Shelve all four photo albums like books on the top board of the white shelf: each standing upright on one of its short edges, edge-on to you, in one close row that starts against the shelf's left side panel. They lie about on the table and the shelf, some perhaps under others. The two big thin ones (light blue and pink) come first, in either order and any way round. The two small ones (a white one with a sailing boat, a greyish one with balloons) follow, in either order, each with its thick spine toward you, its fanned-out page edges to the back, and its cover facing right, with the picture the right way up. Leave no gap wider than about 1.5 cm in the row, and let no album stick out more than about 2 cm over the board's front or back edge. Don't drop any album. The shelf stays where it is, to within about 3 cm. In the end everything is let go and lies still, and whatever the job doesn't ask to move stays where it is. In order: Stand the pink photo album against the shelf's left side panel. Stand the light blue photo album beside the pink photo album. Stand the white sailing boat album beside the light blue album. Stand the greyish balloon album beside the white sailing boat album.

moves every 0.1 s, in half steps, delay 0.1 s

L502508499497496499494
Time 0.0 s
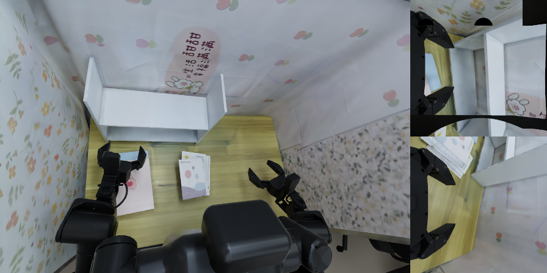C564 R626700297470557576593499538108e637653162 L480702308504556583600500496108e473691178

L502518499497492499494
L507538500494484499475e515502497
L511560495489478498478e523504499
L517568493485476496464
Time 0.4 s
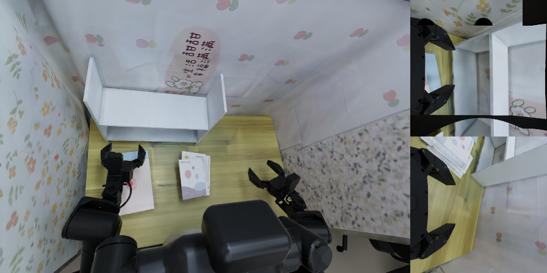C564 R626700297470557576593499538108e637653162 L480708308495559581600501505094e476692178

L515568494487476495474
L513546498492484496477e515504504
L511532498493490497488e492500503
L503516498496496501494
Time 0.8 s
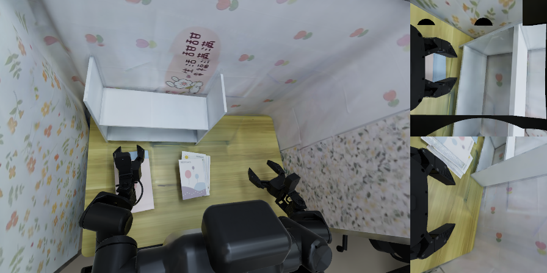C564 R626700297470557576593499538108e637653162 L482719307485565575598499520061e482693179

L504504502
hold
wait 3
L498516511497500499500
L496530522492500498500
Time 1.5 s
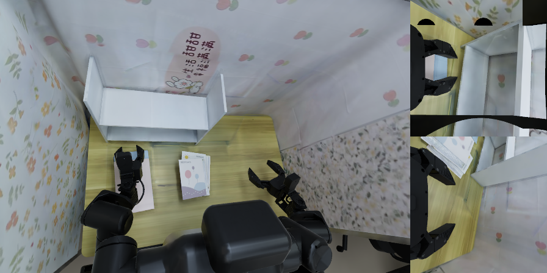C564 R626700297470557576593499538108e637653162 L482721308484566573598500521057e481694180

L496532522492500498500
L493526522e466504525
L494528516e454496510
L495532513
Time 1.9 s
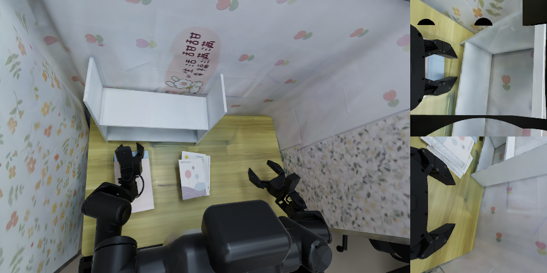C564 R626700297470557576593499538108e637653162 L481726312485569571598500521057e479695185

L504520492497500499500
L507506471
L511500452496500498500e481478458
L511500442494498499500e476472451
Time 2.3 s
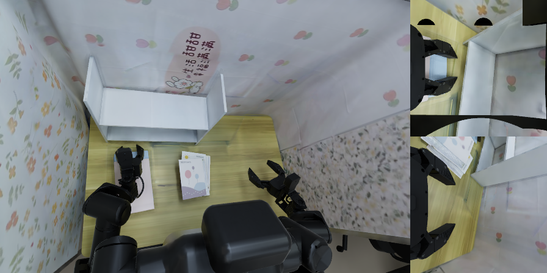C564 R626700297470557576593499538108e637653162 L482729309485570570598499521057e476694182

L512506426493500500500
L520508416491500497500
L521510406489500498500
L521508406493498500500e477430417
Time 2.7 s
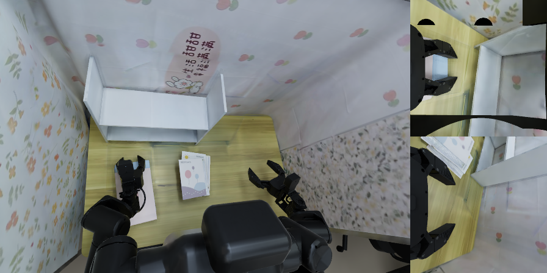C564 R626700297470557576593499538108e637653162 L484729295485573567597499522057e473686170

L522506405e466412414
L527510401
L530512399495502496500
L530512399495500496500
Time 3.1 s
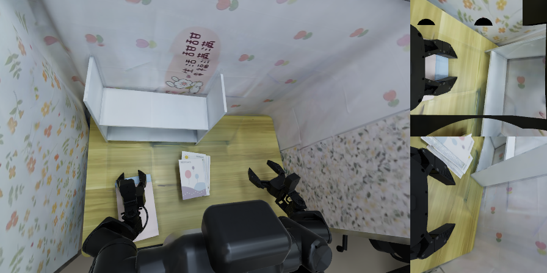C564 R626700297470557576593499538108e637653162 L487728279483572567597500524057e469670155

L528512403493500497500
L527512409493500497500
L523512424494500499500
L521514435494500499500e484444487
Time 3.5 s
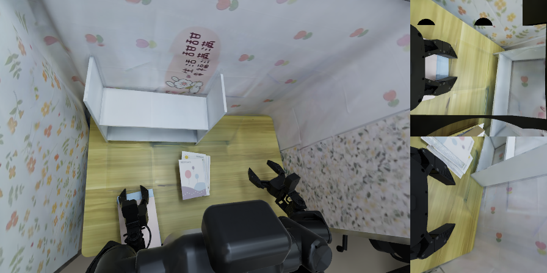C564 R626700297470557576593499538108e637653162 L491728263483572567597500525057e466652145

L517492450493502497500e478448493
L512470460
L511474463
L515490458500502500500
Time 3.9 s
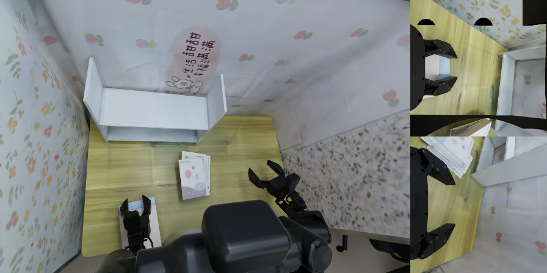C564 R626700297470557576593499538108e637653162 L494725254484574565597500524057e463641143

L521504449
L521506449
L516504453
L513506455
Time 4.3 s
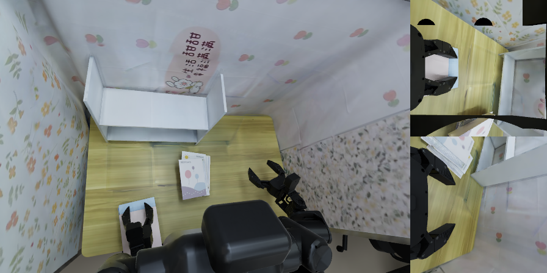C564 R626700297470557576593499538108e637653162 L497724246484574566597500524057e462633142

L510506464
L508504473e489486505
L503502483e489494505
L502502492
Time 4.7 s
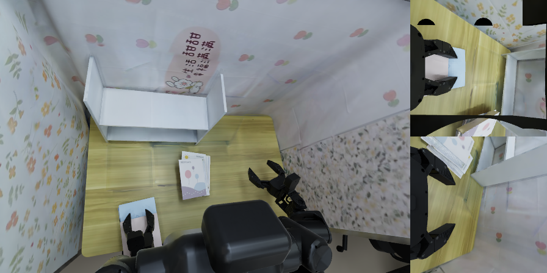C564 R626700297470557576593499538108e637653162 L498725240484574565597500524057e461629142

L501502497
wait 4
L498490501
L498478504
L495460503503504486500
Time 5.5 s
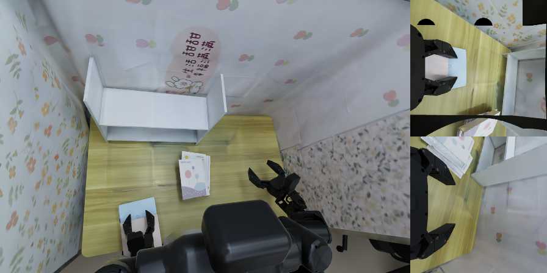C564 R626700297470557576593499538108e637653162 L499724239485575564597500523057e458627143

L493448500502508472500
L488460482500512461500
L487476470501514456500
L474480438504508456500
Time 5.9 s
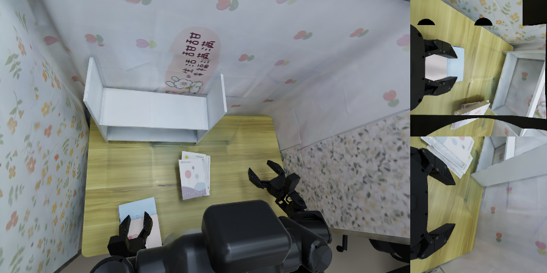C564 R626700297470557576593499538108e637653162 L498716238507575566595475518057e447613151

L467472413504500456500
L465476386501494463495
L467476377502490467495
L471496369495494467494
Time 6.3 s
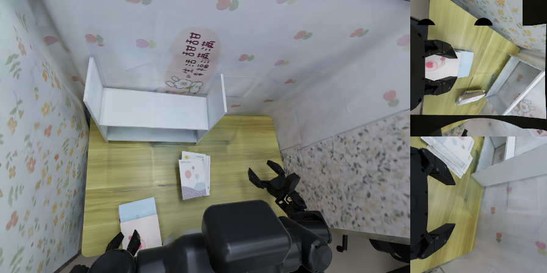C564 R626700297470557576593499538108e637653162 L492709221528566570582446518055e440601162

L477512370490500468500
L489530384488506462500e468540517
L498542397488508455500e469558514
L505544422495508450500
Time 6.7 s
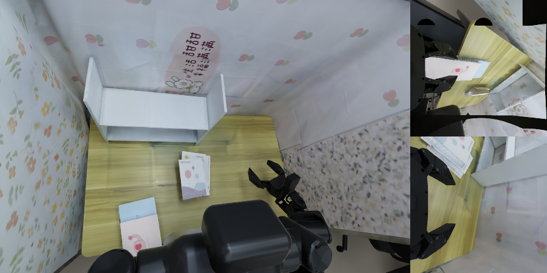C564 R626700297470557576593499538108e637653162 L488713196545560566564427523050e435606165

L510544433499508450500
L511542449505506451500
L509542457508504451500
L506532474506502467500
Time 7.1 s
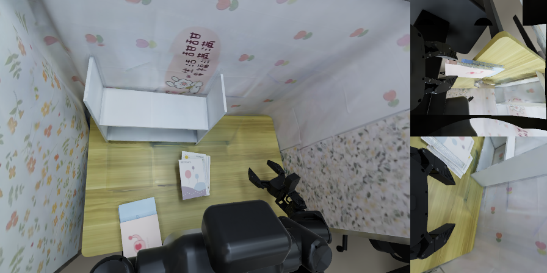C564 R626700297470557576593499538108e637653162 L491721182568538563532408521050e433621163

L504522488505500482500
L504508495503500491500
hold
hold
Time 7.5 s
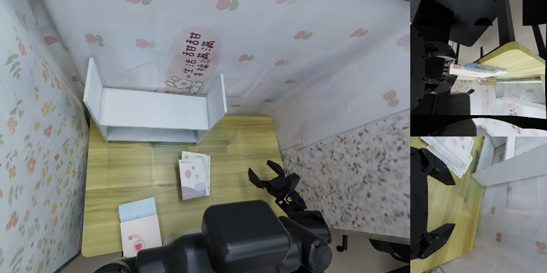C564 R626700297470557576593499538108e637653162 L491724179572528564520404518050e436630160

hold
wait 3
L510504510512500489495
L522508521523500477495
L532516536519500485489
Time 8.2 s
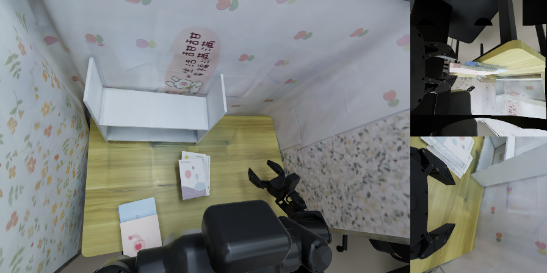C564 R626700297470557576593499538108e637653162 L493724180574519565514402513048e438633158

L538516542510500493491
L532506529504500495492
L521502520
L510500510500500500462
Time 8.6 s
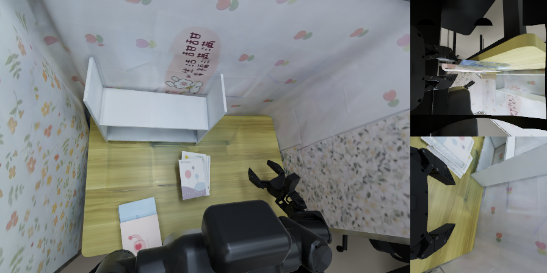C564 R626700297470557576593499538108e637653162 L499726187575510566509401506038e441640157

L506498505500500500463
L503500501500500500474
L499504498498500501483
L499504498498500501483
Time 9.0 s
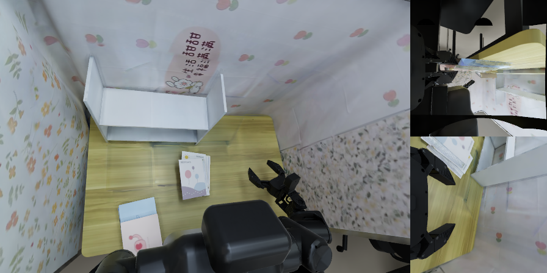C564 R626700297470557576593499538108e637653162 L500726188575509566508400505019e441640157

L499504498498500501483
L499492498
L499480498
L495454525507494507490
L492434552515486514484
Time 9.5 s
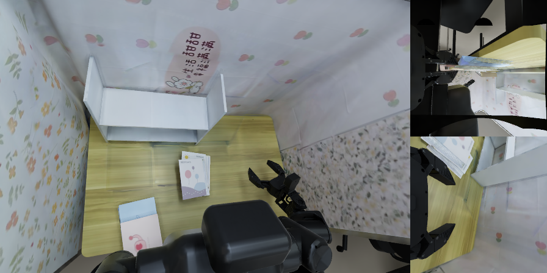C564 R626700297470557576593499538108e637653162 L500723188574510567509401505017e440638157

L494426584524478517485
L495430603531474520485
L492430612533472523485e538470464
L491432611532472522490e546476461
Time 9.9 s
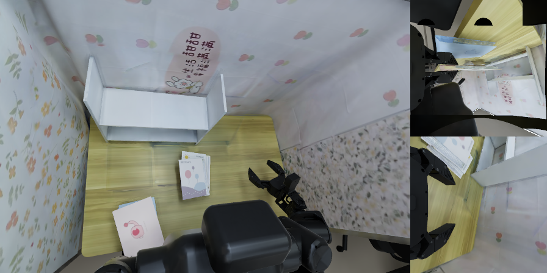C564 R626700297470557576593499538108e637653162 L499710205561508579524403491016e441630155

L486430611530470523490
L486426611531472525490
L487424608530474523490
L487424608530474523490
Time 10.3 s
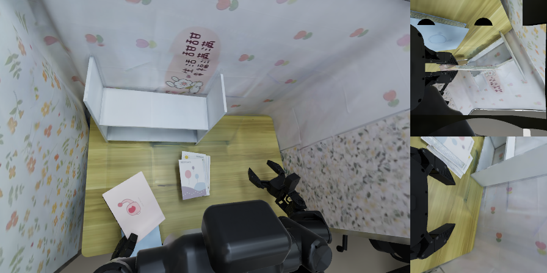C564 R626700297470557576593499538108e637653162 L496697227544500590544413479016e450627148

L484420608529476524490
L481418607530476526490e558530472
L480416606531476525490e562544474
L477416605531476525490
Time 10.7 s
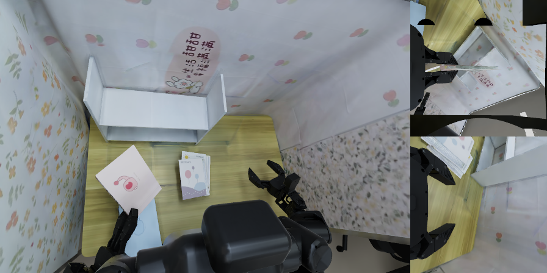C564 R626700297470557576593499538108e637653162 L494683249529489595563427473016e459632143

L475416602532480526490
L471414600531480527490
L467416600532480529490
L463416598534480528490
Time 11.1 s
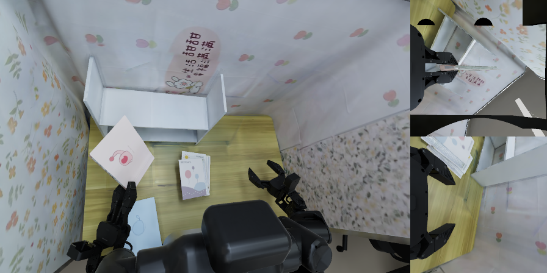C564 R626700297470557576593499538108e637653162 L489668269518475595579446471016e468648143

L457428604533476531490
L457438607531474532490
L453464612525470534490
L451482613519466535490
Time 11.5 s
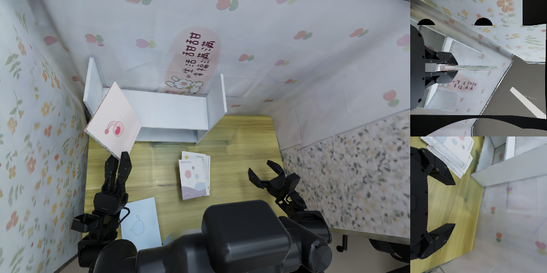C564 R626700297470557576593499538108e637653162 L481657291509460591593471478016e473671155

L454506614512462535490e497594613
L459522610507462534490e489574614
L477522579504474524490
L485516549502484513490
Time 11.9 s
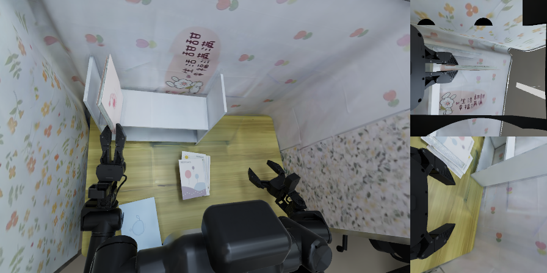C564 R626700297470557576593499538108e637653162 L473660313496455589600496502016e474689175

L493506522502492506490e481506522
L497498507e477498509
L504494499
L502494499
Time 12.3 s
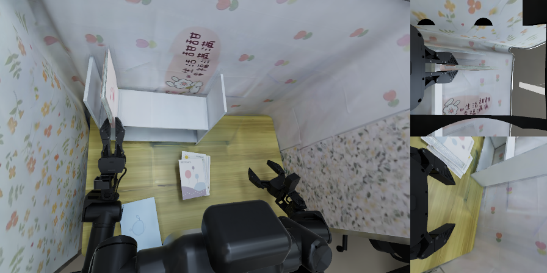C564 R626700297470557576593499538108e637653162 L471662317493455589600500508016e472692181

L501494497
L501494497
L501494497
L501494497
L501494497
L502496499
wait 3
L493506507
L484512516
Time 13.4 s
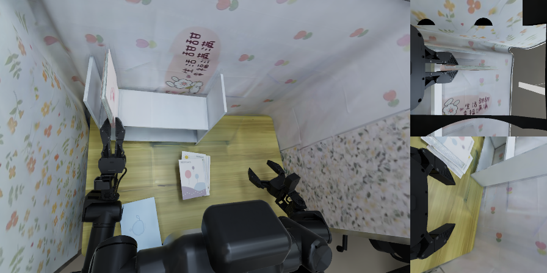C564 R626700297470557576593499538108e637653162 L471662317493454589600500508016e472692181

L482518517e473502524
L485518513502502499490e470500520
L494518509
L499516506
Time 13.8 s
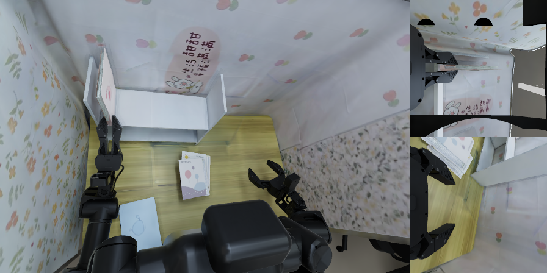C564 R626700297470557576593499538108e637653162 L468665320494453588600500507016e469692184

L500506500500500500514
L500502500500500500510
L500502500498500501508e488496501
L498504501e488496501
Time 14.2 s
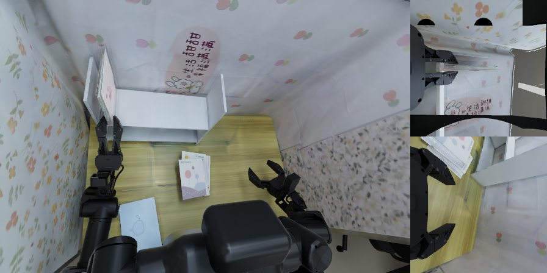C564 R626700297470557576593499538108e637653162 L468666320494453588600500507024e468693185

L501504502
L501506502
L501506502
L501506502
L501506502
L500504500
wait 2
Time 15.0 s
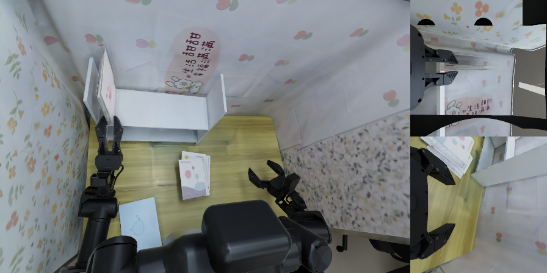C564 R626700297470557576593499538108e637653162 L468666320494453588600500507025e467692185

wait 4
L500500493
L501500484
L504500449502500499508
L504500417501500497508
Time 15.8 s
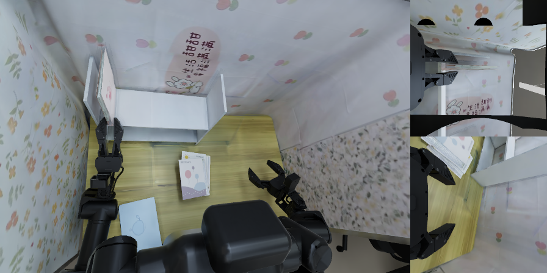C564 R626700297470557576593499538108e637653162 L468666317494453588600500506026e467690181

L508526398485508486509
L512546390475516474505
L523558385469520468500
L529562386467520462500
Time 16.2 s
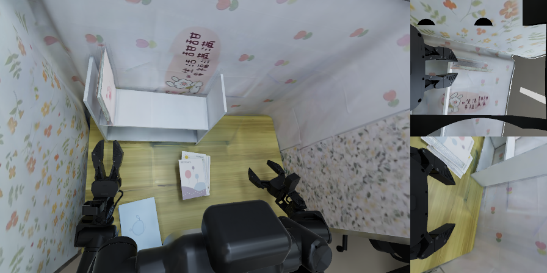C564 R626700297470557576593499538108e637653162 L470672297495464593599487501035e465677164

L533562385467520459500
L533562385467518459500
L533562385469516458505
L535560384470516455505
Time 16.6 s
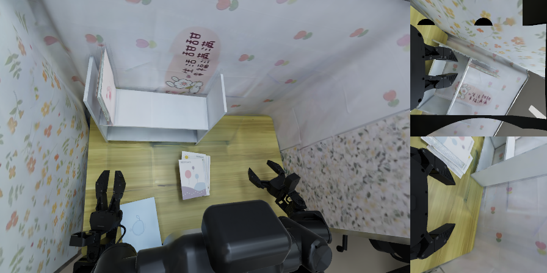C564 R626700297470557576593499538108e637653162 L475684274500486599590458494035e460655149

L535558381470516455505
L535554381471516457500e464416498
L530556380470516460500e461426510
L523554378471516462500
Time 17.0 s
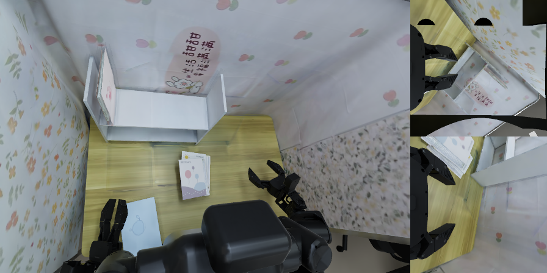C564 R626700297470557576593499538108e637653162 L481696250510505599572430496040e451638148

L517552377471522464505
L513550374471524464505
L506550377471528469505
L503552377471530471500e456470545
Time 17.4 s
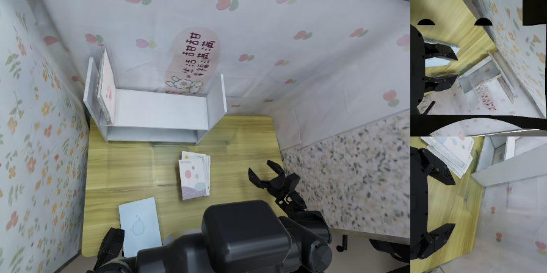C564 R626700297470557576593499538108e637653162 L483706225528520594550414503044e439628156

L503556387471534471500e463486542
L502560392471536471500
L510566408475538471500
L518574420477536470500
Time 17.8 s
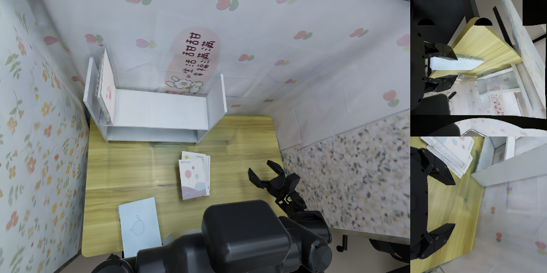C564 R626700297470557576593499538108e637653162 L485718202555529579531406513046e431626165

L516556453483526478500
L510536476491516487500
L508516490498508494500
L502506499
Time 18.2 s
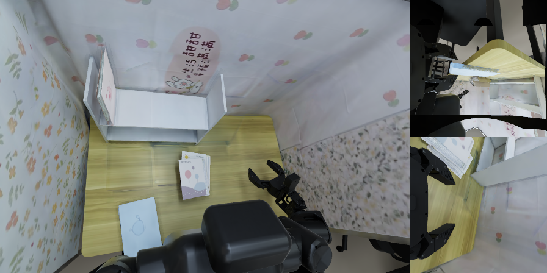C564 R626700297470557576593499538108e637653162 L488728193570527565520404519046e429633169

hold
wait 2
L517506518505500494500
L536512536511500488500
L537512540509498492492
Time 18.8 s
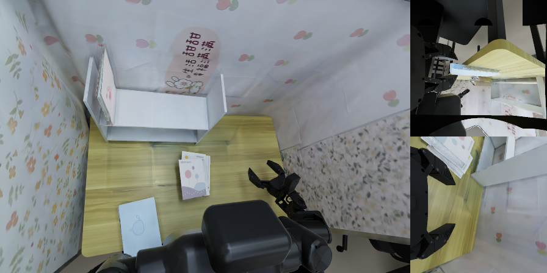C564 R626700297470557576593499538108e637653162 L491729195572524565517403516046e430635168

L531510535503498498492
L523504523500500500492
L516502516
L507500507502500499462
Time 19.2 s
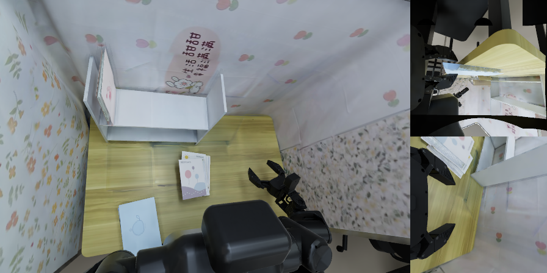C564 R626700297470557576593499538108e637653162 L496731200572521566515402514038e432639166

L503500505502500499463
L503500501500500500474
L500506500498500501478
L499504498498500501478
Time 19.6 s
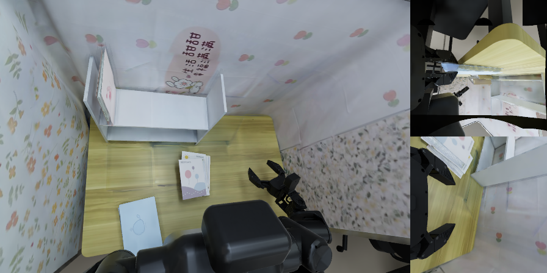C564 R626700297470557576593499538108e637653162 L497730201572519566514402513024e432639166

L499504498498500501478
L499492498
L499480498
L500448507499496503490
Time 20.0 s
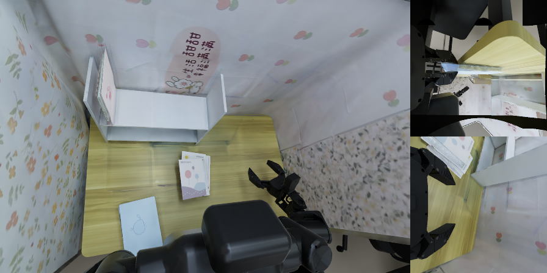C564 R626700297470557576593499538108e637653162 L498729201572519566515402513023e431638167

L500420517503492505479
L507416556517480510481
L512424591528470517484e531468452
L510422610535468522484e548476436
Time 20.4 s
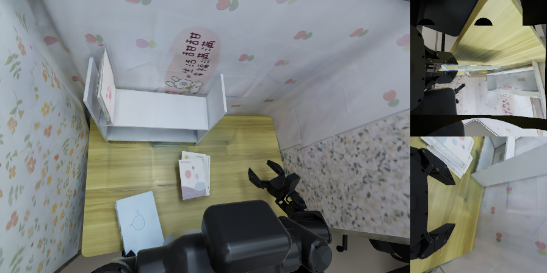C564 R626700297470557576593499538108e637653162 L498715209564519574521402507017e429631168

L499422612535468527484
L494418611536470528490
L491416608538472530490
L487414606539476532490
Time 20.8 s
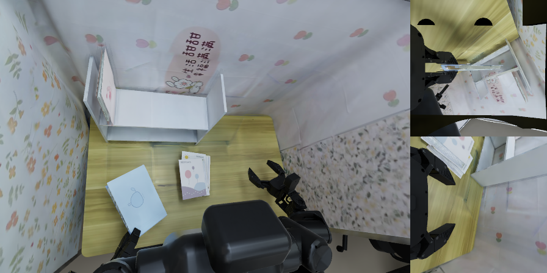C564 R626700297470557576593499538108e637653162 L499700231544510589541409490017e439629156

L483414606540478533490
L477412605540480533490
L475410602540480533490e557538466
L472408601541482535490e557552473
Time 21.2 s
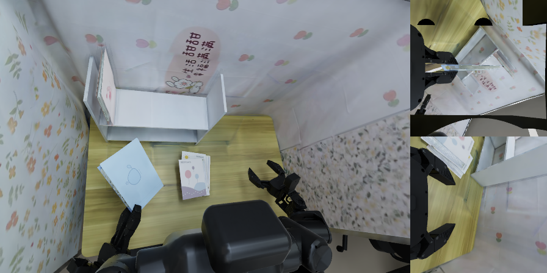C564 R626700297470557576593499538108e637653162 L496684251529495595564427476017e449634149

L470408601541482535490
L470408601543482534490
L470408601541482532490
L471418607540476531490
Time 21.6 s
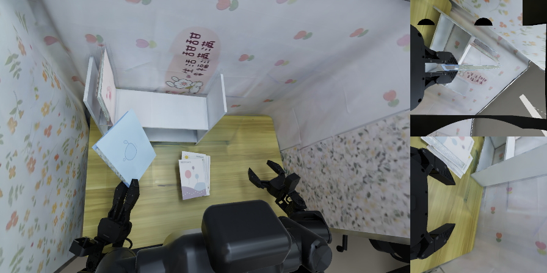C564 R626700297470557576593499538108e637653162 L491668272521476595582452469017e459649148

L473426613539472529490
L475456619530466530490
L477478622524462532490
L481506624516458530490
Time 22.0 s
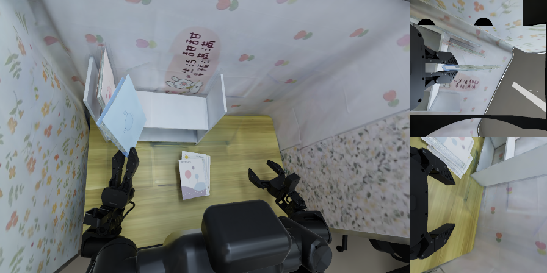C564 R626700297470557576593499538108e637653162 L486658295509459591596480481017e469675160

L487524623509458530490
L492524588505470521490e507554588
L493514553503482512490e470524559
L503504522500496507490
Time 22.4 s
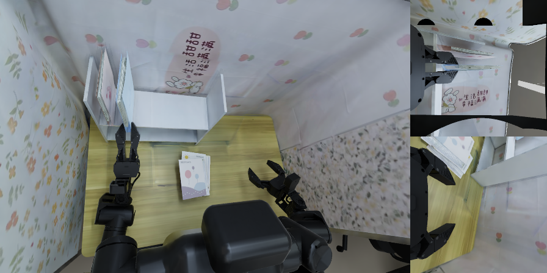C564 R626700297470557576593499538108e637653162 L483663315494455589600498506017e478692178

L503500508
L500494500
L502494499
L502494499
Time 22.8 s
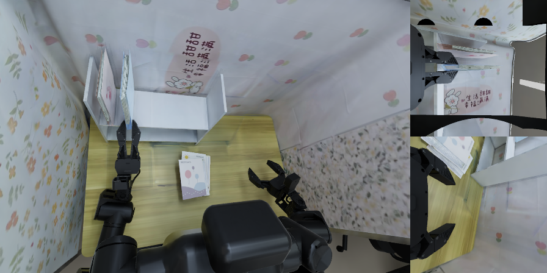C564 R626700297470557576593499538108e637653162 L484663317494455589600500507017e475693181

L502494499
L502494499
L502494499
L502494499
L502496499
L500496500
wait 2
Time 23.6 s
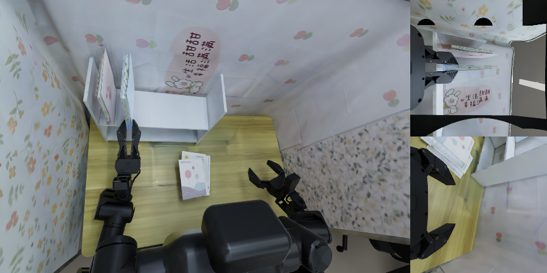C564 R626700297470557576593499538108e637653162 L484663317494455589600500507017e475693181

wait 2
L490506507
L481512515
L480518516497498499490e468498517
L483518511e463496513
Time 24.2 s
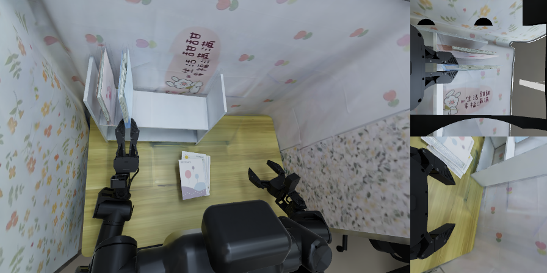C564 R626700297470557576593499538108e637653162 L482664319494455589600500507017e474693182

L495516506
L497514502
L498510501498500501514
L498508501498500501509
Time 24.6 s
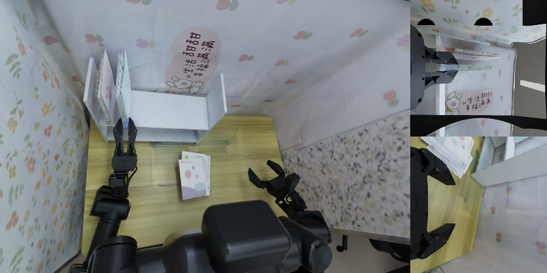C564 R626700297470557576593499538108e637653162 L480665320494455589600500507018e470693184

L498508501497500499507
L498508501e488496501
L500506500e488496501
L500506500
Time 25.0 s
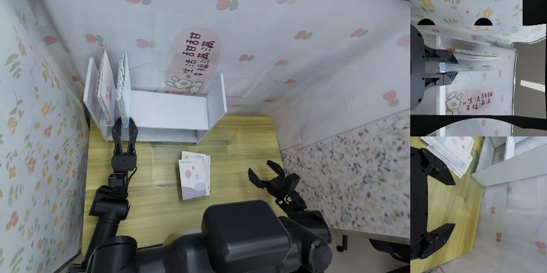C564 R626700297470557576593499538108e637653162 L480666320494455589600500507025e469692184

L500508500
L498508501
L498508501
L498508501
L498508501
L498508501
L498508501
L500506500
L500504500
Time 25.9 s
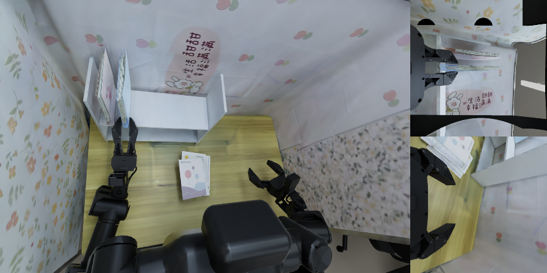C564 R626700297470557576593499538108e637653162 L480666320494456589600500507025e468692184

hold
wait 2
L500502490
L500502483
L505500451500500500508
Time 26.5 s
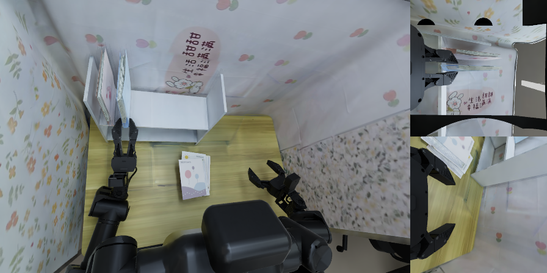C564 R626700297470557576593499538108e637653162 L480667319494456590600500507025e468691182

L508498419500500500508
L535518437477504499510
L558534468456508496506
L570532481452514489506
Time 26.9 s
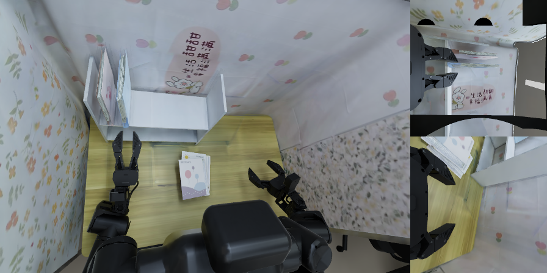C564 R626700297470557576593499538108e637653162 L485670309495467594600500505034e468685171

L571532488454516486500
L568532490456518482506
L565532489456518479500
L560534485458520478506
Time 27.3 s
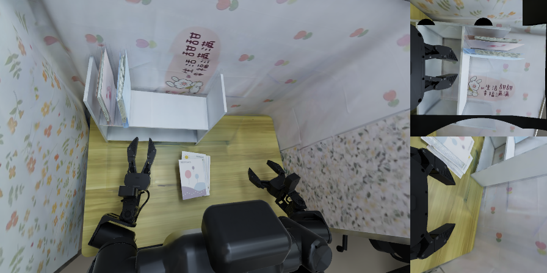C564 R626700297470557576593499538108e637653162 L499680306504502600599488496040e465676162

L556532483461522475500
L550532478465522473505
L547532473466520472500
L543536463467518469505
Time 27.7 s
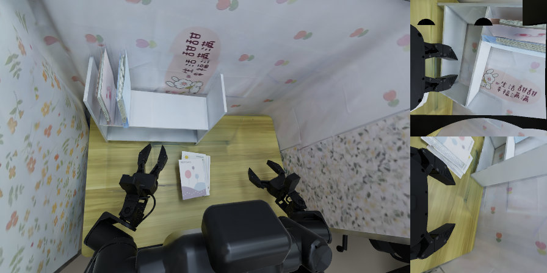C564 R626700297470557576593499538108e637653162 L511689302523529593593466487046e462674161

L538536457469518468500e474482498
L536542446469518465506e470470491
L534548440470520467500
L536554429469518465505
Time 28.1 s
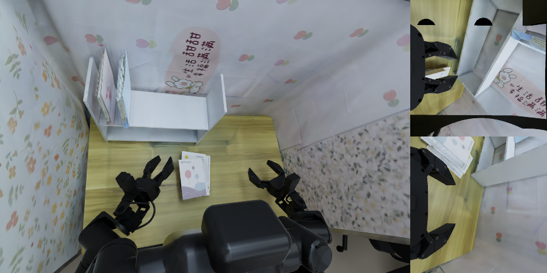C564 R626700297470557576593499538108e637653162 L521696292546540579578439486051e458670160

L537554426471518464500
L540556417471518462500
L541558414471516462500
L546560408472516459500
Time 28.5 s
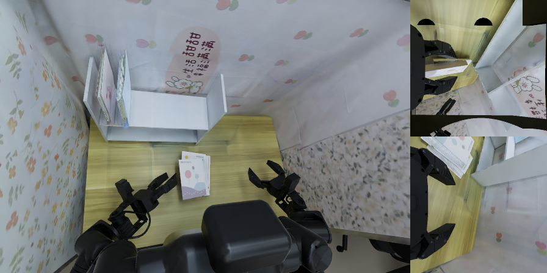C564 R626700297470557576593499538108e637653162 L530706276567539563556418491055e455664157

L551560405473518458500
L535548427480512470500
L523532455486508483500
L511512480494504492500
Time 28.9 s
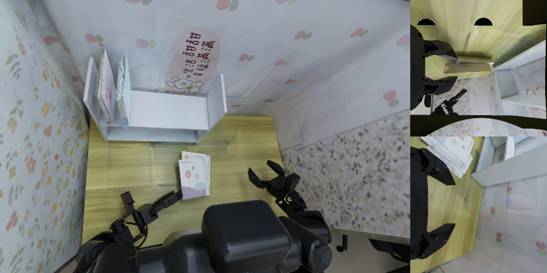C564 R626700297470557576593499538108e637653162 L539716260582529550533406501055e454662157

L502504496e509504496
Le509502496
L498498504
L498498504
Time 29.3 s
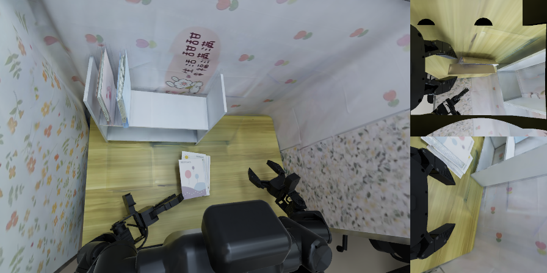C564 R626700297470557576593499538108e637653162 L540717257583528548531405502055e455663157

L498498504
L498498504
L498498504
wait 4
L512502504497512499500
L522504507493526497500
L528510510493530500500
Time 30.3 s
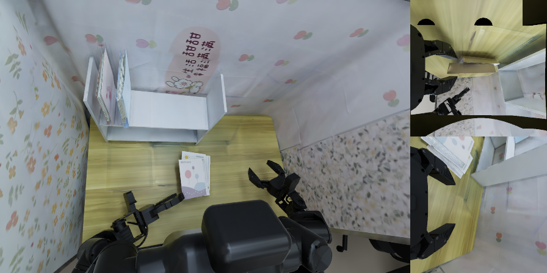C564 R626700297470557576593499538108e637653162 L542717258586528543530405502055e453666160

L532512512494526502500
L537512511497516499500
L535514512
L529512507497500499495
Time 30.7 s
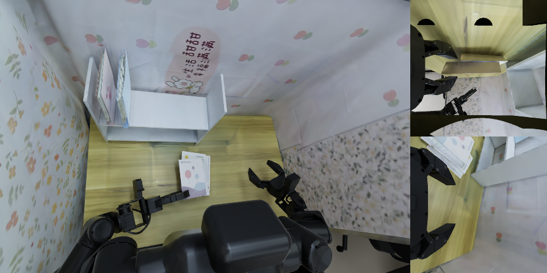C564 R626700297470557576593499538108e637653162 L548719261591529530530405500055e449675172

L521508503497500499495
L512506499499500498460
L505506497500500500460
L501504497498500501468
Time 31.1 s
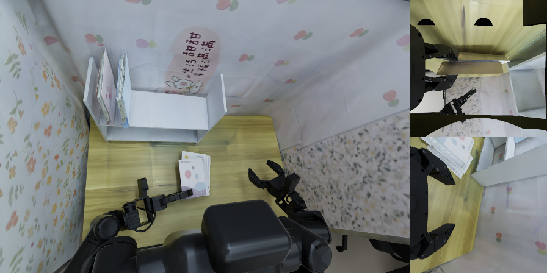C564 R626700297470557576593499538108e637653162 L551720262591528530530404501039e452678173

L501502497498500501475
L501502497500502500475
L501502497500502500475
L501488497
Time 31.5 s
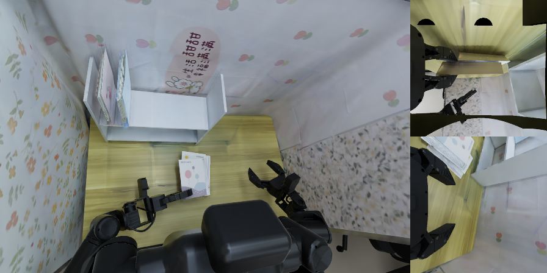C564 R626700297470557576593499538108e637653162 L551720262591529530530405500036e452678173

L502476496
L494428499516494499490
L487390502532488497490
L479368512542484498490
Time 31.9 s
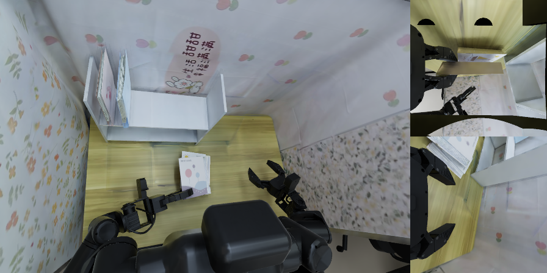C564 R626700297470557576593499538108e637653162 L550711263590527535531405494036e452675170

L473372524547480502490
L463378542548476503490e539462440
L460384552545474506490e545478452
L453394569546470510490
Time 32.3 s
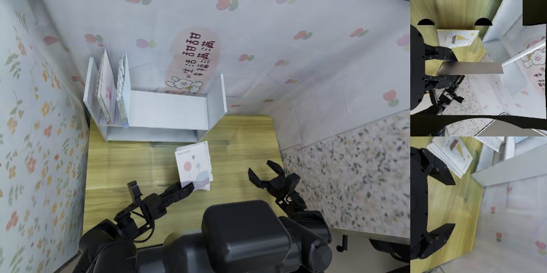C564 R626700297470557576593499538108e637653162 L544686270582514555536413467036e456666158

L450398575544470511490
L444410584539466515490
L441416594538462517490
L439428595534460518490
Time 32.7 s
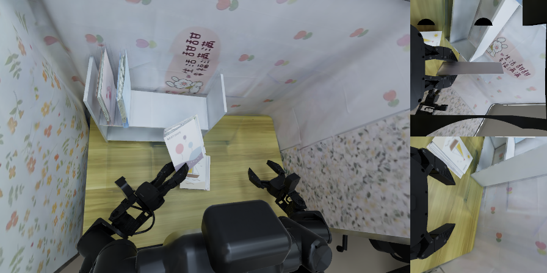C564 R626700297470557576593499538108e637653162 L532668287566503575555430455036e464670157

L437436596528458520490
L437450589519456521490e511558558
L439458581515456521490e501554565
L448476565508458526490
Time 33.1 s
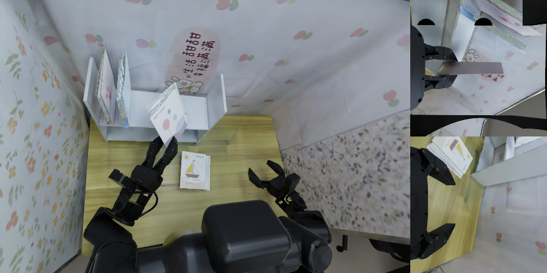C564 R626700297470557576593499538108e637653162 L517658306538498593579449467036e470682166

L450490558504456527490
L458496548504456527490
L463504542505458528490e495532564
L470516535503460529490e486526561
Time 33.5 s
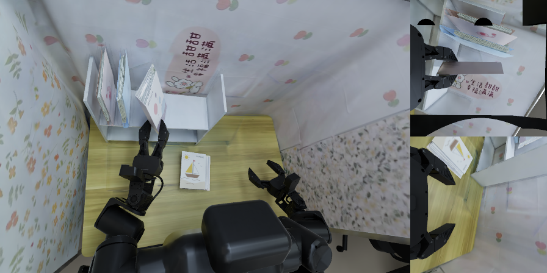C564 R626700297470557576593499538108e637653162 L505657318504500600595469496036e474691177

L477520530504462531490
L484526526507462532490
L484532523510462532490
L496526515507474524490e498512543
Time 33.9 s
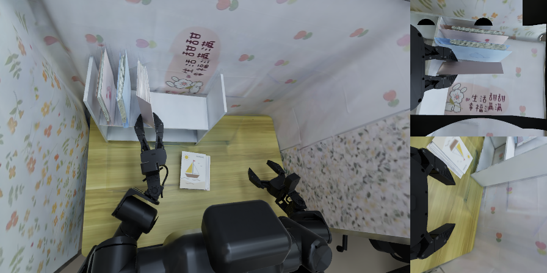C564 R626700297470557576593499538108e637653162 L497661324473492596596492526036e474695188

L502520511505486514490e489506534
L503504505505494507490
L504504502
hold
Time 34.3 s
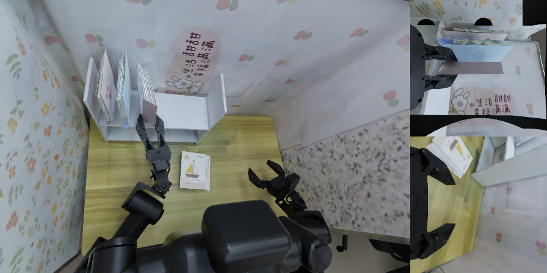C564 R626700297470557576593499538108e637653162 L497664326465486593594500535036e474697193

hold
hold
L486504507
L471512518497500499490
L460510513
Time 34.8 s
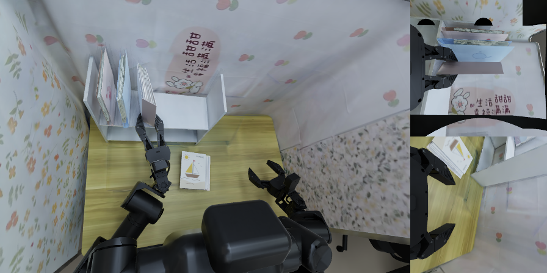C564 R626700297470557576593499538108e637653162 L496665327465487593594499535036e473697193

L457502505
L460500498e468488488
L459498497e469486487
L458498495
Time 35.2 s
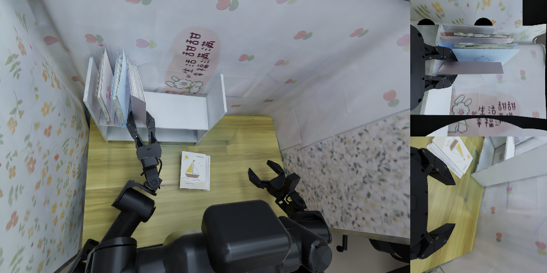C564 R626700297470557576593499538108e637653162 L488666328465488593594500535036e469695192

L458498495
L461498495
L463498496
L468500495
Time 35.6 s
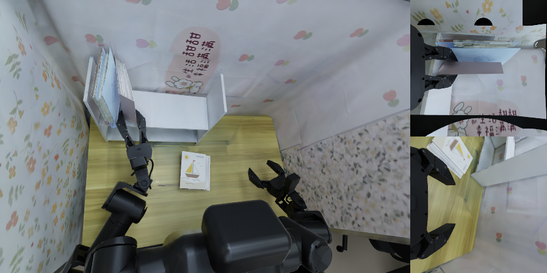C564 R626700297470557576593499538108e637653162 L480666327465488593594500535036e465693189

L473502496
L484506499
L492512498
L499510498500500500514
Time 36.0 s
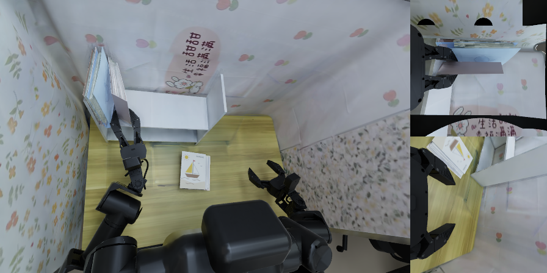C564 R626700297470557576593499538108e637653162 L476667327465487593594499535036e463692188

L503504498500500500507
L509506482488488496500
L513508462477476491500
L515496465483470490489
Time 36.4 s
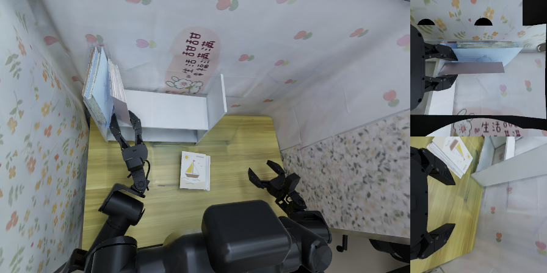C564 R626700297470557576593499538108e637653162 L476669324458493591591501542042e466693188

L508496480493468493489
L496498491497484495490
L484504494499500498495
L477502491498504501500e458486488
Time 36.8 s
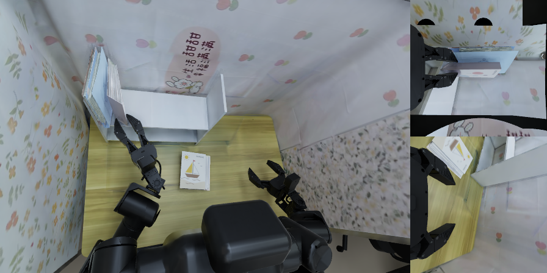C564 R626700297470557576593499538108e637653162 L476667320444500583583499556032e476697191

L481506494e458486492
L491502497
L496504498
L498504497
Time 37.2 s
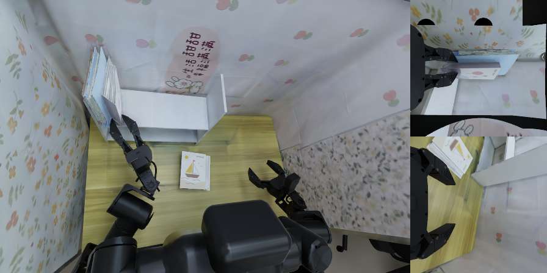C564 R626700297470557576593499538108e637653162 L474668319445500584584500555030e471695189

L498504497
L497504499
L497504499
L497504499
L497504499
L497504499
L497504499
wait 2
L508502490
L514502481
L537502458500502500510
L553500439502502499510
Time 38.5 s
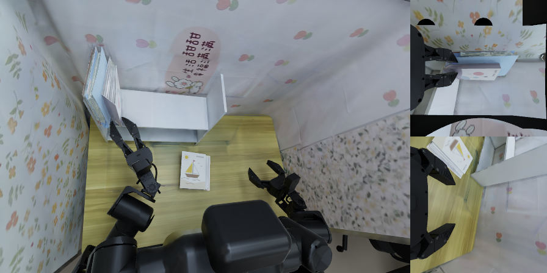C564 R626700297470557576593499538108e637653162 L475668316444500583583501556031e470694187

L562534453486514490511
L564566473472524483506
L555578484466528479500
L550582492464530476500
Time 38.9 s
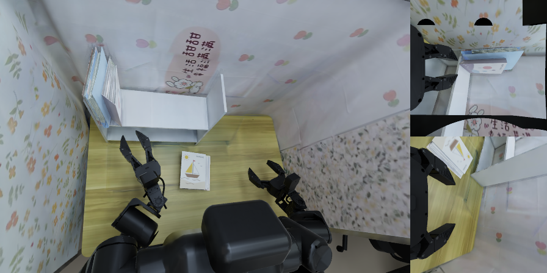C564 R626700297470557576593499538108e637653162 L486677308454515588589501546042e471690179

L546576493466526472500
L548570492468524471500
L551566489471524469500e511502498
L550560488475524466500e501504504
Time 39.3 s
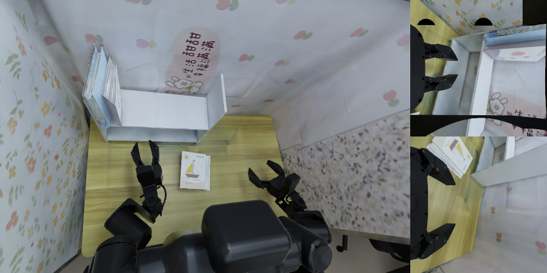C564 R626700297470557576593499538108e637653162 L498695306480545587596490527043e474689175

L552556484475522464505
L553554478475520464505
L554546473477520463505e478498507
L555542467476520461500e459494511
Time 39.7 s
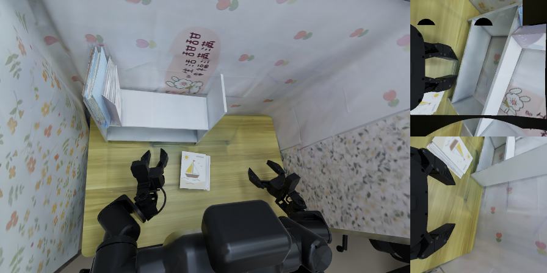C564 R626700297470557576593499538108e637653162 L512706301510562577593467514047e476690175

L552536462475520464500
L554528456474522465500
L553520449474520465500
L547516448472518463500
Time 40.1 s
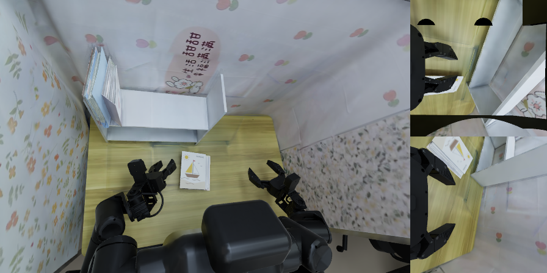C564 R626700297470557576593499538108e637653162 L525713291541569560582444508048e469689176

L543514446473516460500e465488502
L538514450473514460500e466486499
L537512451473512458500
L533510453477512455500
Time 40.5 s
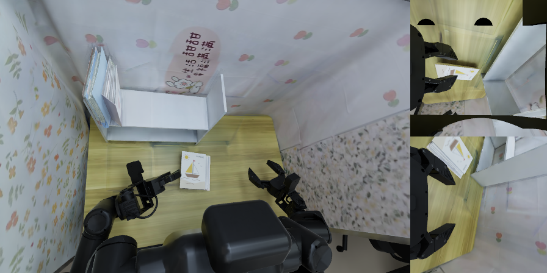C564 R626700297470557576593499538108e637653162 L535714280567562541563424512048e463687177

L521510466483508468500
L512510482489504481500
L509502492496502491500
L505502497
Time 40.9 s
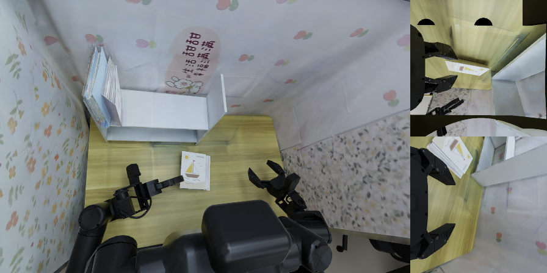C564 R626700297470557576593499538108e637653162 L538716274580551531548414518048e461686177

L504498499
L504498499
L503498498
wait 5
L522520507
L542542515
L547540519
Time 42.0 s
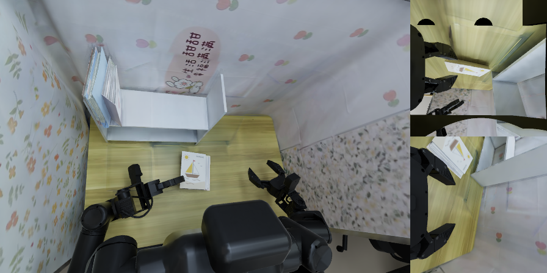C564 R626700297470557576593499538108e637653162 L541719275580551531548414518048e463687177

L544528518
L546514507
L549504498
L553498493
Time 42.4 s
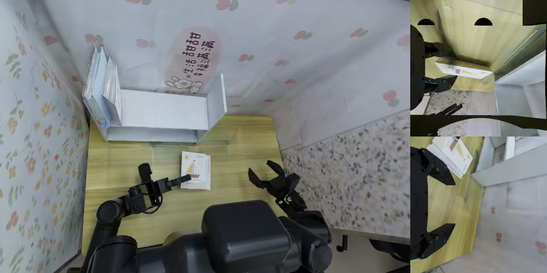C564 R626700297470557576593499538108e637653162 L550725277580551531548414518048e470691180

L558496492e514504500
L557494495e506504505
L557494495
L548494499
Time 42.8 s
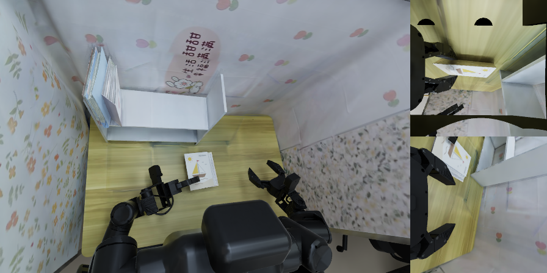C564 R626700297470557576593499538108e637653162 L560725276580551531547414519049e474692180

L541494503
L522498504e493504512
L508498502e484500509
hold
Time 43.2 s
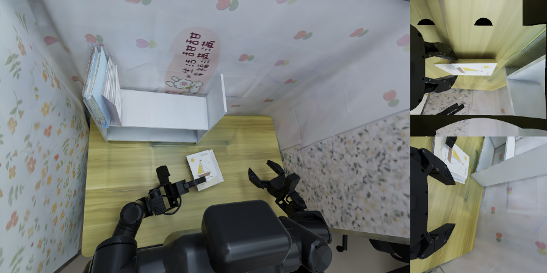C564 R626700297470557576593499538108e637653162 L567725276581551531547414518049e476693181

L501496502
L501496502
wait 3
L497508502500500500494
L493516505500502500494
L493518505500502500490
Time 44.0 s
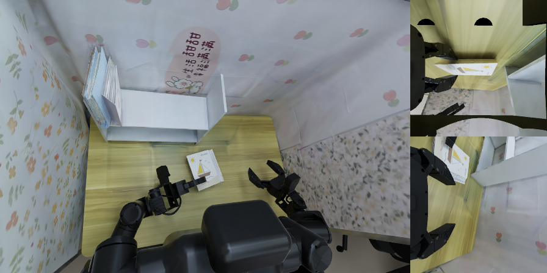C564 R626700297470557576593499538108e637653162 L567725276581550530547413518046e475693181

L493512505500500500493e478498510
L497508502499500503466e478498507
L499504498498500501468
L502502499500500500478
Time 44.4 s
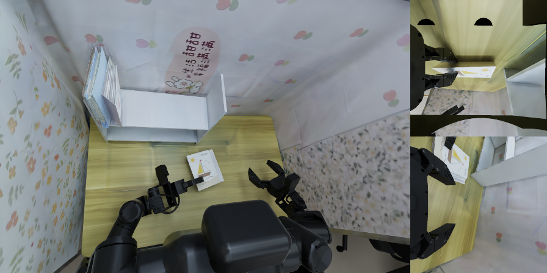C564 R626700297470557576593499538108e637653162 L566727276581551530547414518031e472693183

L500502500500500500478
L500494500503500493478
L502486499504500488490
L499478498506500481490
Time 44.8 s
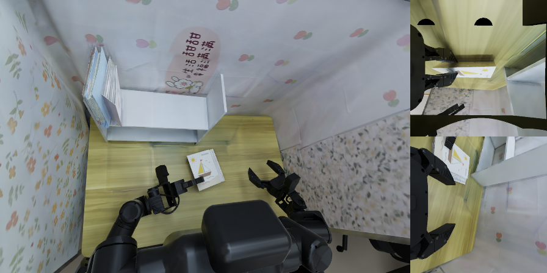C564 R626700297470557576593499538108e637653162 L566726276582548531545412517031e471693183

L498470501509500477490
L496484501505500487490
L497498499
hold
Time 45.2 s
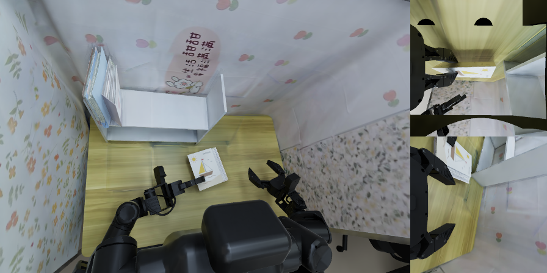C564 R626700297470557576593499538108e637653162 L566721276587537532534407512031e470692182

hold
hold
hold
hold
hold
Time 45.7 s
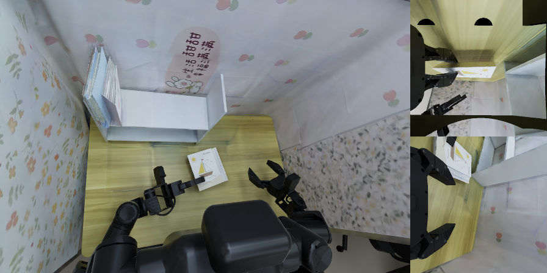C564 R626700297470557576593499538108e637653162 L566722276587536532534407512031e469691181

L497484495505498497490
L492468488510496490490
L479426480526492482490
L466396475539488476490
L456382479541484479490
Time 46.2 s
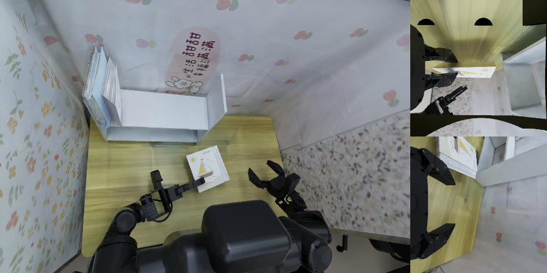C564 R626700297470557576593499538108e637653162 L563711274589522541524403500031e468687174

L449386489540478485490
L441386509539472490490
L436394524538470496490
L428400544534466503490
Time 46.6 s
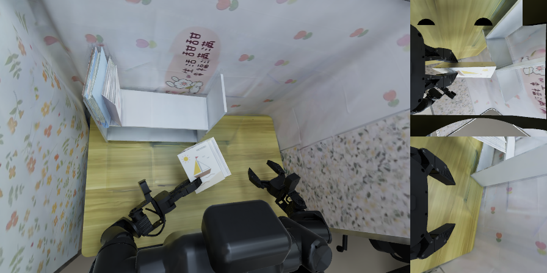C564 R626700297470557576593499538108e637653162 L552688274582499558518405474031e468675159

L425410556530462509490
L421418566527458515490
L422426570525458519490
L423434575520458523490e512520514
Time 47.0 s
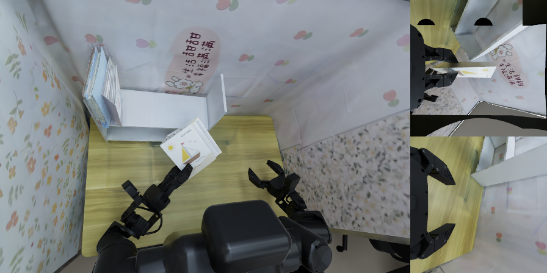C564 R626700297470557576593499538108e637653162 L537671286563491577535415462030e474672154

L422438577515456526490e499532527
L430442572512458528490
L433446568509458528490
L435454561505458528490e497548553
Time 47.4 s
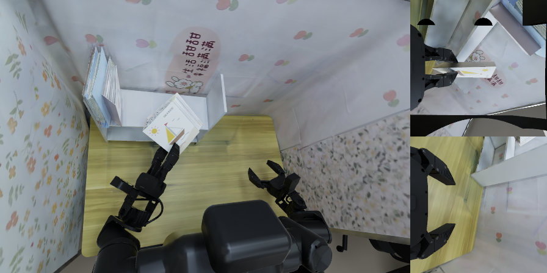C564 R626700297470557576593499538108e637653162 L520662301538495593563428471030e476678159

L439458556502458528490e479550565
L450462547500462529490
L452468543499462530490
L453472537499460530490e490546582
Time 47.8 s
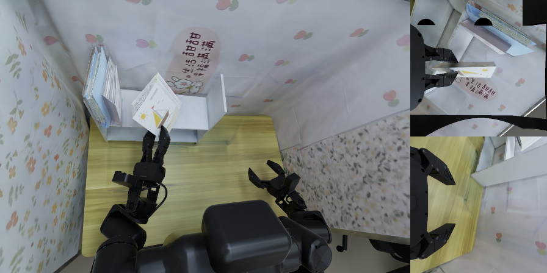C564 R626700297470557576593499538108e637653162 L507658313508503600584445495030e476687171

L457476532499460530490e479540590
L466486528500464532490
L468494524500462532490
L469504519501460530490
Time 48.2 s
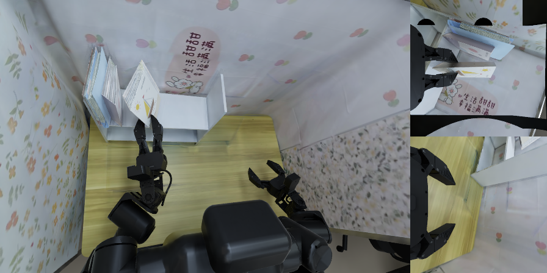C564 R626700297470557576593499538108e637653162 L497655319477503597592467523030e476695186

L474506515503462529490e491516569
L478514510505460528490e486512565
L480512509509460530490
L492514506506472523490
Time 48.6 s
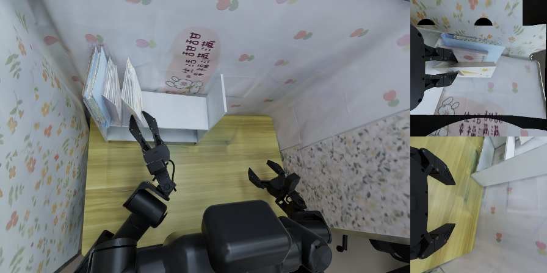C564 R626700297470557576593499538108e637653162 L490657321448492585585486550030e476698198

L498510504505484514490
L497500499503492505490e492500517
Le492500513
L500494500
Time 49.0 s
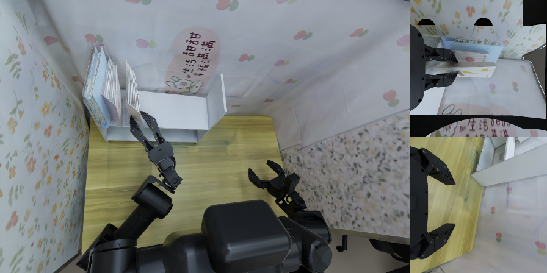C564 R626700297470557576593499538108e637653162 L489660322441486579581493559030e477699203

L499494498
L499494498
L499496498
L499496498
L499494498
L499496498
L499496498
L499496498
L499496498
L499496498
L499496498
hold
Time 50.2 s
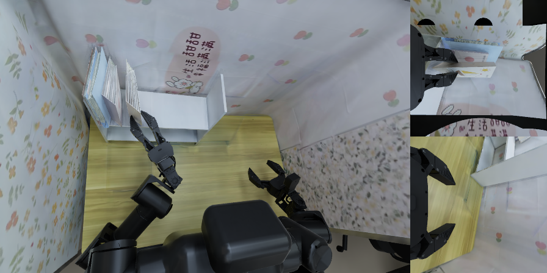C564 R626700297470557576593499538108e637653162 L489659322441486579580492559030e477699203

hold
L488504503490500500490
L474512508479500497490
L468510507479500495490
L471508503482500495490
L481508501489498498490e487498509
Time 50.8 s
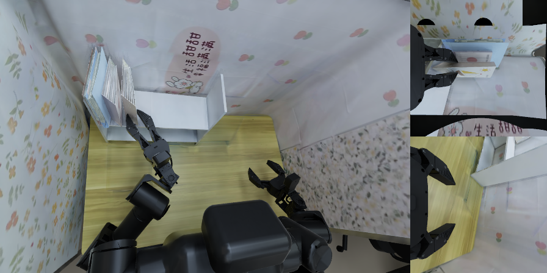C564 R626700297470557576593499538108e637653162 L485662323441498581581499559030e477699203

L487506499e478496507
L498502501501500502514
L506504501500500500509
L506502501500500500507
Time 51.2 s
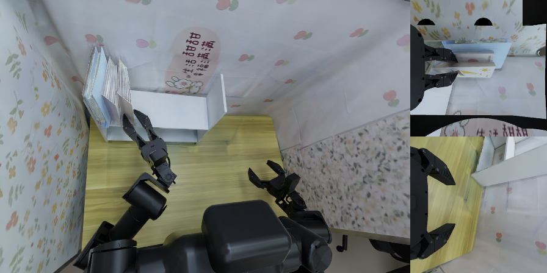C564 R626700297470557576593499538108e637653162 L483663323441500580580500559034e475699204

L504504502
L503504501
L502506499
L500506500
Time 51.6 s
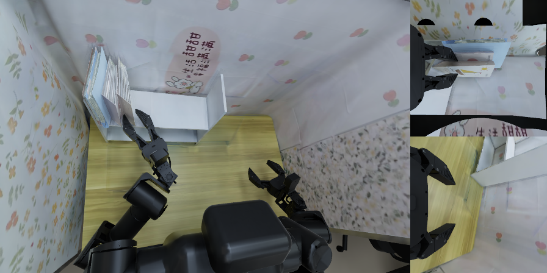C564 R626700297470557576593499538108e637653162 L483663323441500580580500559038e476699205

L500506500
L500506500
L500506500
L500506500
L500506500
L500506500
hold
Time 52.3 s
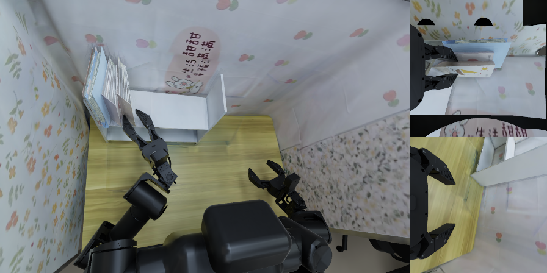C564 R626700297470557576593499538108e637653162 L484663323441500580580500559038e476699204

hold
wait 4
L509500492
L515500483
L535498459500504500509
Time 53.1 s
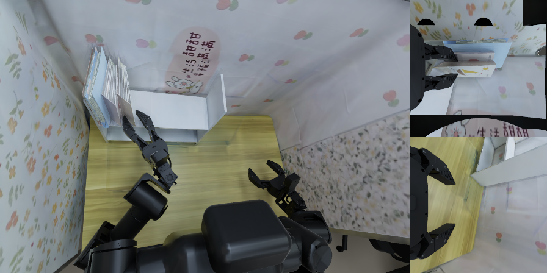C564 R626700297470557576593499538108e637653162 L484664322440500580580500560038e475699203

L548498438500506500509
L528506435499524498513
L501512438499542498508
L477510438500546500511e346380378
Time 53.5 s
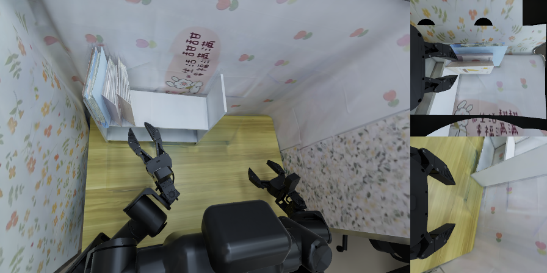C564 R626700297470557576593499538108e637653162 L490665311451500587587500549049e466693193

L473510439500546500508e344338396
L477510455499532503507
L486508473498520504500
L494506487498508501500
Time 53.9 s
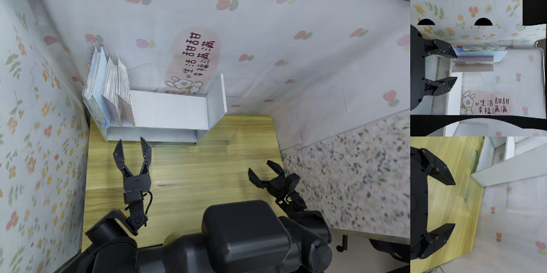C564 R626700297470557576593499538108e637653162 L487666302477500597597499523059e440669176

L497504495
hold
hold
hold
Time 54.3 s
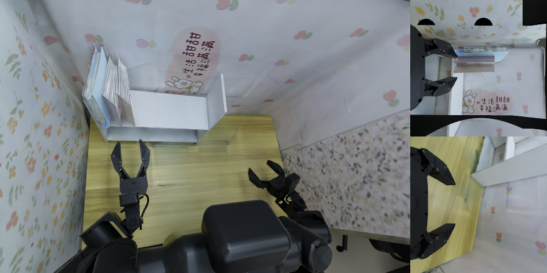C564 R626700297470557576593499538108e637653162 L486667300479500598598500521060e438665174

hold
Le521508481
Le543516461
Le553518454
L497496499
L497496499
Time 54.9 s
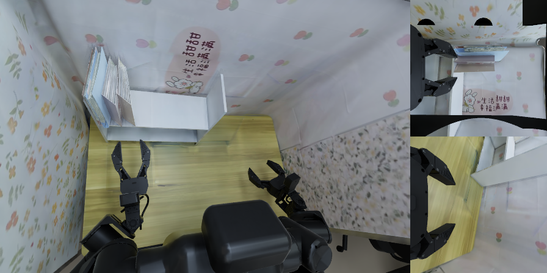C564 R626700297470557576593499538108e637653162 L486667300479500598598500521060e444667169

L500496500
hold
hold
hold
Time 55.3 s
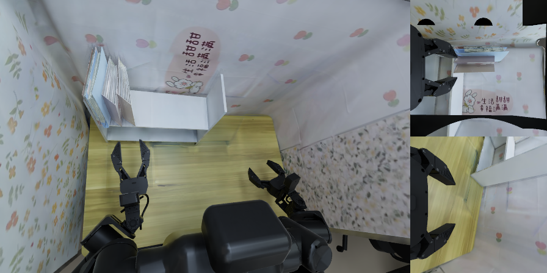C564 R626700297470557576593499538108e637653162 L486667300479500598598500521060e445667168

hold
hold
hold
hold
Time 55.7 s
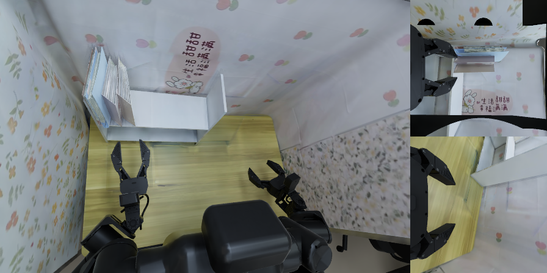C564 R626700297470557576593499538108e637653162 L486667300479500598598500521060e445667168

hold
hold
hold
hold
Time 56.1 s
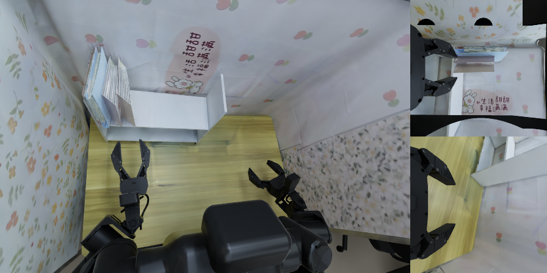C564 R626700297470557576593499538108e637653162 L486667300479500598598500521060e445667168

done
